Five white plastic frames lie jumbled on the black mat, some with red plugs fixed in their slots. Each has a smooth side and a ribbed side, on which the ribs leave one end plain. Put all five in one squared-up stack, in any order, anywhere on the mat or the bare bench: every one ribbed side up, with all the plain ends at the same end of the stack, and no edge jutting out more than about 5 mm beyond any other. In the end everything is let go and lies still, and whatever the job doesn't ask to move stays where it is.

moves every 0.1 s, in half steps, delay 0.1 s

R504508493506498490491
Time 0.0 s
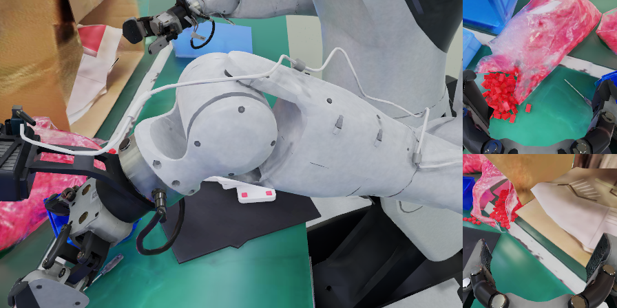C535 R442586477423529443440499580121e569567513 L447582322422560484479499598120e568572348

R507516485515498481491
R508516472517496477486
R510516461518494476491
R514518452519492474486
R517516442519492474490
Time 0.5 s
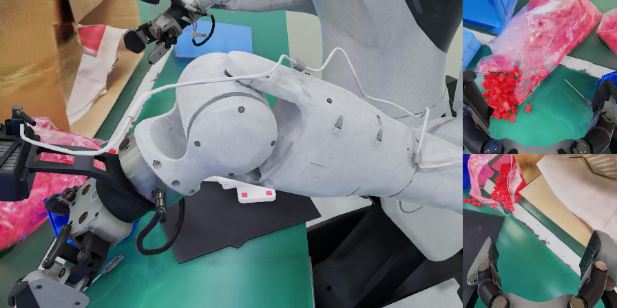C535 R446593471434554448438500579101e563568516 L447582322422560484479499598120e568572348

R523514437518492476486
R527512432515492476491
R520506446511494483495
R525504449510494488500
R536512447512496484500
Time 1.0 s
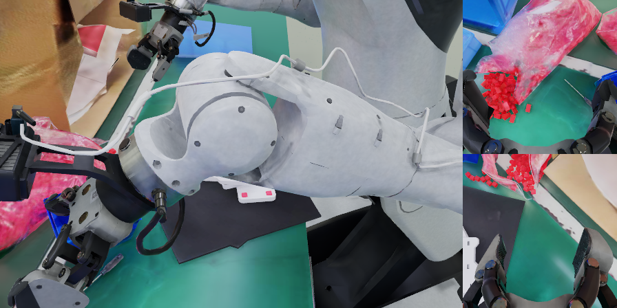C535 R452597458449573455435502576088e552572517 L447582322422560484479499598120e568572348

R540510440511494483500
R544508445509494482500e455504507
R551510449511494483500e454500516
R553512453512494484500
R556510457511494483500
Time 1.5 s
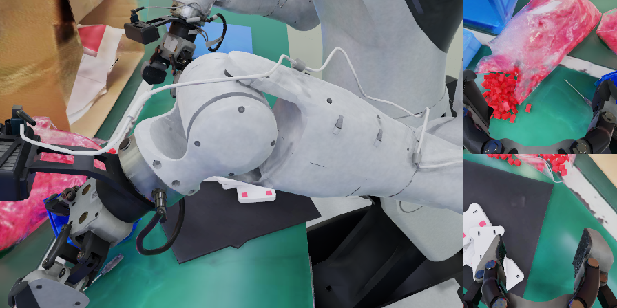C535 R465601446465586462434505575088e540573519 L447582322422560484479499598120e568572348

R559510459509494482500e428482540
R558510464508494484500e385456577
R559512478514490485500
R558512482514492485500
R549510486510492488500
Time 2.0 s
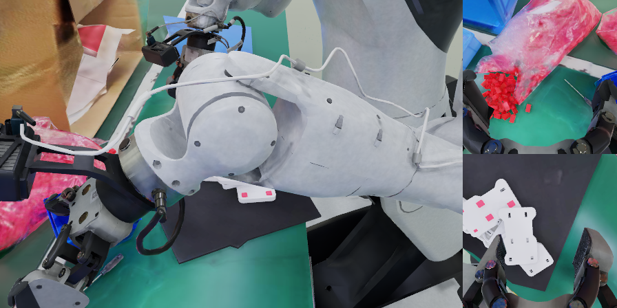C535 R481604438481593469433511573088e521567526 L447582322422560484479499598120e568572348

R537508490508494491500
R530508493507496493500e443472504
R525506497506496494500
R518504497505498496500
R518504497503498495500e471484498
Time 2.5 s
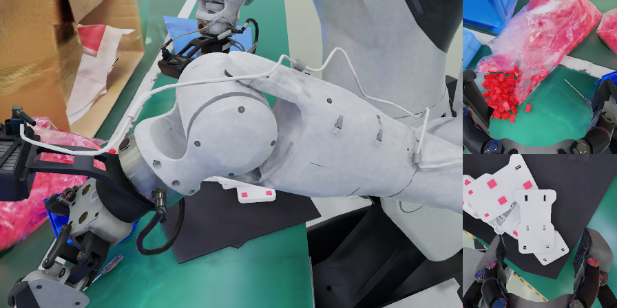C535 R489606436489596473431512572088e507560528 L447582322422560484479499598120e568572348

R514504500503498495500
R509504501
R513504499502500497500
R515504498503498495500e473486495
R511502498e467482496
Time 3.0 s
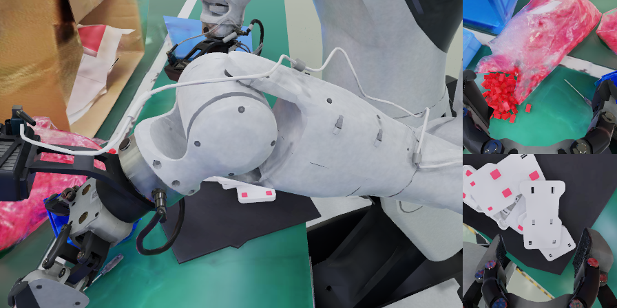C535 R494607435495597475431514571088e503559528 L447582322422560484479499598120e568572348

hold
hold
hold
hold
R503516502505500489500
R506530506508500479500
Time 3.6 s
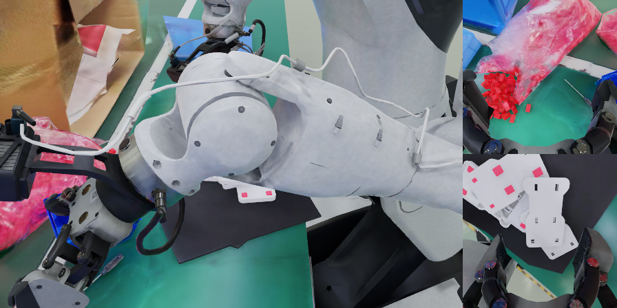C535 R495608435498597477431515571088e500557527 L447582322422560484479499598120e568572348

R503540507508500477500
R506542506508498477500e482492491
R504528505505500484500e474484496
R497522505504500493500
R501524503504498490500
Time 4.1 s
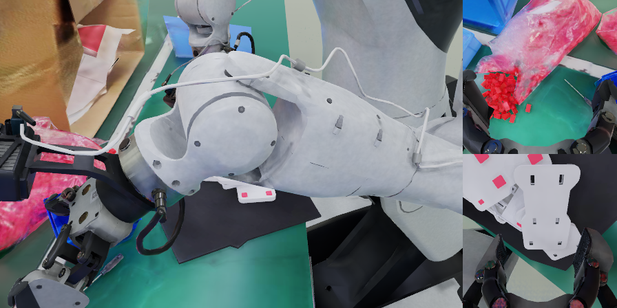C535 R496617437514598483434522571088e497556525 L447582322422560484479499598120e568572348

R505526503504498490500
R503520502503500492500e479486496
R506516499e475480498
R496516502
R499514502
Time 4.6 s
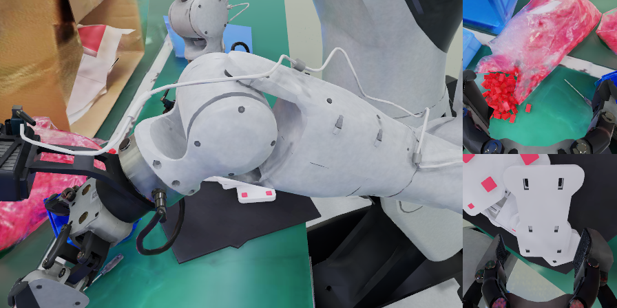C535 R497622437519597484434525571088e494555524 L447582322422560484479499598120e568572348

R502514501
R504514500e488492497
R506510499501500498466e488490497
R499502502503500499466
R497500501500500500479
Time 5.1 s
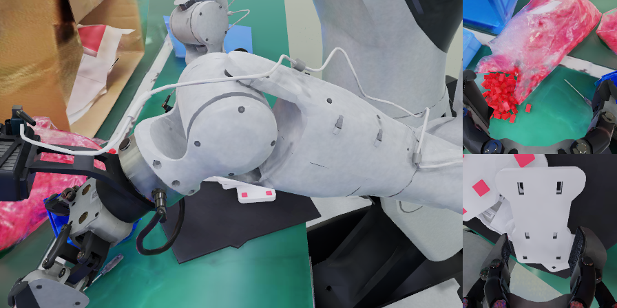C535 R497624437520597485435524572069e493554524 L447582322422560484479499598120e569572348

R501500498500498500486
R501500498500498500486
R500500500500500500486
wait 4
R499476497497500498490 L513500520511506502492
R499454494494498498490 L527502540521514504492
R493444481481496497490 L538504552527518505486
R488446471468496494490 L542506557530520505490
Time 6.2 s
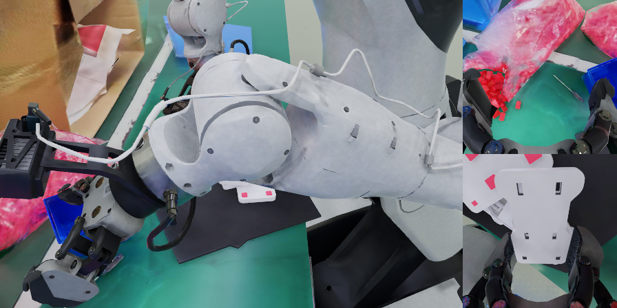C535 R497617435522595478434531568069e493552526 L451582330419559499488486598110e572573349

R488470485481500497490e502478523 L527506532518510502494
R491476485481500497490e502478523 L527504529517510503490
R489464472467496496490 L535500553526518507491
R489474484478498498490 L526506533517510503495
R490478486481500497490 L527506532518510505490
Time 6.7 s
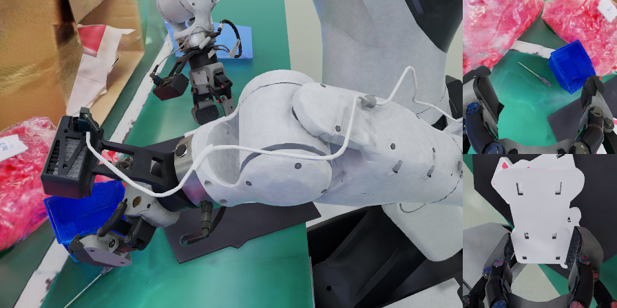C535 R494609430526587458434548558069e495547532 L458583340418554520502467594096e580574353

R491468473468496494490 L535500553528518508491
R489482484479500496490 L527506532517510503494
R488484485481500497490 L527508532517510503500
R491470473467498496490 L533502552527516510500
R489482484479500496490 L526508533518510505500
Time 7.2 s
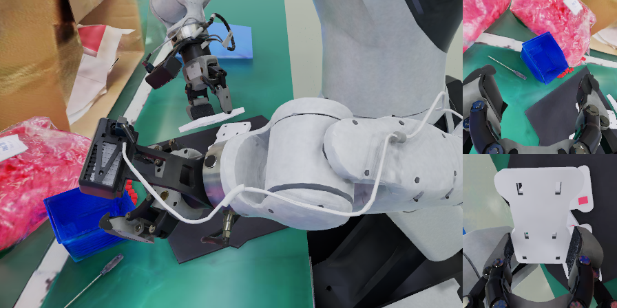C535 R492601423530572437435564541069e497546535 L466582352419541542518449584088e586575356

R490486486481500497490 L526510533518510505500
R488472474467498496490 L535502553527516510500
R491484485479500496490 L526510533518508505500
R489486484481500497490 L526508533518508505500
R489472472467498496490 L533500552528514513500
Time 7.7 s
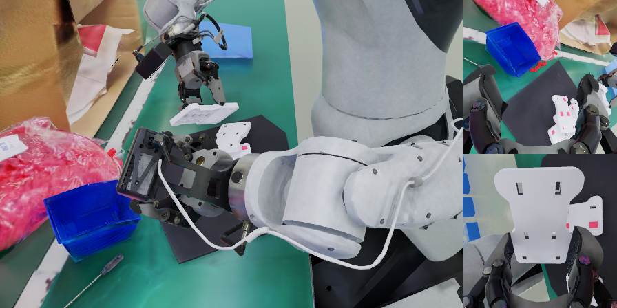C535 R490596418533556424436572526069e500547536 L472582362422527556530437572088e592575361

R490482482478502498490e512518496 L525510535519510507500
R490486482479502496490e514522492 L526510538520510506500
R491474473467500496490 L535502553526514512500
R490484482478500498490 L525510539517510506500
R490484482478500498490 L525510539520510506500
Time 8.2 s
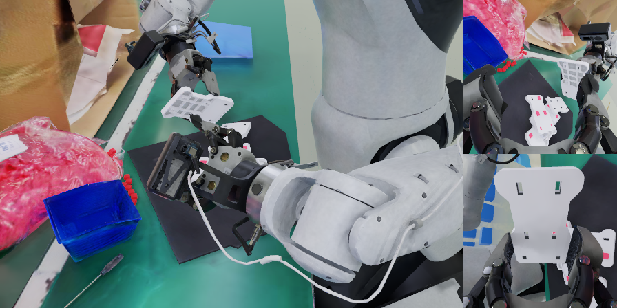C535 R487591413534536413438578508069e502551534 L480583373427509568542428555088e596574364

R489472472467500496490 L532500554528514513500
R491484480479502496490 L525510542517510506500
R492486483482502498490 L521508537516508505500
R491478480475502498490 L524500541520508510500
R491482480478502498490 L524508544519508507500
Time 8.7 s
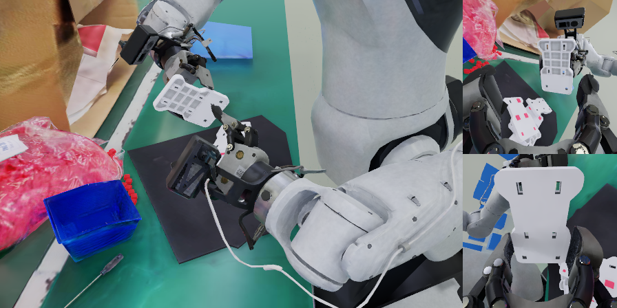C535 R485585407534514407439579490069e503556530 L486582383434488574554424537088e598574367

R494492487488500497490 L515506528514506504500
R495492490489500498490 L508504524508504503500
R496490491488500500490 L506502525505504503500
R496490491491502499490 L504502524508504503500
R497494493493502500490 L502502520506502502500
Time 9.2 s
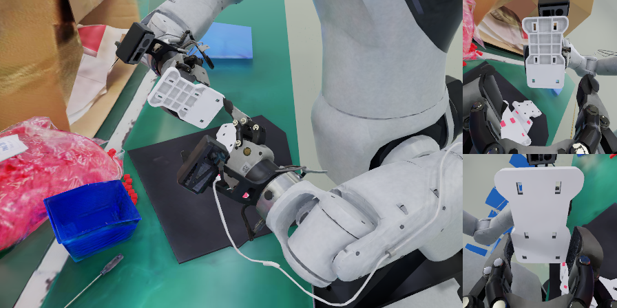C535 R483583404534504406440578482069e503559527 L488583389437480575558423528088e598574369

R499496494493500500490 L503502518503502502500
R497496493494500498490 L504500517503502502500
R497494493494500498490 L502502515506502502500
R497492493493500500490e510516488 L502500515506502502500
R498494496e511514490 L501500510
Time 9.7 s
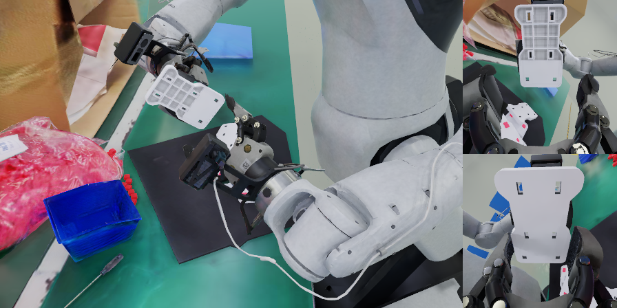C535 R483581403534499406440577478069e504561525 L489583393439476575560423524088e598574370

L500500504
hold
hold
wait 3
L499504521496504500500
L497506538493508500500
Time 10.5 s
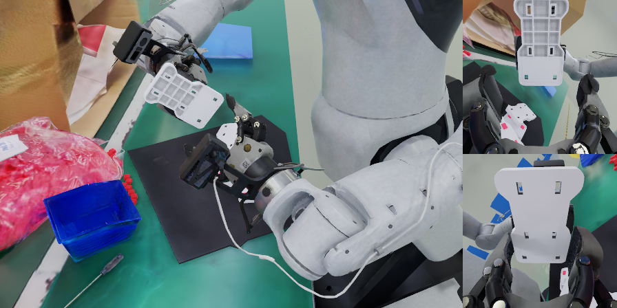C535 R483581403534498406440577477069e505562524 L489584395440477576560423524088e597575371

L496504540493508500500
L496504533496506500500
L497502519497504501500
L497500517
L495502516
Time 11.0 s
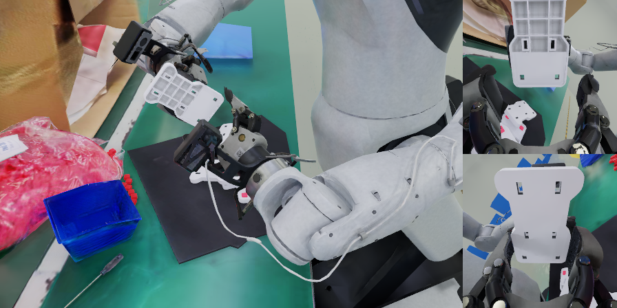C535 R483581403534498406440577477069e505562524 L488585403443480580561425524088e596575374

L495500516498502499500
L496502514
L496500514
L496500514
L496500510
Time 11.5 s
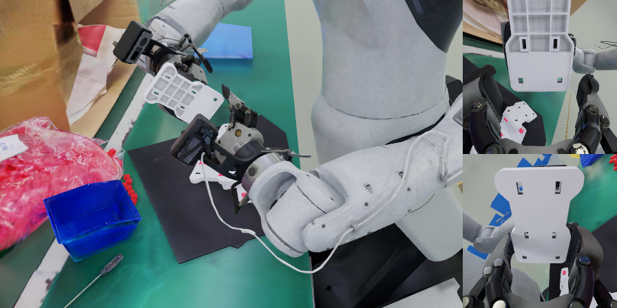C535 R483581403534498406440577477069e505562524 L487585407444481581561425524088e595575376

L500500504500500500467e502500489
L499500502500500500467e503500488
L502504501498502499479
L502502501498502499484
L502502501498502499484
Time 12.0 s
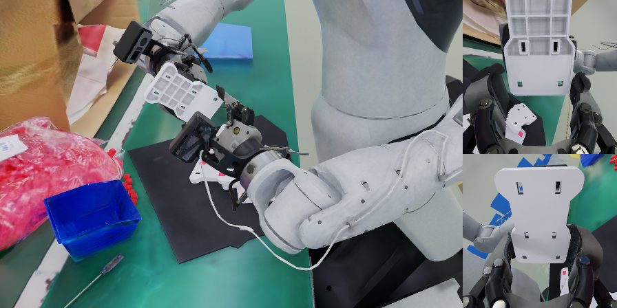C535 R483581403534498406440577477069e505562524 L487585407444480580561425524072e595575375

L502502501498500499484
hold
hold
hold
hold
R500500500500500500519
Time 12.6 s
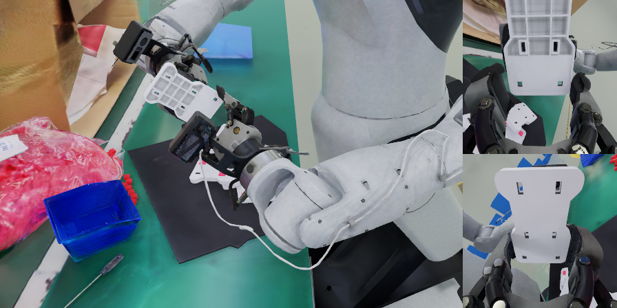C535 R483581403534498406440577477069e505562524 L487585407444481580561425524072e595575375

R500500500500500500519
R500500500498500499514
hold
hold
hold
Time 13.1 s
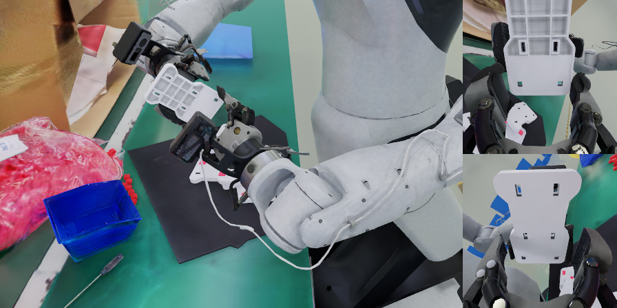C535 R483581403533498406440577477086e505562525 L487585407444481581561424525072e595575375

hold
R493500522501500503500 L505504484496500500490
R487500544498500506500 L509508470492500497490
R487502551495498518500 L508518465480498494490
R494504546494496529500 L506524468470496491490
R496504540491496532500 L504524472468496491490
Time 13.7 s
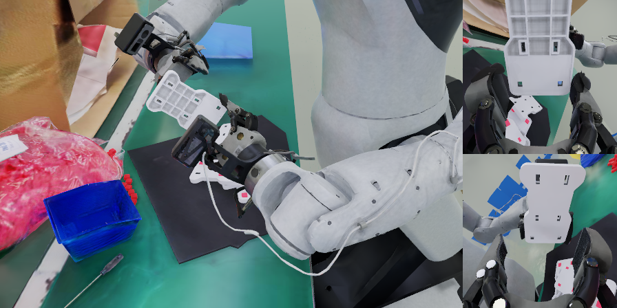C535 R481581412536498407432568473086e505559529 L488589402443494582557426535072e597575372

R499504535490496534500e527510505 L504526472465498492490e518494476
R501502529496500533500e483454534 L503526473464498489490e515494469
R505496508495498518500 L502514485480500494490
R503504514496492510500e390382520
R502504523491492518500e394384504 L502512489485500498490
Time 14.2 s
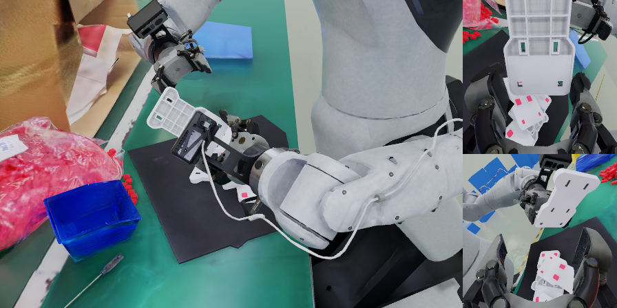C535 R482581415538499407421551467086e501551533 L489593398442515580553432551072e600574368

R496512540490492531500e432410507 L501524479469500492490
R495510549489492540500e472446511 L501526477464500489490e506496471
R500506538488492537500 L499524478466500490490e504496467
R502502527486494534500 L499524478465502492490
R502502523485494531500 L498524480465502492490
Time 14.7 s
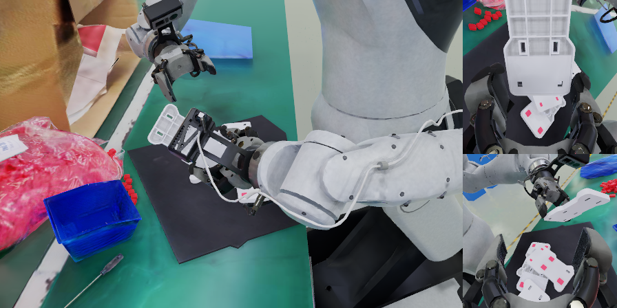C535 R483582423544501410412521457086e492539535 L489601393445544571547445569072e600573364

R504502524485494531500 L498522480465502492490
R502502523485496531500e497484508 L500522481466504490490
R504502524485496531500e496482507 L498522480466504490490
R506504525486492534500 L498524480466504490490
R505502522484492533500 L498524480466504490490e478496456
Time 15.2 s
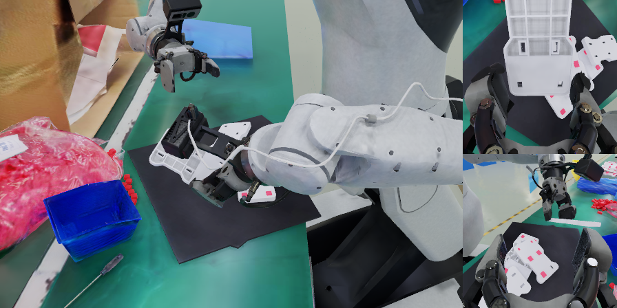C535 R485583429549502413414488451086e493537537 L490609387453569554544465583071e597574360

R503502521484494530500 L498524480467506489490e475494446
R503502521484494530500 L501528479465508488490
R504504524484494530500 L499528478465506488490
R505502522482494532500 L502530478467506489490
R505502522482494529500 L502534478468508487490e464492456
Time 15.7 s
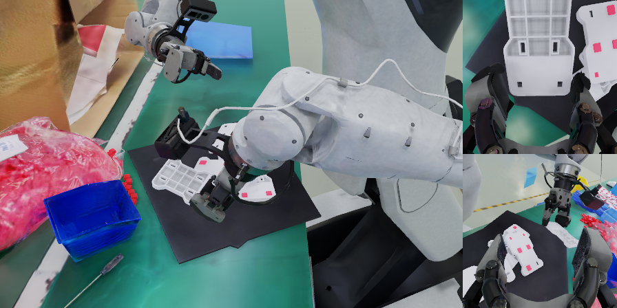C535 R486584435554502416425456451086e493536538 L491616382464588532546487588071e591573353

R504502519484494525500 L507536478471506486490e465488450
R503504514489496517500 L504524479478504493490
R501500510494498510500 L505518489488504497490
R500502507495498508500 L507520488492502497490
R498500506496498507500 L507520488e495486466
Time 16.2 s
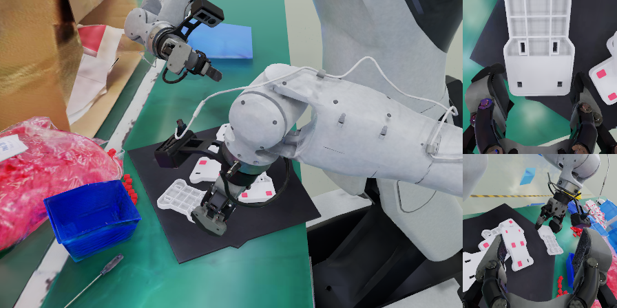C535 R487584438557502418434441453086e494536538 L493623379471594518548498588071e586572347

R500500504497498505500 L507516488497500498490e494484461
R501500503496500507500 L505514484494502498490
R501500503496500507500 L504512490496500500490
R501500506497498505500 L504514490497500498490
R500500504497498505500 L505514492497500498490e494488475
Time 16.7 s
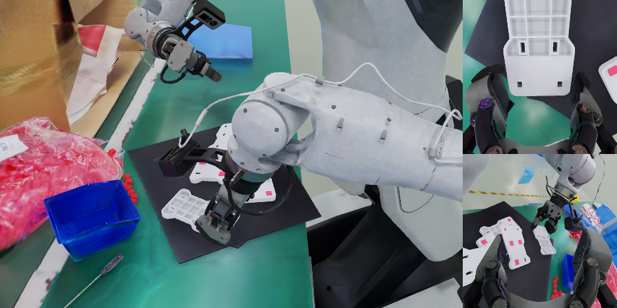C535 R487584439558502418438436455086e494536538 L494626377472595516548499588071e586570342

L504508493e494488475
L500502493
L498500496
L498500496
L498500496
L498500496
L498500496
hold
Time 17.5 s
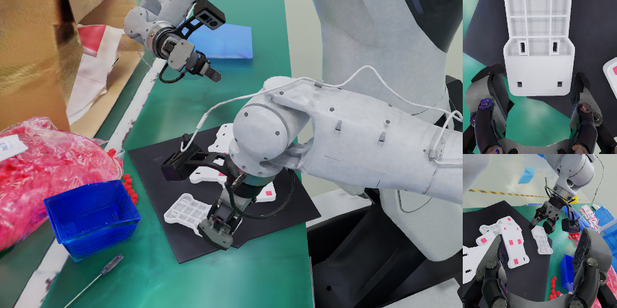C535 R487584439558502418439435455086e494536538 L495627376473595515549500587071e586569339

hold
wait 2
L505502496
L510504495
L509502496
L507506500e497490482
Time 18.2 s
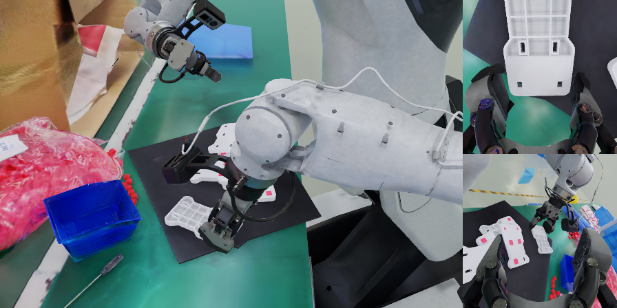C535 R487584439558502418439435455086e494536538 L496628375473595515548500588071e586568338

L506512499e495488478
L504508498
L503508499
L502510501
L502508501
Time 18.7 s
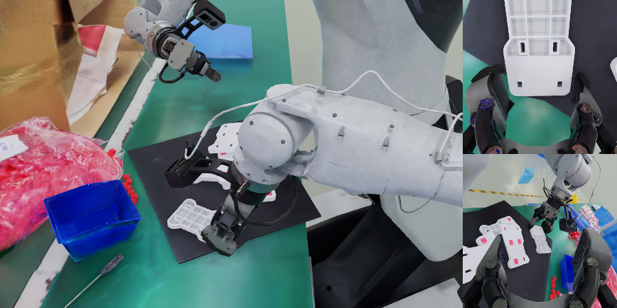C535 R487584439558502418439435455086e494536538 L496630375472595515548500588071e586567336

L502504501e493496493
Le493496493
hold
hold
hold
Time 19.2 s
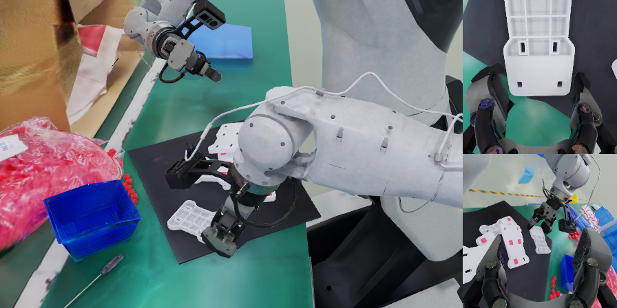C535 R487584439558502418439435455086e494536538 L496630375472595515548500588071e586566335

L502502501498500499517
L502502501498500499517
L500500500500500500512
hold
hold
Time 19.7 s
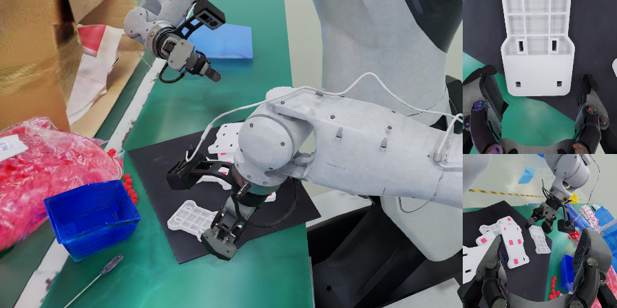C535 R487584439558502418439435455086e494536538 L497630375473595514548501588086e586566335

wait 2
L499474502
L501450503
L498430525500496500500
L499422547500492500500e467498493
L498438567503492502500e461502499
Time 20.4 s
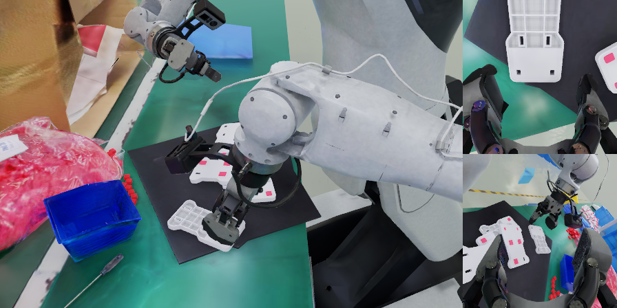C535 R487584439558502418439435455086e494536538 L497618380474596514544499590086e582566334

L501460569502494501500
L506470573501494498500
L504476576503492499500e427480477
L503482566500494500500
L504488554497496501500
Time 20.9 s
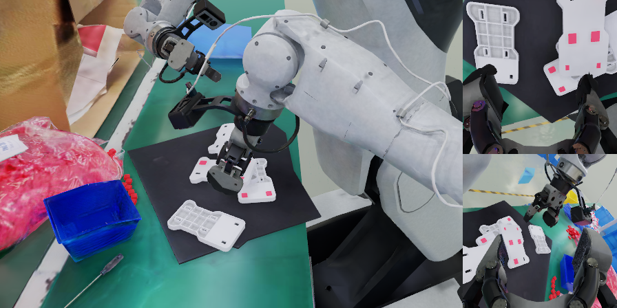C535 R487584439558502418439435455086e494536538 L499611397474596513536498593086e570565334

L502490546500496500500e437478491
L501492536
L499494528499498502500
L502496527500496500500e464488501
L501498522e465484499
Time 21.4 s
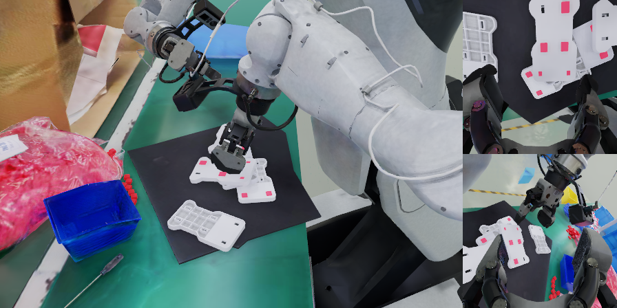C535 R487584439558502418439435455086e494536538 L500610406474596512532497595086e558561333

L499496516
L500496514500498500500
L502498515
L499498516e474488500
L500498512500498500500e472486499
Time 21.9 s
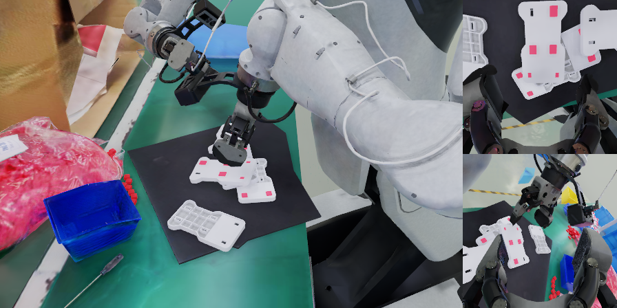C535 R487584439558502418439435455086e494536538 L500609411474596512531496595086e553560333

L497498505
hold
hold
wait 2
L510520499499500490500
L519540496498500480500
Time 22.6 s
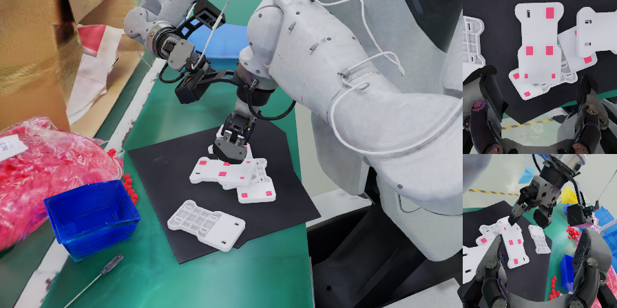C535 R487584439558502418439435455086e494536538 L500610411476596512530496595086e550558333

L515532495498500485500
L511528498498500489500e487490499
L512530500499502490500e483488497
L506528494498502492500
L508524495498500492500
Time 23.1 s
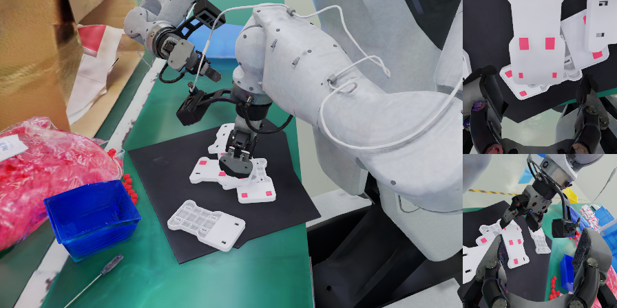C535 R487584439558502418439435455086e494536538 L503618410487599511530494595086e548557334

L506516499
L506514502e487488494
L506514502e485486493
L502514494498502499500
L503516495
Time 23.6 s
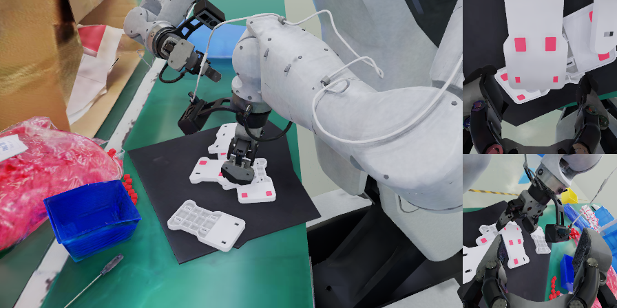C535 R487584439558502418439435455086e494536538 L504622411490599511530493595086e547556334

L502516497
L506512499
L506506499499500497468e492492497
L504504500499500497468e490492496
L498502496499500502480
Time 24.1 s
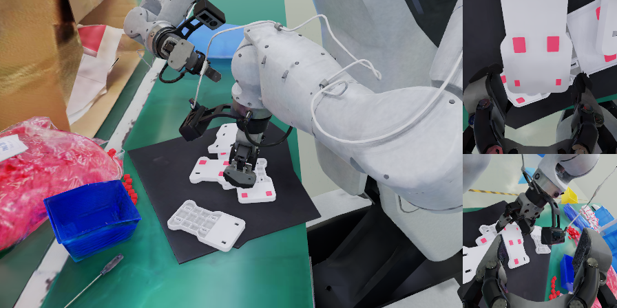C535 R487584439558502418439435455086e494536538 L505624410491599510530493595070e546556334

L500500500500500500485
L501500498500500500485
L501500498500500500485
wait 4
R501500491497500505500 L501478498502498501490
R502500482494498510500 L501456498505496503490
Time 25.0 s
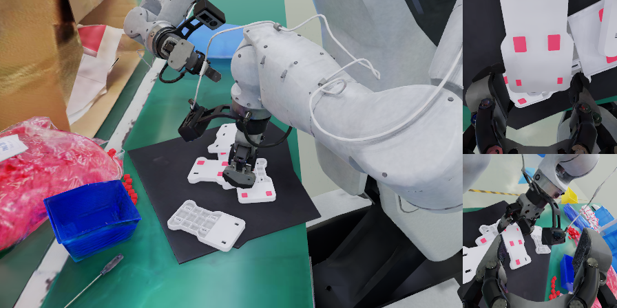C535 R487584439558502418440434456086e494536538 L505623410491599510529493595070e548556332

R502500475491496514500 L497448493515490510490
R502500471489496514500 L498454489525484513490
R499500468488496516500 L504464486529480514490
R500502467487496518500 L507466488530482512490
R500500467487496518500 L509468486531482510490
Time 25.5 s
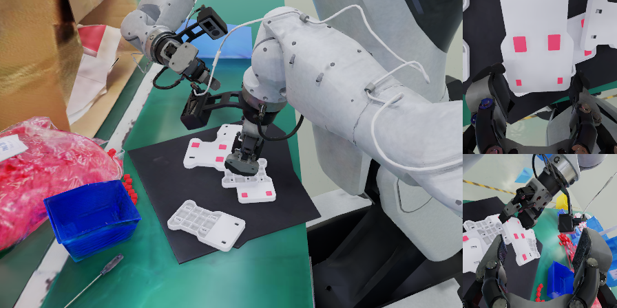C535 R488584431561502421451422461086e491540534 L504611408477593529518475595070e562555324

R500500467487496518500 L504470486533480511490
R499500468487496518500 L505474484533480511490
R500500467488496516500 L508476484532482509490
R500500467486496515500 L508478484533484507490
R500500467485496516500 L505476482532484509490e586480495
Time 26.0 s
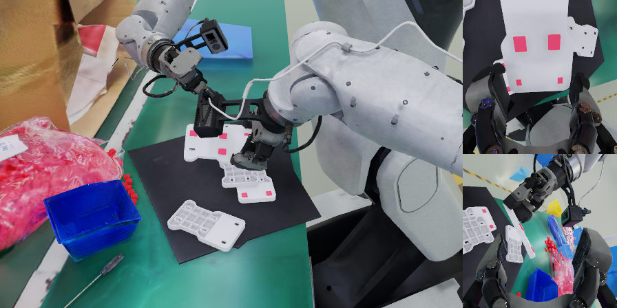C535 R488584423564501423465411470086e489544528 L505603405462577551508448585070e586552319

R500500467485498516500 L505478482533484507490e578476497
R499500464485498516500 L506480483535484505490
R501500465486496515500 L506482480535486505490
R501500465486496515500 L506484480536488504490
R501500465485496516500 L504486479534488502490
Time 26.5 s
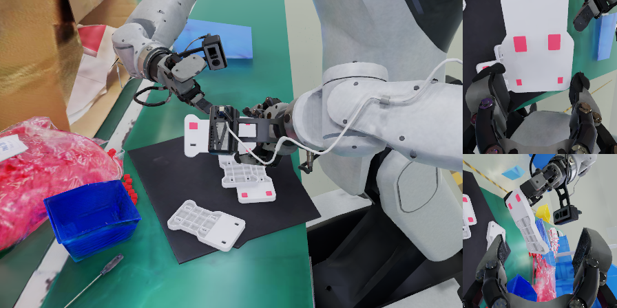C535 R489585415566501425480404481086e486548521 L505596401450554568503423564070e601545317

R499500464485496516500 L504486479534488502490
R500500462486498515500 L506484480536490504490
R501500461486498515500 L504484479536492504490
R504500460484496514500 L503486481535492501490
R501498461485496512500 L502488482533494500490
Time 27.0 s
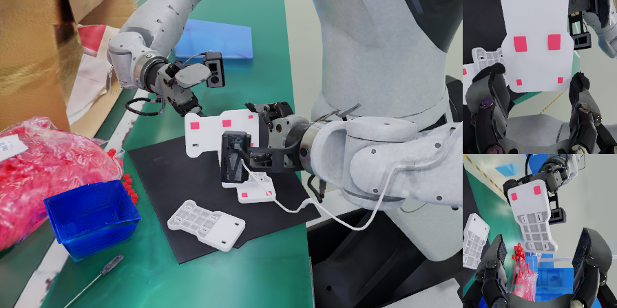C535 R490585405569500427494400495086e484552514 L506590397442527577502406535070e607542317

R502498475492498509500e488498478 L503494488521496501490
R503498481e489494488 L499494490516498501490
R505500482499500502500 L500490493521498501490
R507500481 L499492490518498502490
R505502484499500502500 L502494494513498501490
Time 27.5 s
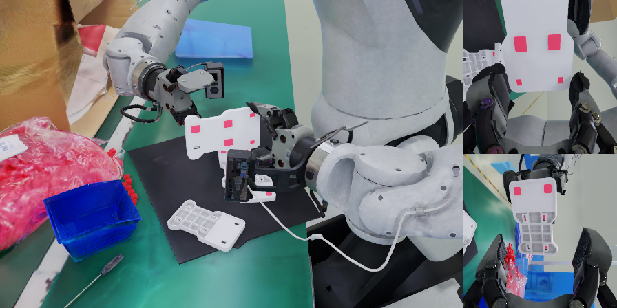C535 R491585399569500428499400499086e483553509 L506587394441512580503401516070e608543318

R503502488 L500496496512498500490
R500500493 L500494496516500501490
L502492494519500500490
L500490493518500502490
L499494494511500502490
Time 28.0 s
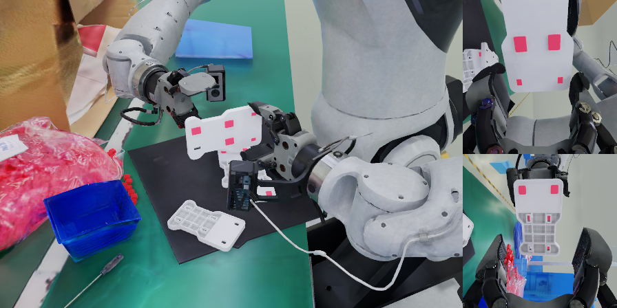C535 R491585398570500428499400500086e482553508 L506585393440500580504400502070e608545320

Le504508509
hold
hold
hold
hold
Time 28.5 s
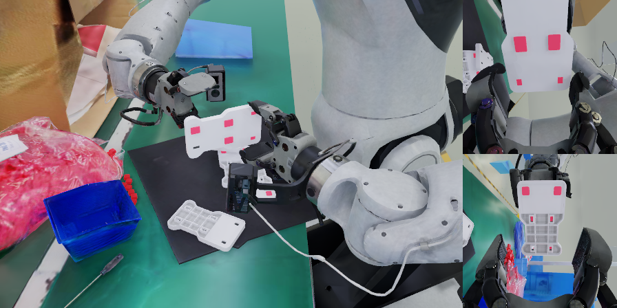C535 R491585398569500428499400500086e483553508 L506585392440498580504400500070e608546321

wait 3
R517500485500506500500
R528500470498510499500
R537500476498508499500
R529502480501506498500
R521500489
R514500490498502499500
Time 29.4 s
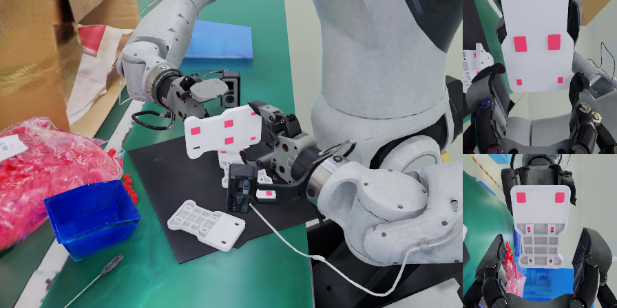C535 R497585392564500423499400500086e484555508 L506585392440498580504400500070e609546321

R511500486
R513500487
R512500489
R512500489
R510500488501502498500
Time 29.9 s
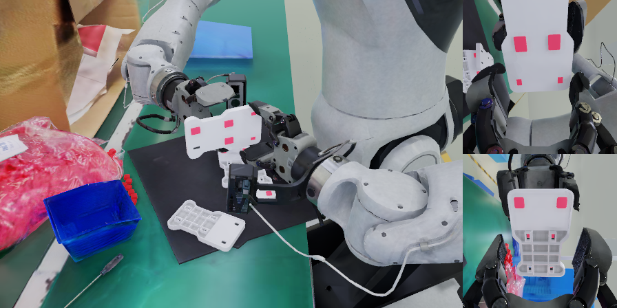C535 R498585388563499423499400500086e484556507 L506585392440498580504400500070e609546321

R509500489
R508500495500500500468
R504500500500500500468
R503500502500500500479
R503500502498498499481
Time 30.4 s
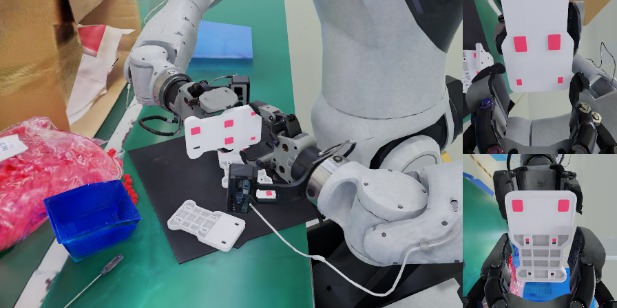C535 R499585387562500422499400500074e484556507 L506585392440498580504400500070e609546321

R503500502498498499481
R503500502500500500481
hold
hold
hold
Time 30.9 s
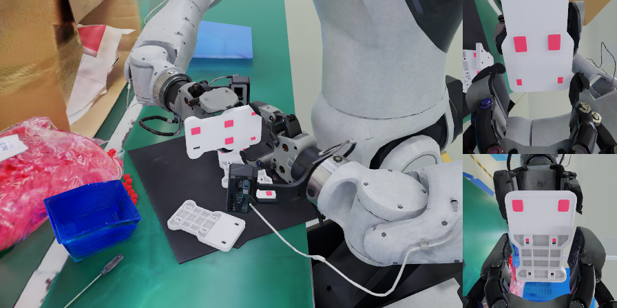C535 R499585387562500422499400500074e484556507 L506585392440498580504400501070e609546321

hold
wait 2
L500500500500500500518
L500500500500500500518
L500500500500500500514
hold
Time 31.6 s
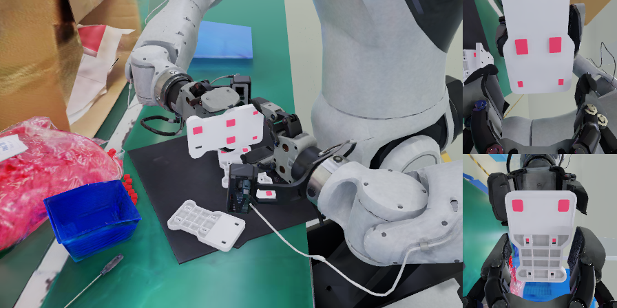C535 R500585387563499422499400500074e484556507 L506585392440498580504400501086e609546321

hold
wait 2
R493504507506500499490 L509500478
R488508516511500498490 L519500455
R486512510517500499490 L539504446
R489514498524500499490 L553502450
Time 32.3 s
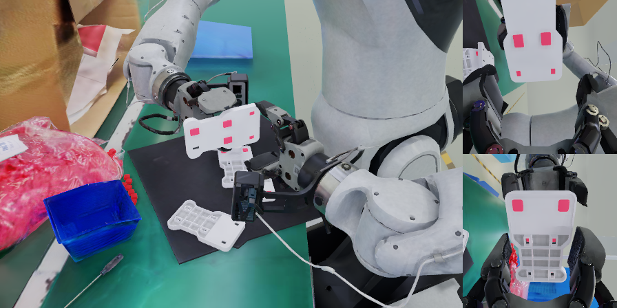C535 R498587389563505422498400492074e484555508 L510584385440497580505400500086e610541318

R493510493522500499490 L552504459
R490510489524500499490 L557506470
R490518486532502499490 L567504476
R494508487519502500490 L549504486e522470499
R495508485522502499490 L521502497e520496510
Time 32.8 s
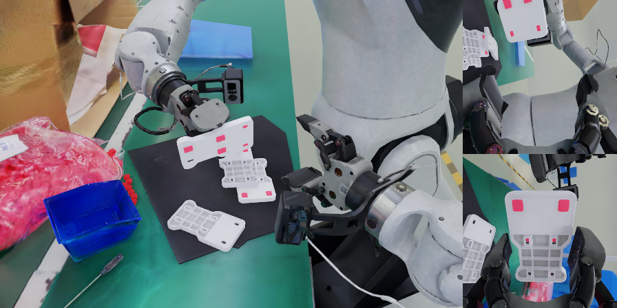C535 R496591387562522425496405469074e480552506 L524585378441498580504400501087e613530314

R492520483534504498490
R491516477534504498490
R491518477533506500490
R491520477535508501490
R491520477535508501490 Le515510514
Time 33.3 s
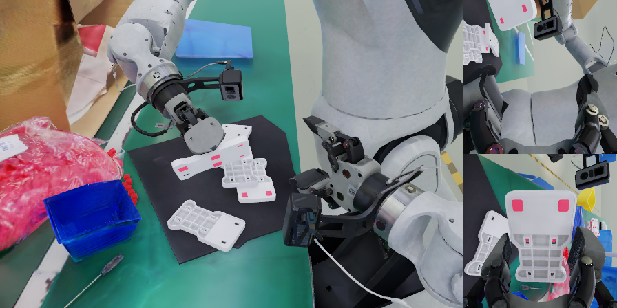C535 R494598383558545432491420440074e477549499 L524585378440498580504400501087e616530315

R492518476535508501490 Le517514518
R489518476535510501490
R490518475534512502490
R490520475534514502490
R492518476533514504490 Le513510513
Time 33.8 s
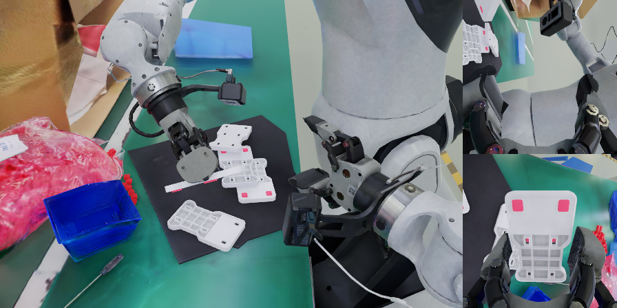C535 R492604378552566446484445418074e474547488 L524585378440498580504400501087e618531317

R492518476533514504490 Le515512517
R493518474531516503490e471444437
R487524480533514507490
R481528485536514511490
R485528483534516510490
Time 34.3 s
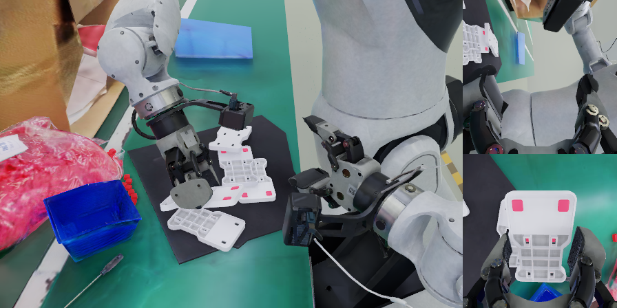C535 R490610372543582461471471409074e471539473 L524585378440498580504400500087e620533320

R486528484533516511490 Le514512516
R488530485533518511490 Le516514520
R488532485531518510490
R490532489529516511490
R492520495518510509490e515472450
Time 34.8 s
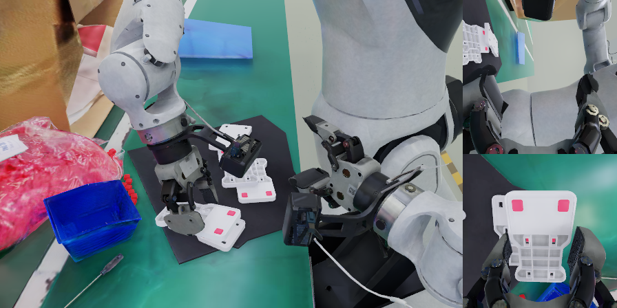C535 R487618369531593481457495410074e473532456 L524585378440498580504400500087e621535322

R497516501508506505490e505472473
R490518508506502506490 Le511510516
R495518508505502503490 Le512512519
R500514507503502502490
R503514507503502502490e504482486
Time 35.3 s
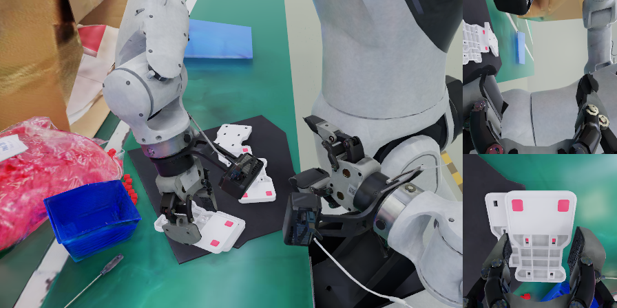C535 R487622369527595484454498411073e475529450 L524585378440498580504400500087e623536324

R503516507504502500490e505478482
R495514508505500503490
R494510506 Le509510515
Le509510515
hold
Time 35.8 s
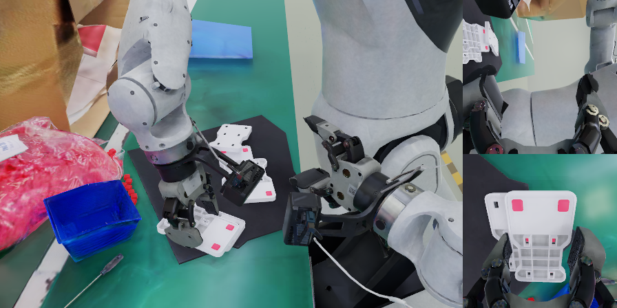C535 R487625371527595486453500412073e476527449 L524585378440498580504400500087e623537325

hold
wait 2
R505500515
R510500525
R509500527502498501490
R505502522e491478506
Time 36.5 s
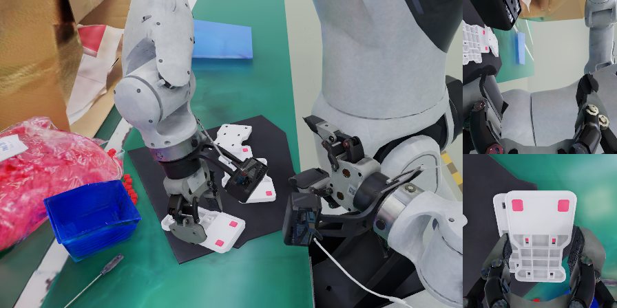C535 R489625374527595487453501412073e474526451 L524585378440498580504400501087e624537326

R505504518e493478503
R501504517
R503504514
R501504513
R500506507
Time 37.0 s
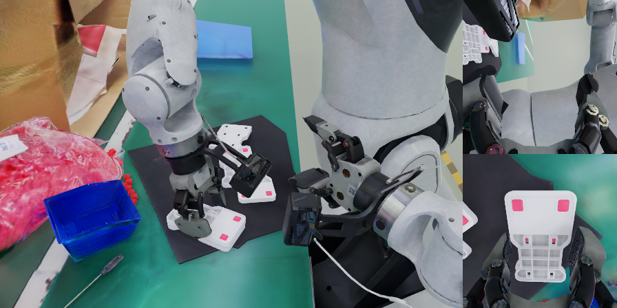C535 R490627378526596487453501412073e473524452 L524585378440498580504400501087e624537326

R501508503e504488490
R499506502e502488489
R496502502
hold
hold
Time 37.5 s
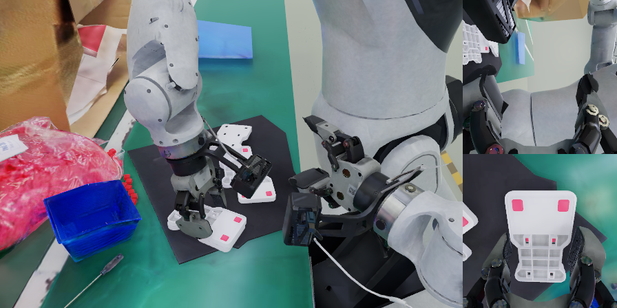C535 R491628378527595487454501411073e473523451 L524585378440498580504400501087e624537326

R499500502500498500514
R497500501500498500514
R497500501500500500511
hold
hold
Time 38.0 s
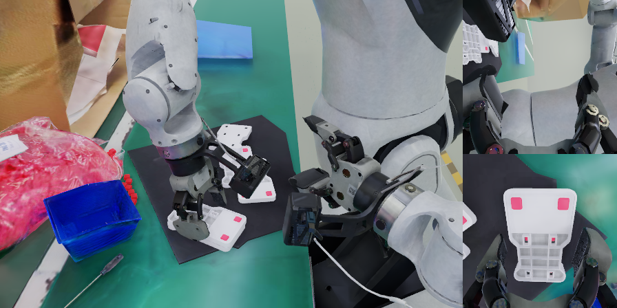C535 R490628378527596487454500411086e473522452 L524585378440498580504400501087e624537326

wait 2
R502476501
R503452502500502500500
R506442513500514504500
R513446527500526504500
R523460538499530502500
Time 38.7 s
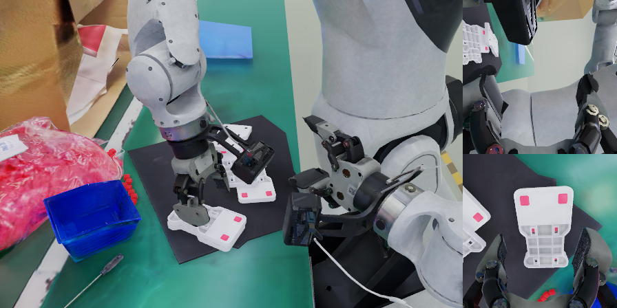C535 R492619382524596484444500417086e470516456 L524585378440498580504400501087e624537326

R525472539499532502500
R527482543497532501500
R527484540497534501500
R527488543498534499500
R528490541497532498500e487514554
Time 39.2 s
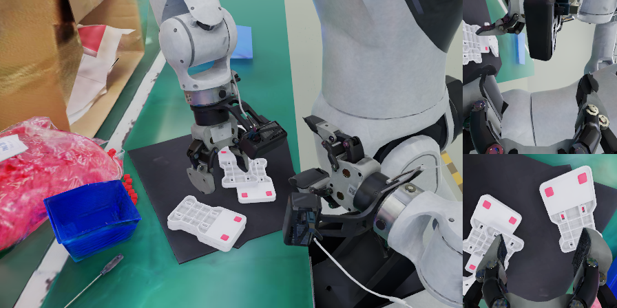C535 R498614392516596475421497439086e465512469 L524585378440498580504400501087e624537326

R527492543497532498500e491520556
R531494541496534495500
R531496541494534494500
R529496540494532494500
R522498526498518496500
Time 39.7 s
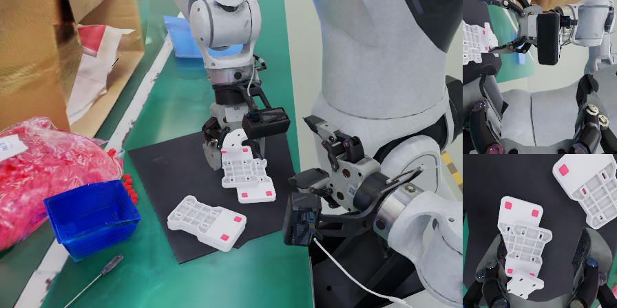C535 R503613402508594467405497468086e464516481 L524585378440498580504400501087e624537326

R519500522498514496500
R514500523497518498500
R519500526498516496500
R515500517498512496500
R510500514498510496500e502518523
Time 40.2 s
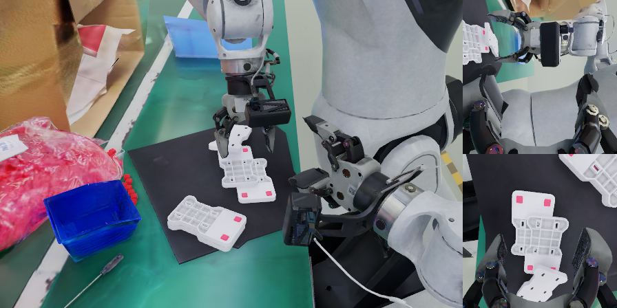C535 R507613407506593464402499481086e464519487 L524585378440498580504400501087e624537326

R510500514497510498500e504518524
R511498512497512498500
R511498512498510496500
R510500511498510496500
R506500506
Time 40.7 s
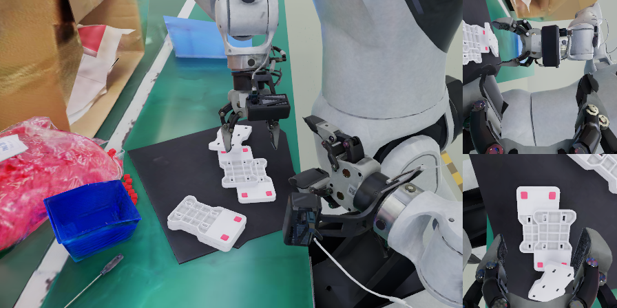C535 R509612410504592461400500491086e464521491 L524585378440498580504400501087e624537326

R505500503
hold
hold
R498500506503486507500
R497500512505474510500
R493498515507468511500
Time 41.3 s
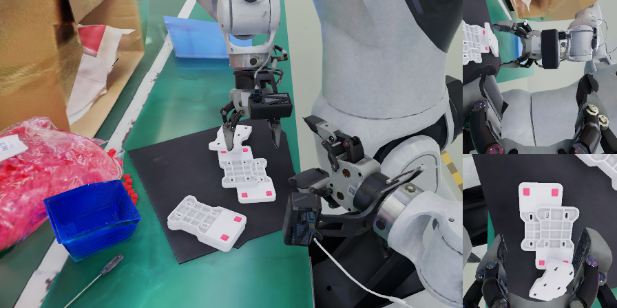C535 R510613412504593463402498482086e464520491 L524585378440498580504400501087e624537326

R492498516508464514500
R489498517508464514500
R491498518509464513500
R489498517509464513500
R490498515507462511500e499480490
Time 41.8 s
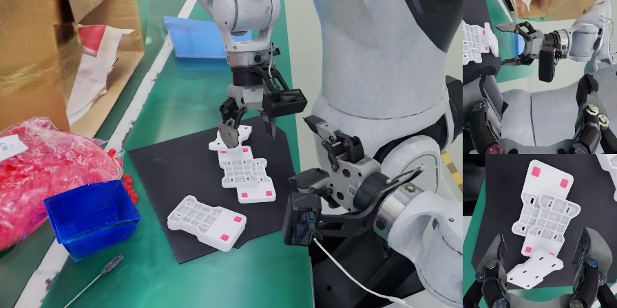C535 R509612416506596472413491451086e463512487 L524585378440498580504400501087e624537326

R488498516507462511500e500484496
R488498516508464510500
R488498516508464510500
R489498514505462510500
R489498514506462509500
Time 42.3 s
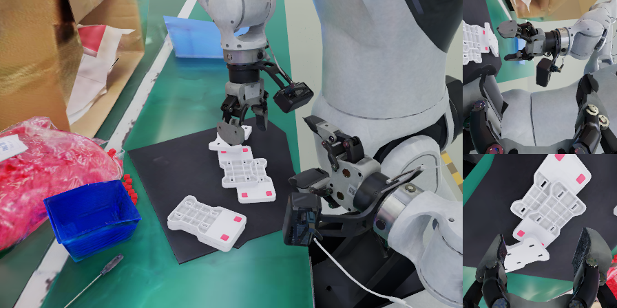C535 R507612420506598480437488423086e463506484 L524585378440498580504400501087e624537326

R489498517507464507500
R489498514507462507500e502486494
R489498514507462507500e500490496
R490498512506464506500
R490498512505462503500
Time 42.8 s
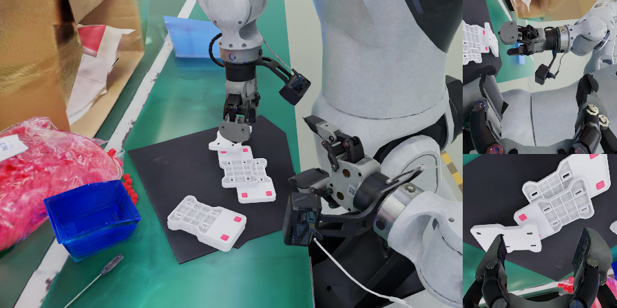C535 R506612425507599489468492406086e464502482 L524585378440498580504400501087e624537326

R490498515507462504500
R488498516507462504500
R490498515506462502500
R488498516506464502500
R489498514506462502500
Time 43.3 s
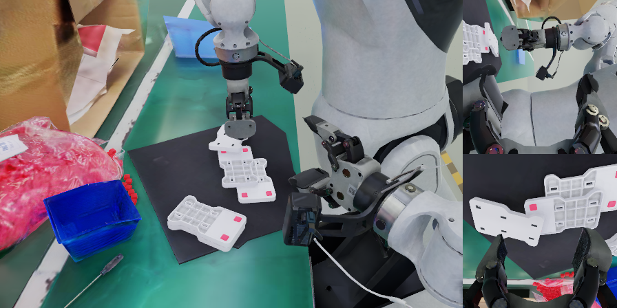C535 R504611429509600498503497400086e465498480 L524585378440498580504400501087e624537326

R489498514506462502500
R490500515506462502500
R489500517506462499500
R489498517507462497500e514458466
R488498516506464499500e520446453
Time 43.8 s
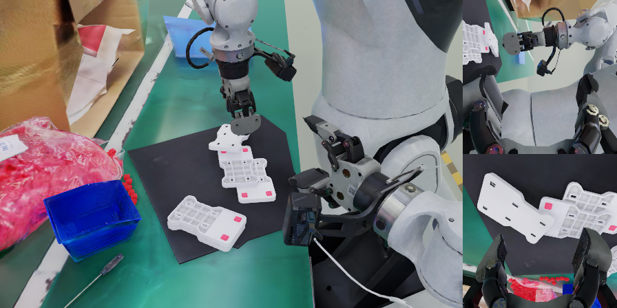C535 R504611433511599506538501408086e466494477 L524585378440498580504400501087e624537326

R482496517506462502500
R487498518508462498500
R488498516507462497500
R488498516505462496500e527460458
R487498518506462494500e527462458
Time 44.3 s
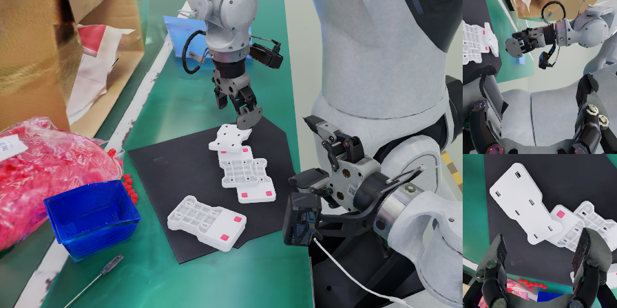C535 R503611437512598515568503427086e470485468 L524585378440498580504400501087e624537326

R481498519507462497500
R485498516506464494500
R488498516506464494500
R489498507504480498500
R490498508502482497500
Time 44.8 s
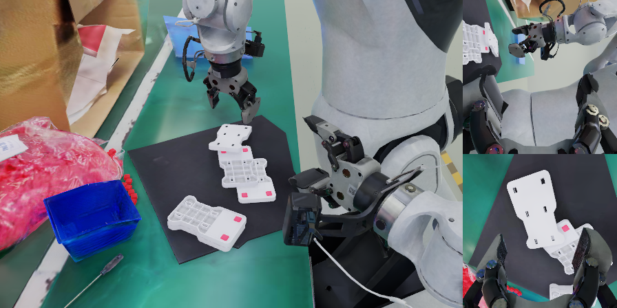C535 R501610442512597523587501450086e475480461 L524585378440498580504400501087e624537326

R491498511503472495500
R491498511505476496500
R492500509503478495500
R491500511504472493500
R491498506502484497500
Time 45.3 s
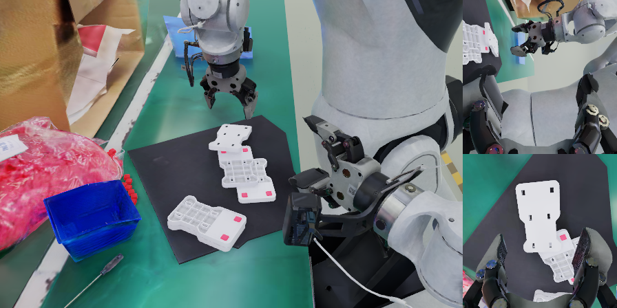C535 R500610445512595529596496473086e477479458 L524585378440498580504400501087e624537326

R491500499
R494500498
R497500498
R497500498
R497500498
R497500498
R497500498
R499528502489500502500
R501550506480500502500
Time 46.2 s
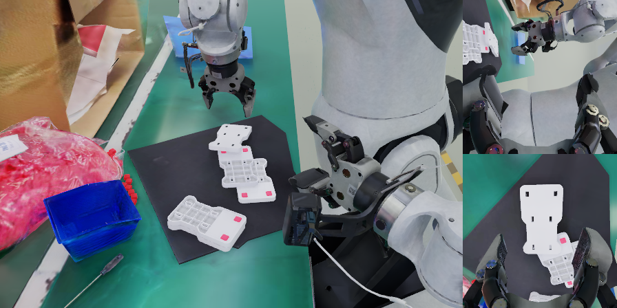C535 R498612444510596525597497474086e476480457 L524585378440498580504400501087e624537326

R509538515489500498500
R509532513494500498500
R505534503490500501500
R507532507493500500500
R507526507496500500500
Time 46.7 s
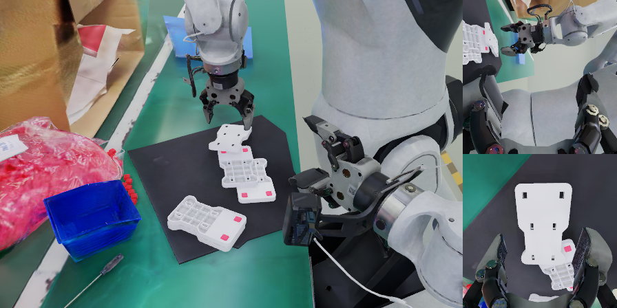C535 R500621446510598515597494475086e473486459 L524585378440498580504400501087e624537326

R504518505
R501516503
R500516500498500499500
R503516499
R503516499
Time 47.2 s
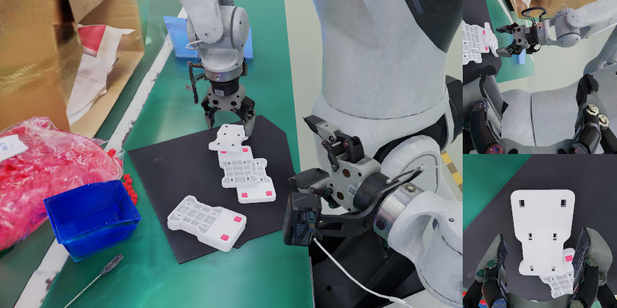C535 R500625446511598514597493475086e471490459 L524585378440498580504400501087e624537326

R501516498
R500510500
R502504501499500502468
R500502500499500502468
R503502502500500500480
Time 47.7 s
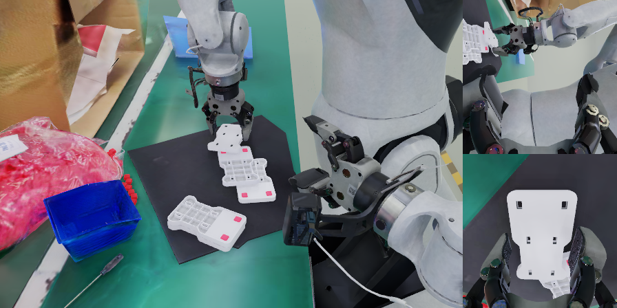C535 R500627446510599513597494475070e471492458 L524585378440498580504400501087e624537326

R503502502501500498485
R502502501501500498485
R502500501500500500485
hold
hold
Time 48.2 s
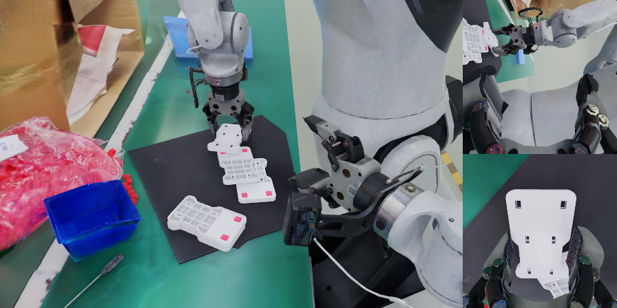C535 R500627446510599513597493475070e471491459 L524585378440498580504400501087e624538326

hold
hold
R501480498498500499490 L494498501498500506500
R500458496497500498490 L489496502496498510500
R496446476484502492490 L483496504496498514500
R495444464475502487490 L481494504495498516500
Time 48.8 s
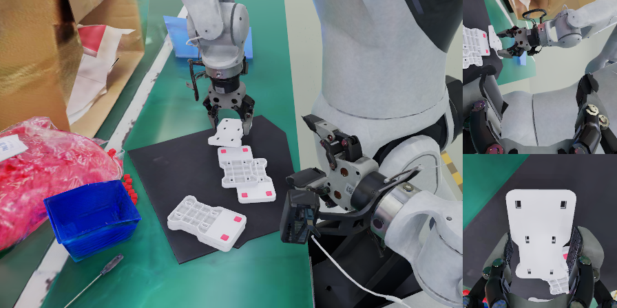C535 R501621444514599508596489475070e471486464 L523584378440496580510401503087e624540328

R488446459471504486490 L478494505494498517500e500536533
R488448459469506485490 L477492507495496518500e502540539
R488452459467506484490 L475490503495494518500
R491454459467506484490 L476492504495496518500
R491458459469506485490 L476492504494496520500
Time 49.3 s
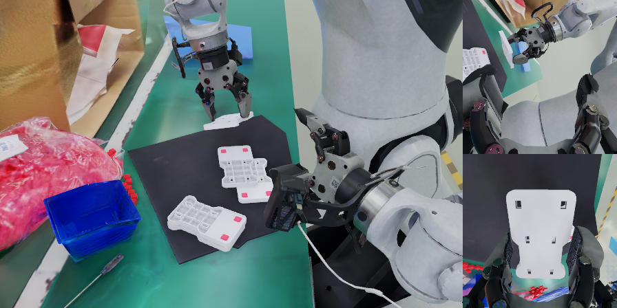C535 R500608433529594480592467478070e471479480 L518582380439491579525404508087e623548335

R491458459469504485490 L475492506495496518500e492538540
R488460459467504484490 L477492507495496518500e491540544
R486460458467506484490e494520562 L476492504493496519500
R488462459470506484490 L476492504494496517500
R492462457468506482490 L473492505495494518500
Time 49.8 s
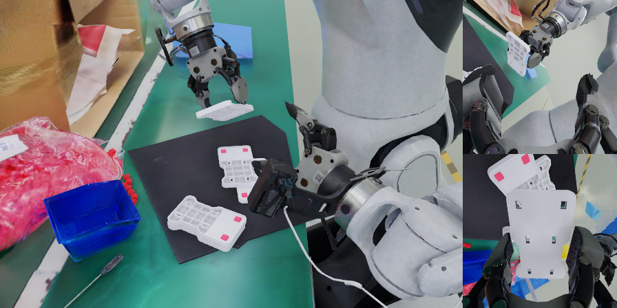C535 R498597423541578453585448487070e470481494 L512581383439485578540410514087e620556343

R490462456468504482490 L474492507495494518500e484534544
R491464459468504482490 L476492508495496518500e482534548
R492464457468504482490 L474490507495494518500
R493464458468504482490 L473492509494494517500
R492464457468504482490 L474492512494494517500
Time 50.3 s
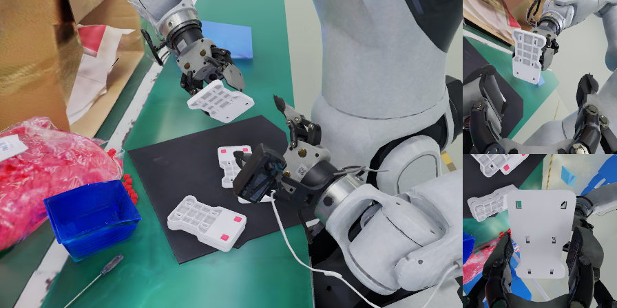C535 R497586412550554432575434503070e468489502 L507579386439479576553418520087e616563352

R491468461471504482490 L475492513497494517500
R493482477483502489490e496536514 L483494508499496509500
R496484481486502491490e498536515 L488496511500498504500e488514530
R496478476483502489490 L490498515e489514533
R496480476482502491490 L489498514
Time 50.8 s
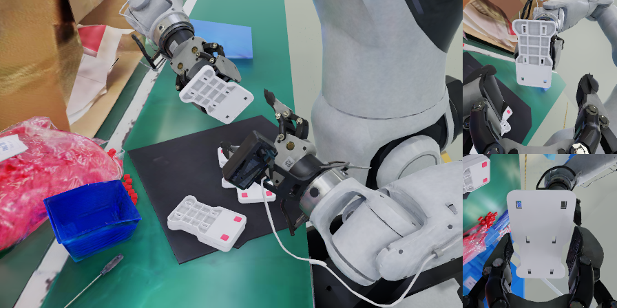C535 R495580405554534423567427514070e467498505 L503578389439476575559423523087e613567359

R497488482487502494490 L491498511499500502500
R499490487490502494490 L494498506
R499488487490500494490 L496498502
R498490489492500495490e501528510
R499490487492500495490e501530513
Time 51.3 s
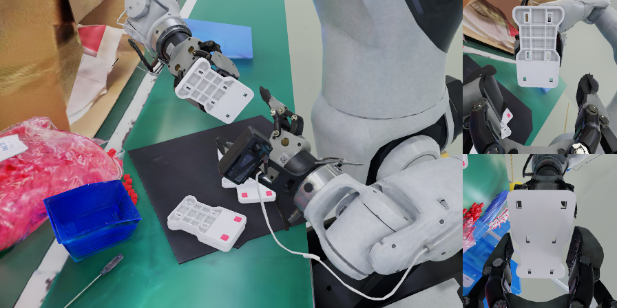C535 R495577401555523419563425521070e466504505 L502578390439476575560423524087e612568362

R498490489492502495490 Le498504515
R498492489493502496490 Le498504515
R499496494 L498496496
hold
hold
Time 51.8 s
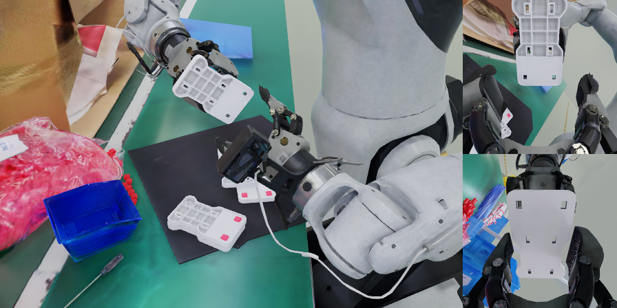C535 R494575400554518418561424524070e466507506 L502578391439476576560423524087e611569364

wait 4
L499506521496504500500
L498510537493508500500
L496508540494510498500
L494504532496508500500
L496502521
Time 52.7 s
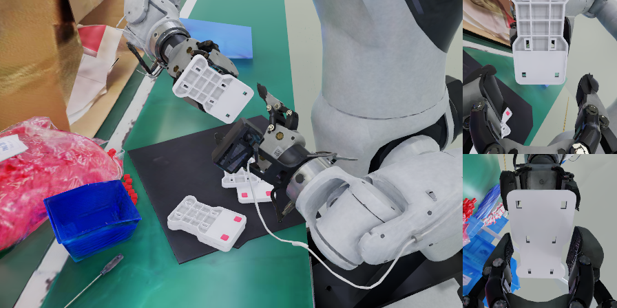C535 R494575400554518418561424524070e466508506 L501580397443480580560424524087e610570365

L495500518497502501500
L494502517
L495500516
L495500516500502500500
L495500516
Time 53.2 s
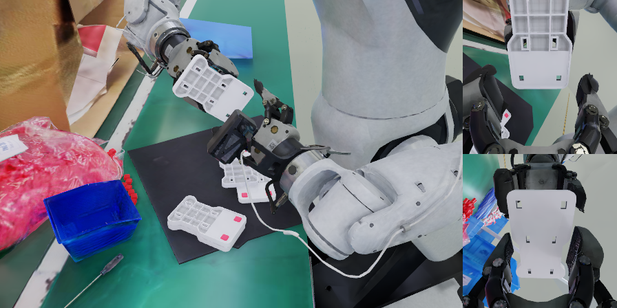C535 R494575400554518418561424524070e466508506 L500580401444481580560424524087e609570368

L495500516
L497500512
L498500506499502502468
L499500502499502502468
L500500500500502500479
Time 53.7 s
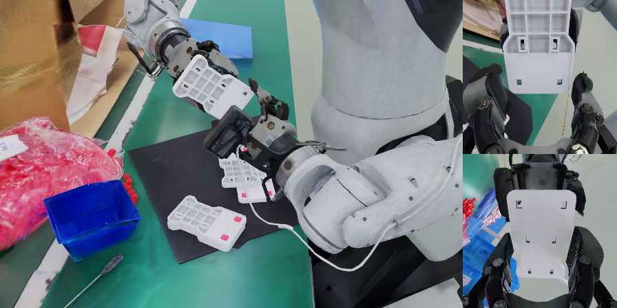C535 R494575400554518418561424524070e466508506 L499580403445481581561424523071e608571369

L500502500500500500484
L500502500500500500484
L500500500500500500484
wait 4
R500500500500500500518
R500500500500500500518
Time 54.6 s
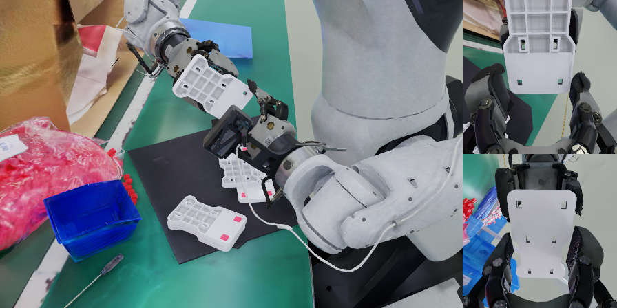C535 R494575400554518418561424524073e466508506 L499580403445481581561424523071e608571369

R500500500500500500514
hold
hold
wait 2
R493502522503498502500 L505506489494500498490
R488506545504498505500 L509510475489500498490
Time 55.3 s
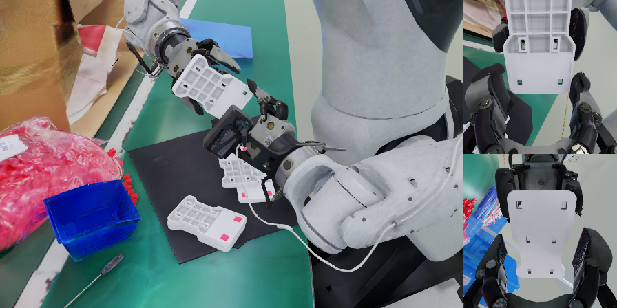C535 R494575401555518418561424524087e467507508 L500581403445482581561424524071e608571368

R496514547513498513500 L509516470480498494490
R509522539523498519500e518476542 L508522477472496492490
R520518529526496523500e517472532 L506524480468496491490
R521516523524494522500 L505524482466498490490
R525518520526492523500 L503524483466498490490
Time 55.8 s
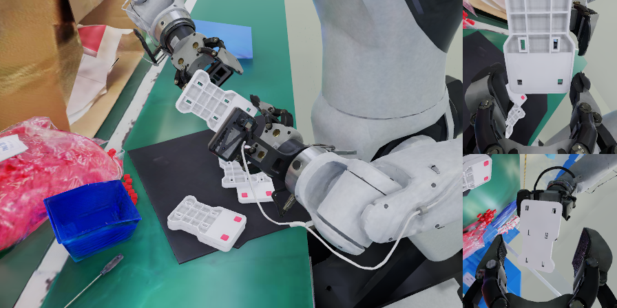C535 R497581410552543426573433512087e470501514 L501587397443507582554429544071e612569366

R525522520527492522500 L504524486466498490490
R529520518527492522500 L504524486466500490490e513492480
R527522517527492522500 L501522487465500492490e509492475
R529520518527490522500 L504524490465502492490
R529522518528490523500 L503520492468502491490
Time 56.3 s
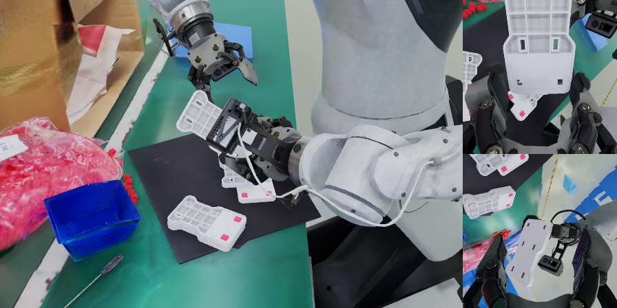C535 R502588415544570443585447501087e470491509 L502595393444538574548442566071e613568364

R530522516528488520500 L504522490466502490490
R531520515528488520500 L501520491466502490490
R529522514528488520500 L501520491466504490490
R532522513528488520500 L499522490468504491490
R529522514529488518500 L499522490469504490490e480504464
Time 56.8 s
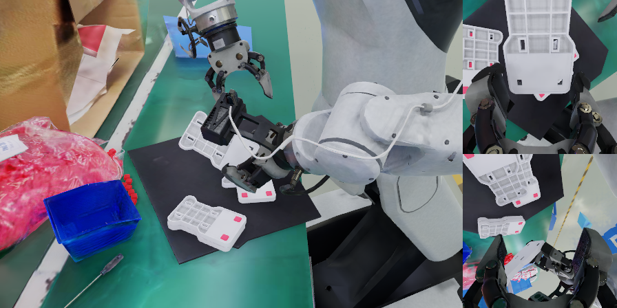C535 R509595419532589468594465496087e469484493 L503602390451565558544461581071e611569361

R534522514530486516500 L498522492467506489490e476502456
R530524512529488518500 L499524490464508489490
R530524512529488518500 L498524492467506489490
R530524512530486516500 L496526491469506490490e461504461
R531524510531486515500 L495526490469506490490e454502452
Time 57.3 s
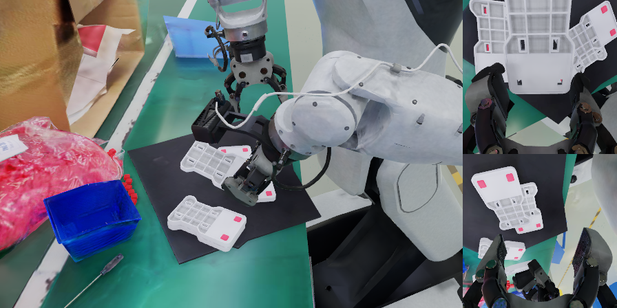C535 R516601423518598497598482499087e471483470 L503610387461585537544482588071e604570354

R530524509531488515500e524524406 L499534483466508486490
R528522508528488513500e525528416 L497534486471508486490
R521516504516492508500 L495522492482504491490e462500471
R513510501510496504500 L493516493492502497490e474492462
R508506503508498503500 L492518486494502498490
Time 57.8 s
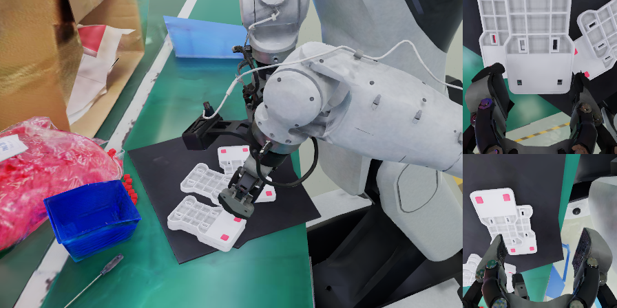C535 R521606426508598518600491504087e476486452 L502617383471594519547497588071e594571347

R506506502507498504500 L496518488495500497490
R506504502507498504500 L495514492e484492473
R508504503506498502500 L495512492497500498490e484488466
R506504502506498502500e497518493 L496512488494502498490
R505504503506498502500e495522497 L495512492
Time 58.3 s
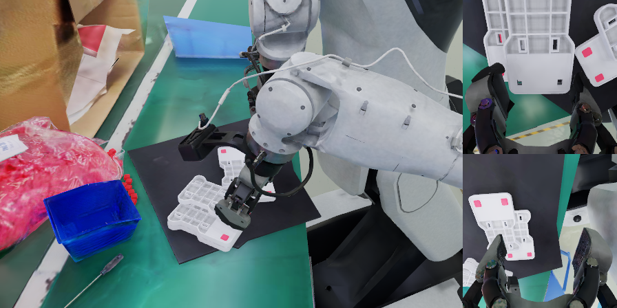C535 R523607427504597524600494505087e478488447 L502621381473595516548499588071e591569341

R507504500 L495512492498502499490
L497506493e488492478
Le489492479
hold
hold
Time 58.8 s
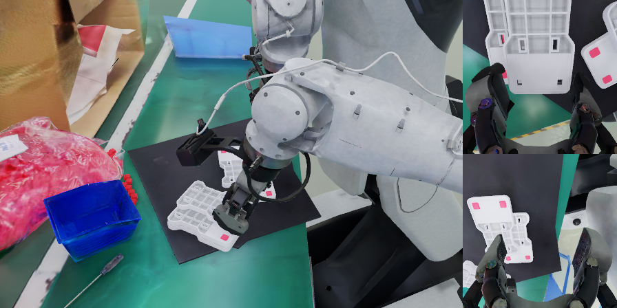C535 R523608427505597525600494505087e477491447 L501622380473595515549500587071e589568338

hold
L492500490
L486502481498498499490
L485500479
L488502485e485486472
L490506489e484482466
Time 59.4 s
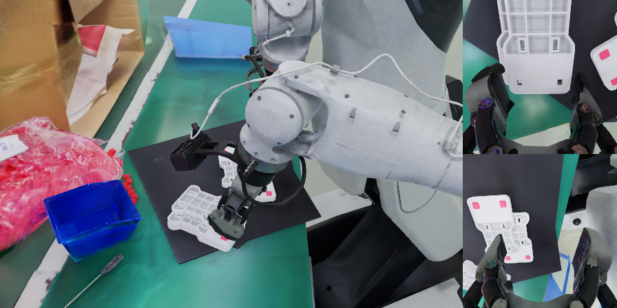C535 R523608427504597525600494505087e478491447 L499622377473595515547499588071e588567337

L492508483
L493508489
L494504494
L498506496e492488483
L498508499e491486480
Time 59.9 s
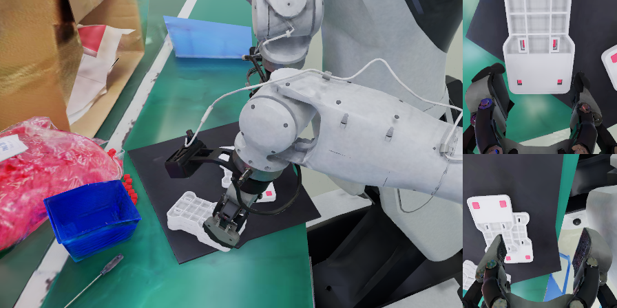C535 R523608427504597525600494505087e478491447 L497624375473595515547500588071e585565333

L500508496
hold
hold
hold
L501502498500500500517
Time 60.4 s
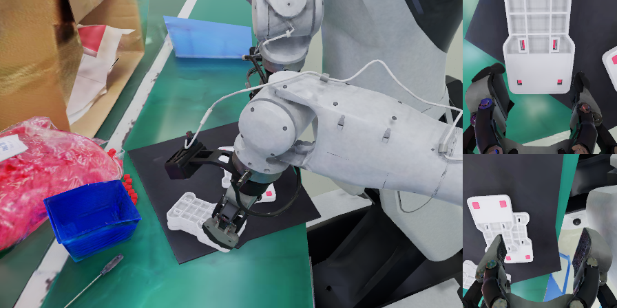C535 R523608427504597525600494505087e478491447 L497625375473595515548500588071e584564331

L501502498500500500517
L500502500500500500513
hold
hold
hold
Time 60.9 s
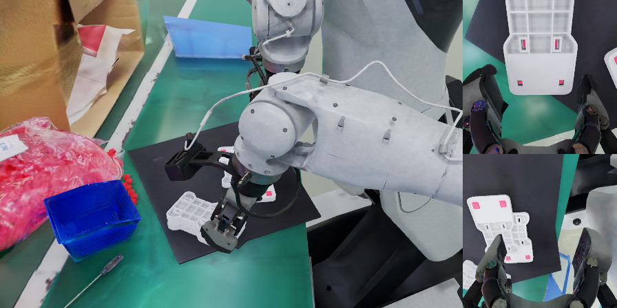C535 R523608427504597525600494505087e478491447 L497625375473595514548500588086e585562329

hold
R475504491505498503500 L502472497
R450506482511496505500 L504446493
R437508477510498506500 L506440471499504502500
R437508477507498507500e498514496 L514448452499508502500e510448440
R440508479510498506500e494522498 L516452441497506501500e512436432
R452508482510500504500 L517458435496506502500
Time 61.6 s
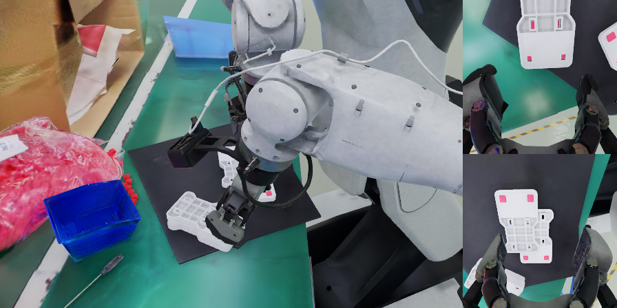C535 R510609422499594535600498509087e479492445 L501613367475596516551499586086e587555322

R459508483505498503500 L519462436498508503500
R461508487505498503500 L524468435497508501500
R474506493e491524504 L517480459e517446466
R489502498e486524510 L516482456500506500500e517438466
L520476446500508500500
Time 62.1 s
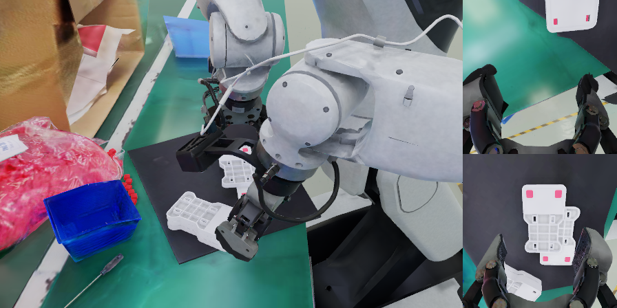C535 R502611419497592538600500510087e478495444 L506606355475595518557499582086e593541312

L520476439497506501500
L519484455498506499500
Re490516508 L515488465
Re489520510 L512490470498504499500
R504502500 L512492474
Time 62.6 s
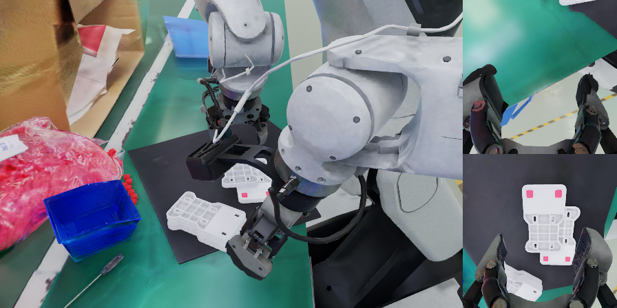C535 R502611419497592538600500510087e477497446 L509602344476595518561500579086e597528307

L509492478
L509494482500502500500
L507496485
L507496485
L507496485500502500500
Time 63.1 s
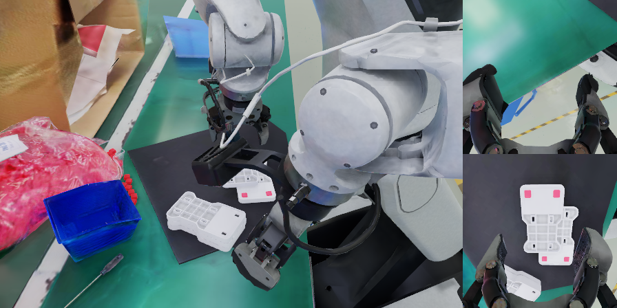C535 R502611419497592538600499510087e476498446 L511600339476595518562500579086e599522305

L507496485
L505498492
L504498498
hold
hold
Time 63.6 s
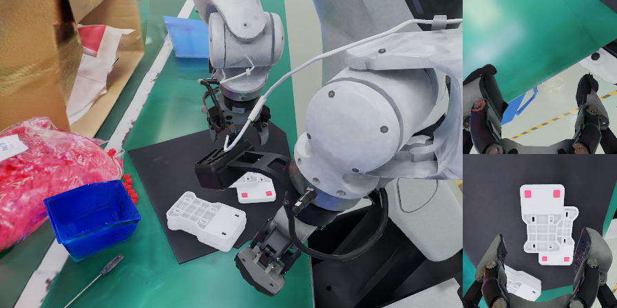C535 R502611419497592538600499510087e476499447 L512599337476595518562501578086e600520305

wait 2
R500526507496500500500
R499548513491500499500
R502542520
R502534515497500498500
R501534510496500500500
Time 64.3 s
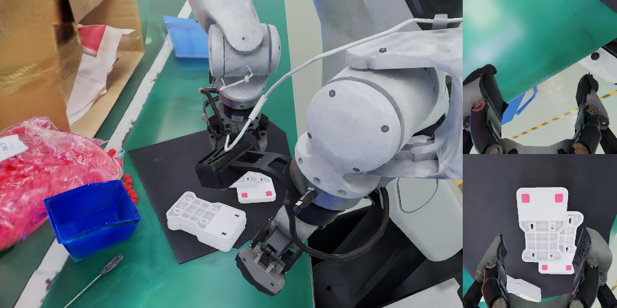C535 R502619420497594533600499510087e474503448 L512599338476595518562501578086e600519305

R500532512497500501500
R502526508
R501516506498500499500
R498514503
R498514503
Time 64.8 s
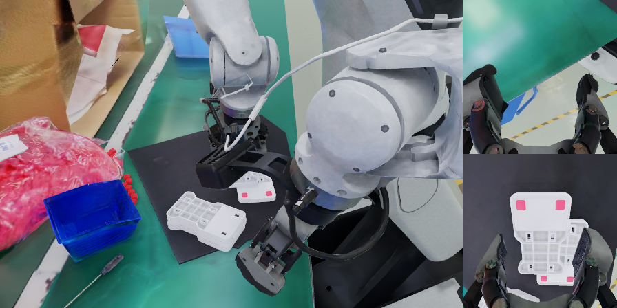C535 R502624422498595531600499510087e474506448 L512599338476595518562501578086e600519305

R499516502e506502490
R500516500e507500488
R499516502
R499510502500500500468
R501504503500500500468
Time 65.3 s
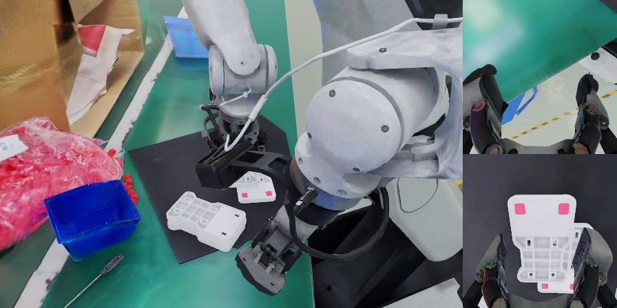C535 R502628422498595531600499510076e475507447 L512599338476595518562501578086e600519305

R500500500500500500479
R500500500500500500483
R500500500500500500483
R500500500500500500483
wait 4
R498478499499502502490
R497456498
R492454486496516502490
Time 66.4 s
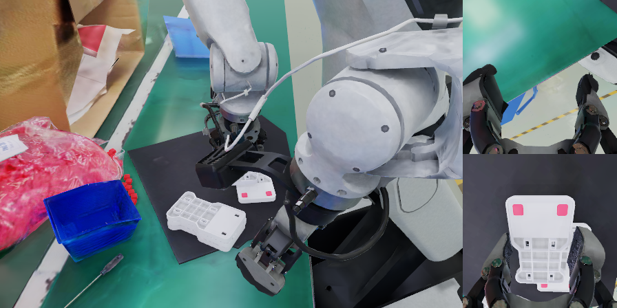C535 R502624422498595530600500509073e474506448 L512599338476595518562501578086e600519305

R486462477492530505490
R485472472491534504490
R486480470491536504490
R486486470492538505490
R488488471492536505490
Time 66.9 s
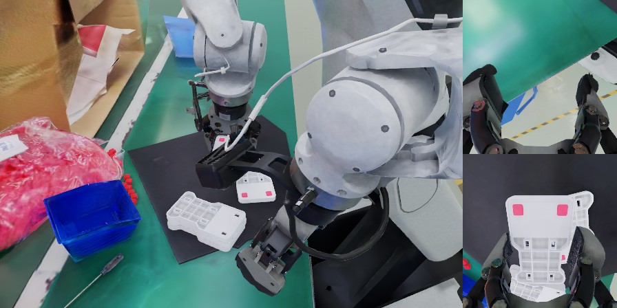C535 R499617416502597524597504478073e471503454 L512599338476595518562501578086e600519305

R489490469492536502490
R489492469493538500490
R486494470493538500490
R488494471493538500490
R488494471494538501490e496508510
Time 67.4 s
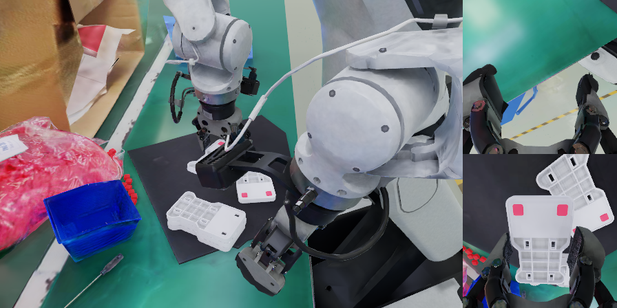C535 R495615409507598517584504446073e469507458 L512599338476595518562501578086e600519305

R489494469496538500490e498506503
R486494470494536501490
R486496470494536498490
R489498472495538497490e497514508
R488498471497538498490e502500497
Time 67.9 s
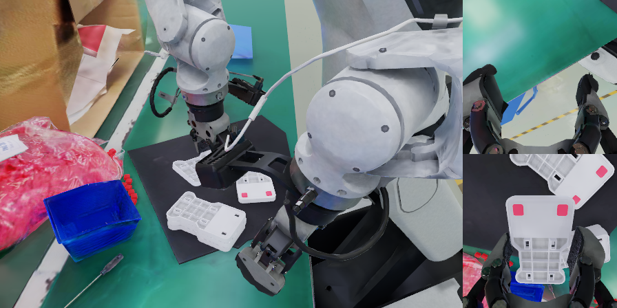C535 R492614401512599509560500420073e468510461 L512599338476595518562501578086e600519305

R482496472498536499490
R480496471497538498490
R483498470497538498490
R484498473498536499490e506488487
R484498473499536497490e505492489
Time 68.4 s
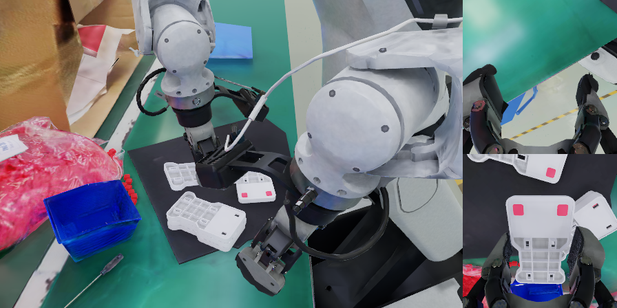C535 R489614394517598502529497404072e468510460 L512599338476595518562501578086e600519305

R479498473499536497490
R482500472498536496490
R490500470499538494490
R489500472500538493490e507488481
R489500472500536493490e510480476
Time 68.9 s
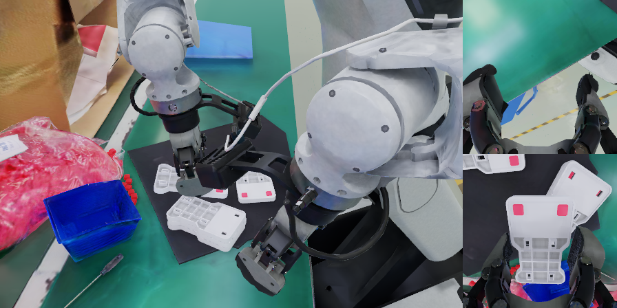C535 R487614387523597494494496400072e469512458 L512599338476595518562501578086e600519305

R478502474502534497490
R484504473502536494490
R492508471501536491490
R495510473501534491490e512494477
R496508483500520496490e512486477
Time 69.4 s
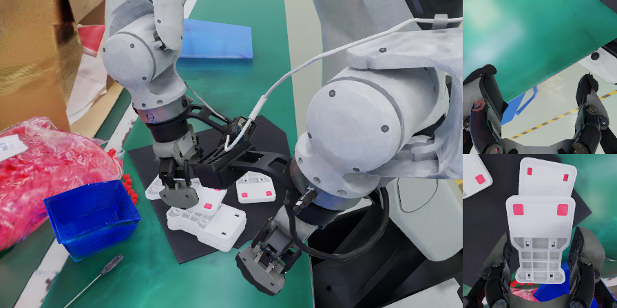C535 R484615380527596488461499408072e470511454 L512599338476595518562501578086e600519305

R496510495502508501490
R503512495500506500490
R508514495501506498490
R508514495499506497490
R506514494499506497490e509496486
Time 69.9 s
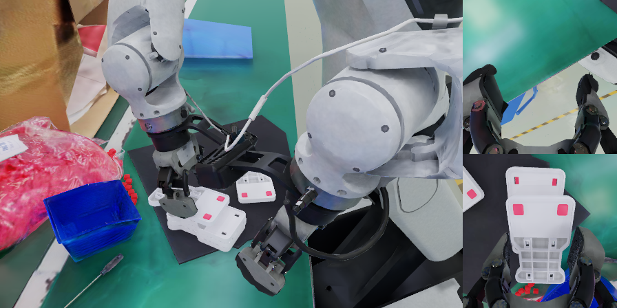C535 R485617379526596486456499410072e472511451 L512599338476595518562501578086e600519305

R508514498e510494485
R501508498502502501490
hold
hold
hold
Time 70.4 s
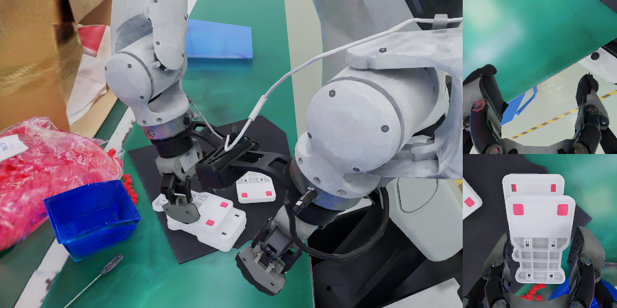C535 R486619378527595487454501411072e473511449 L512599338476595518562501578086e600519305

hold
R513502499
R521502497
R524502499
R517504499
R514506500
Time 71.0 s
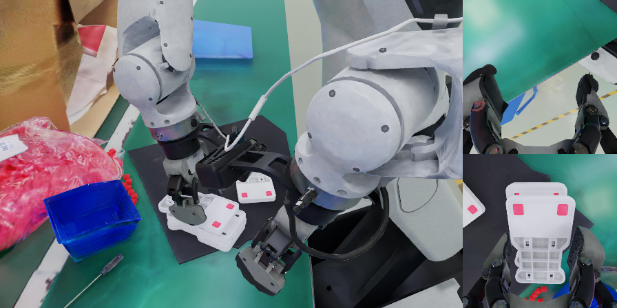C535 R489620378527595486453500411072e474511448 L512599338476595518562501578086e600519305

R514510500
R513510499500498500490
R509510501
R503512499
R500508500
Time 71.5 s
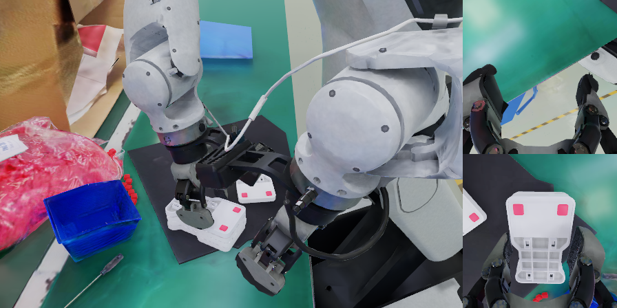C535 R491622378526595487454500411072e474512447 L512599338476595518562501578086e600519305

hold
hold
hold
R502500501498500499516
R502500501498500499516
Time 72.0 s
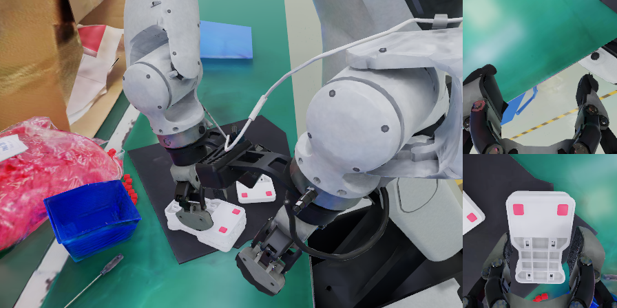C535 R491623377527595486454500411075e474513447 L512599338476595518562501578086e600519305

R502500501500500500512
hold
hold
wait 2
R497474505
R495450511
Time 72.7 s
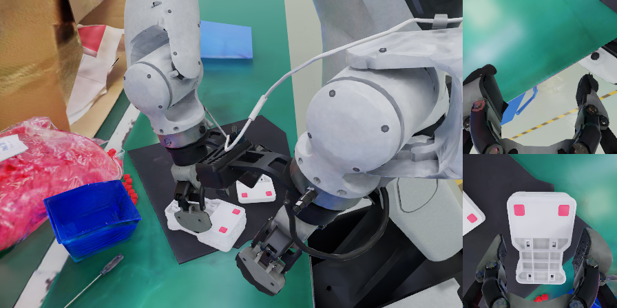C535 R492621378527595487454500411087e473510449 L512599338476595518562501578086e600519305

R481446530
R475458551
R473464558
R473470561 L499506521500508500500
R472474563 L499510539500516500500
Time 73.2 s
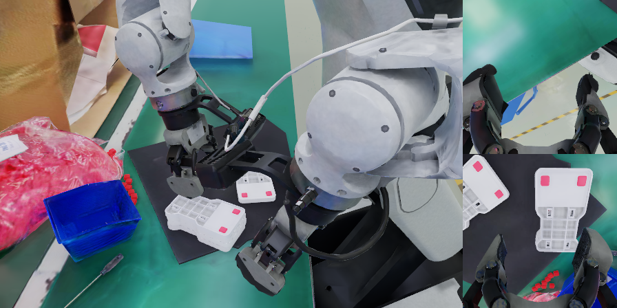C535 R487611390527595486454500411087e469501459 L512600338477596518564501577086e600521305

R471478565 L497508553503518499500
R480486539 L496504533500510500500
R481486542 L496506540500512500500
R478484557 L498510556500518500500
R471482569 L497510569504522500500
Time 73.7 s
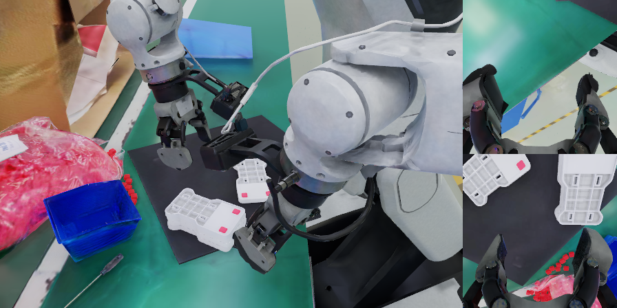C535 R481607404527595486454500411087e466496471 L512602350481596522574500567086e597530307

R482488543 L497506543502514501500
R483488541 L495506542502514501500
R479486555 L498510556502520501500
R471484569 L497512569502522501500
R481490542 L497506546502514501500
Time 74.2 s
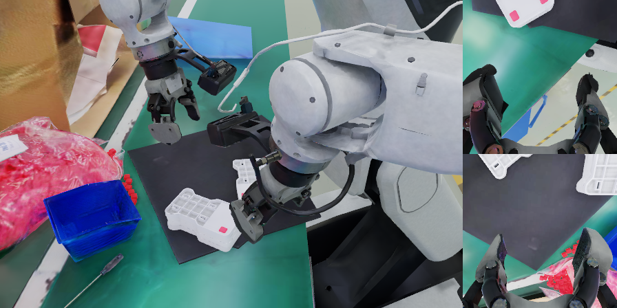C535 R476604418527595486455500411087e466491484 L512605363485595526584499554086e591539310

R482490540 L496506545503514502500e473510502
R478486557e509474541 L496510554502520501500e465514504
R471486569e513470551 L499512566502522501500
R479490544 L496508540502514501500
R484490540 L498508544503516499500
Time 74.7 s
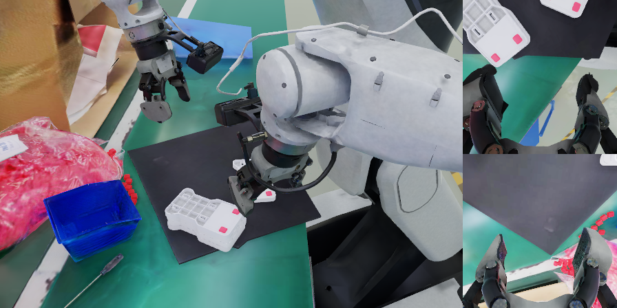C535 R471602430526595486454500411087e468487495 L512607376488595530591499541086e584546313

R482488548 L497512557502520501500
R477488552e516476531 L497512569503522502500e454518513
R487492528e512472503 L498514567503522502500e451512510
R494496510 L496514559502520504500
L497510553503518502500
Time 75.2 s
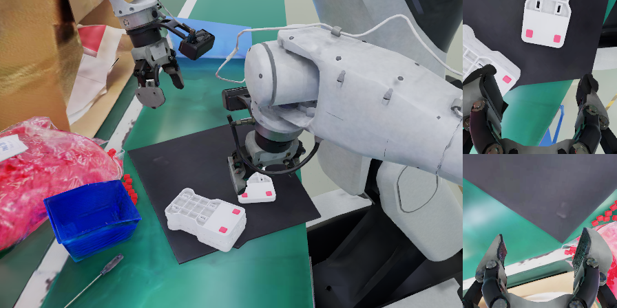C535 R467600438527595486454500411087e470483499 L512610391492594534597499523086e575550317

L498508541502514501500
Re504480479 L496506533502512501500e469500504
Re504476474 L497506527502510501500e471494498
R497500505 L495506518501506503500
L495504518502506501500
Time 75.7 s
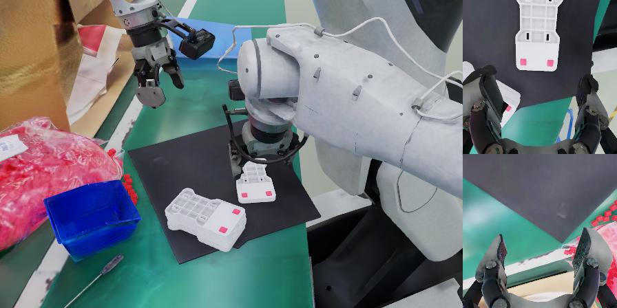C535 R468600438527595486454500411087e470481496 L512612400495593537599500513086e569553319

L498504518
Re503486483 L498502515500504500500
Re506484480 L499504513499506502500e479490496
L496504514501506503500e477488495
L496502507
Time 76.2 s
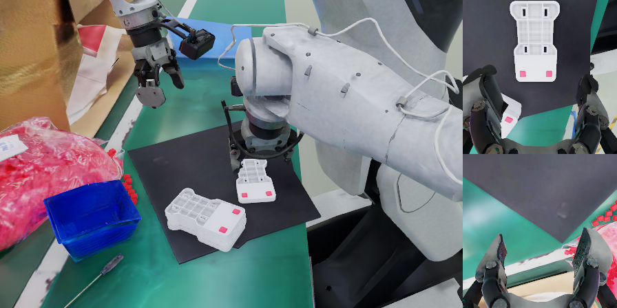C535 R468600438527595486454500411087e471479494 L512613404497592538600500508086e566553320

hold
hold
hold
hold
hold
hold
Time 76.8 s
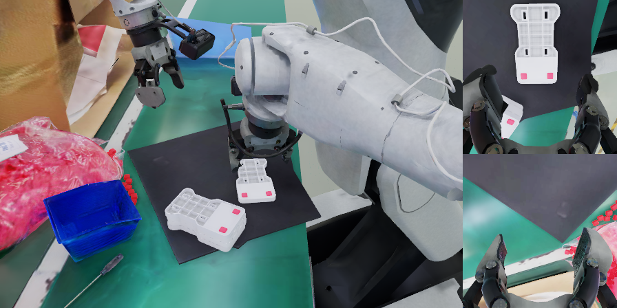C535 R468600438527595486454500411087e471479494 L512613404496592538600501508086e564553321

hold
L497528508494500498500
L493548515488500500500
L499540516492500497500
L504534512497500498500
L500534507496500500500
L504530509e485502509
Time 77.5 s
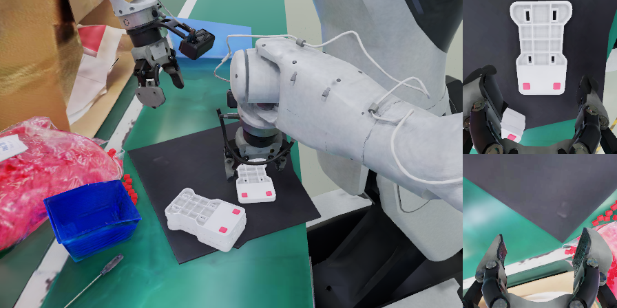C535 R468600438527595486454500411087e471479494 L510623406496595531600502508086e561556325

L504524509497500498500e483498504
L499516502
L499512502
L500514500
L502516501
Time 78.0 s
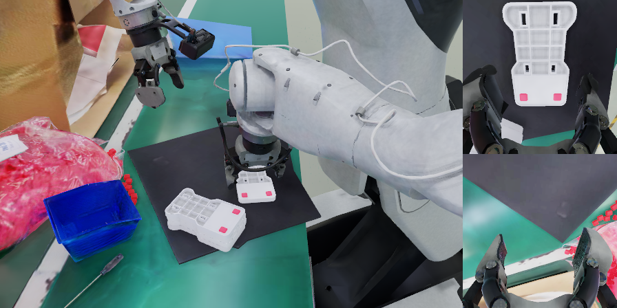C535 R468600438527595486454500411087e471479494 L509627407496595529600501509086e559557327

L505516503
L505514503
L505508503501500498468
L503504502500500500468
L503502502500502500479
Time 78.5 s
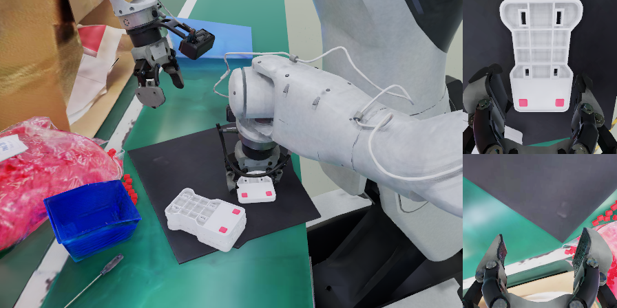C535 R468600438527595486454500411087e471479494 L510629407496596529600501509071e559557327

L503502502501500498484
L503502502501500498484
L503500502500500500484
L503500502
L503500502
L503500502
L503500502
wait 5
L500478500
L500456500
L486436481500488500490
L476428463497478501490
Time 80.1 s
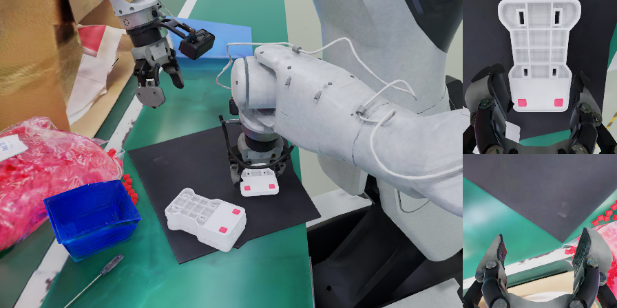C535 R468600438527595486454500411087e471479494 L511622407497596529599499512071e559556325

L467442451496470502490
L467458448496464502490e499462464
L468474442497462501490e500460462
L467480439496464502490
L469486440496462502490
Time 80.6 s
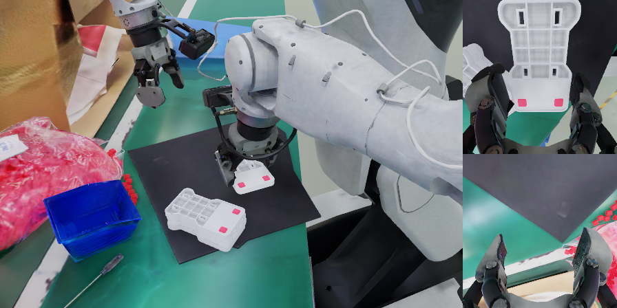C535 R468600438527595486454500411087e471479494 L504613394489596524591500542071e561549318

L470488443499462502490
L471492444500464500490e512474477
L471494444499462502490e509472478
L469496440498462503490
L473498445501464503490
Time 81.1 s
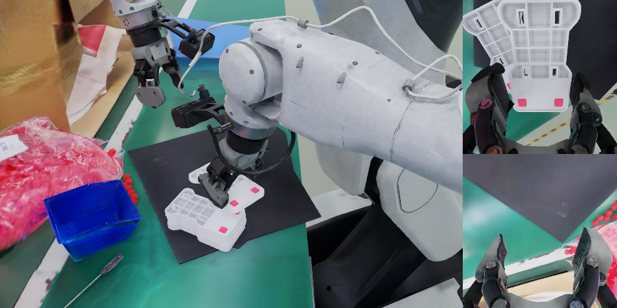C535 R467600438527595486454500411087e471479494 L497611381480596519571501570071e564544314

L482498465501478503490
L483502470502480501490
L480504471502476501490e503488492
L481506467501476503490e503486492
L488502478499488502490
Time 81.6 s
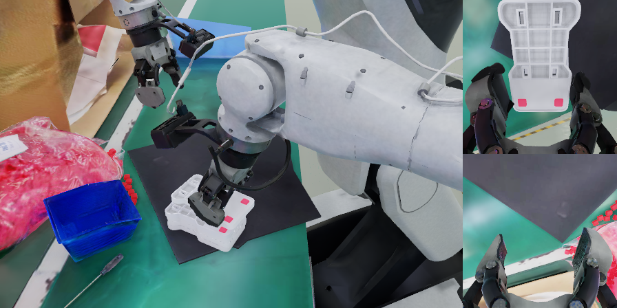C535 R467600438527595486454500411087e471479494 L492612373475596515554501584071e567543312

L494508491500492500490
L493512500500494500490
L493516503501494503490
L493514503
L496514502500496500490
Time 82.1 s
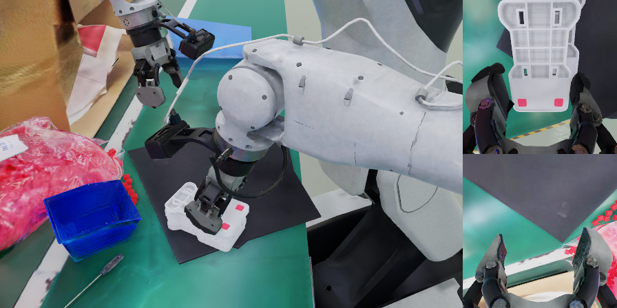C535 R467600438527595486454500411087e471479494 L491615373474595514550501587071e567543313

L494514501500494500490
L496512502
L497506501
hold
L497500498
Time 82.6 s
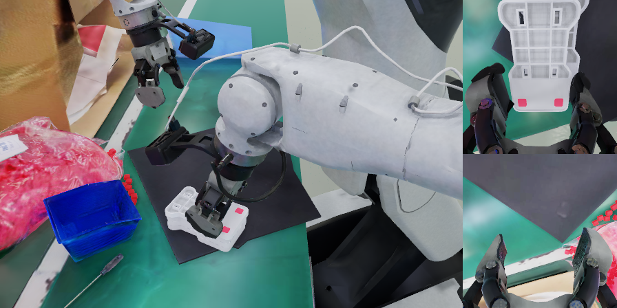C535 R467600438527595486454500411087e471479494 L491617373473595514548501588071e566545314

L497500498
L497500498
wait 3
L498500511
L497500519
L500502519
L500504512
L499508509
L500510512
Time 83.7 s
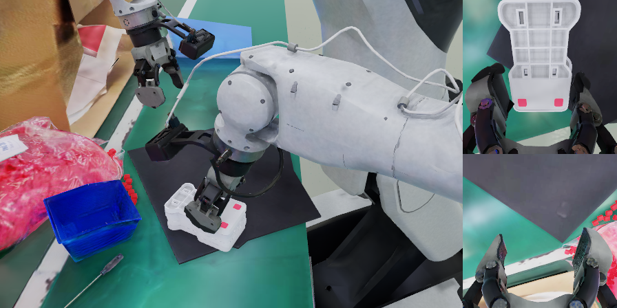C535 R467600438527595486454500411087e471479494 L490618377473595514548501588071e565546315

L501508510
L502510504
L502512501
L503510499
L502506501
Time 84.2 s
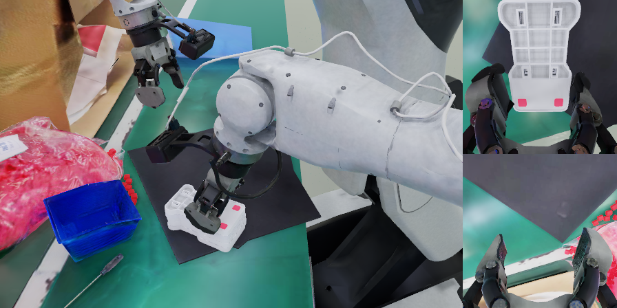C535 R467600438527595486454500411087e471479494 L490619378473595513547501588071e564547316

L502504501
L502504501
L502504501
L502504501
L502504501
L502504501
L502504501500500500517
L502504501500500500517
L504504500501500498512
hold
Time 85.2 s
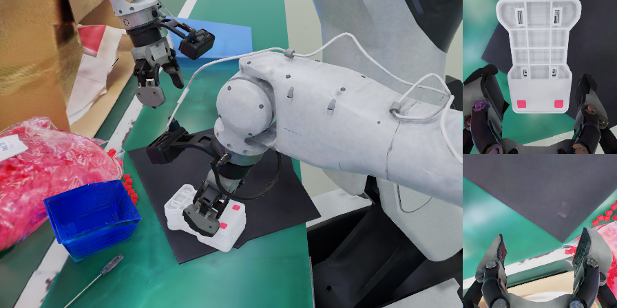C535 R467600438527595486454500411087e471479494 L490620378473595514547501588086e564548316

hold
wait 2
L500482500
L500462500
L506440509
L514430516
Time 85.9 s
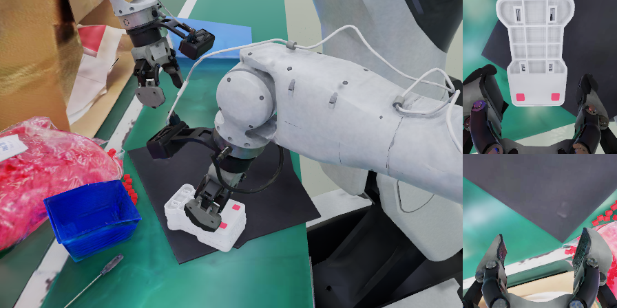C535 R467600438527595486454500411087e471479494 L492614379474596514547500588086e564546315

L528430534501502506500
L539434543503502507500
L542448546504502505500e493480489
L538458541e486478489
L522476521
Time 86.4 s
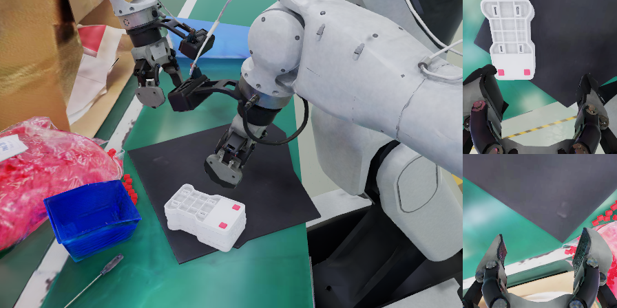C535 R467600438527595486454500411087e471479494 L501600388471595516547499588086e563543313

L506490506
L500498500
hold
hold
hold
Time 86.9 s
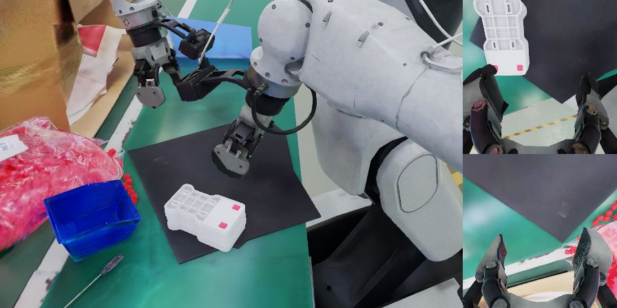C535 R467600438527595486454500411087e471479494 L502599389471594516548500588086e562542313

hold
hold
hold
hold
hold
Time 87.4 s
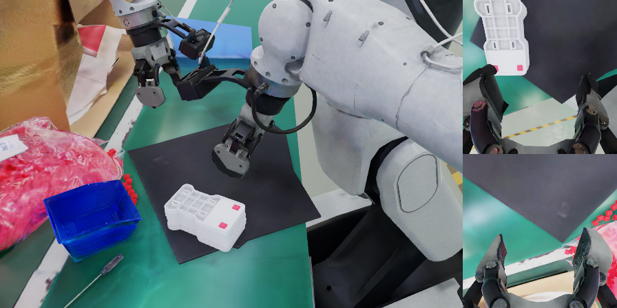C535 R467600438527595486454500411087e471479494 L502599389471594516548500588086e562542313

hold
hold
hold
hold
hold
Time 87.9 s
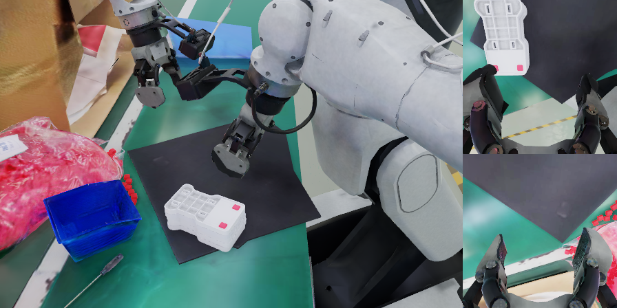C535 R467600438527595486454500411087e471479494 L502599389471594516548500588086e562542313

done
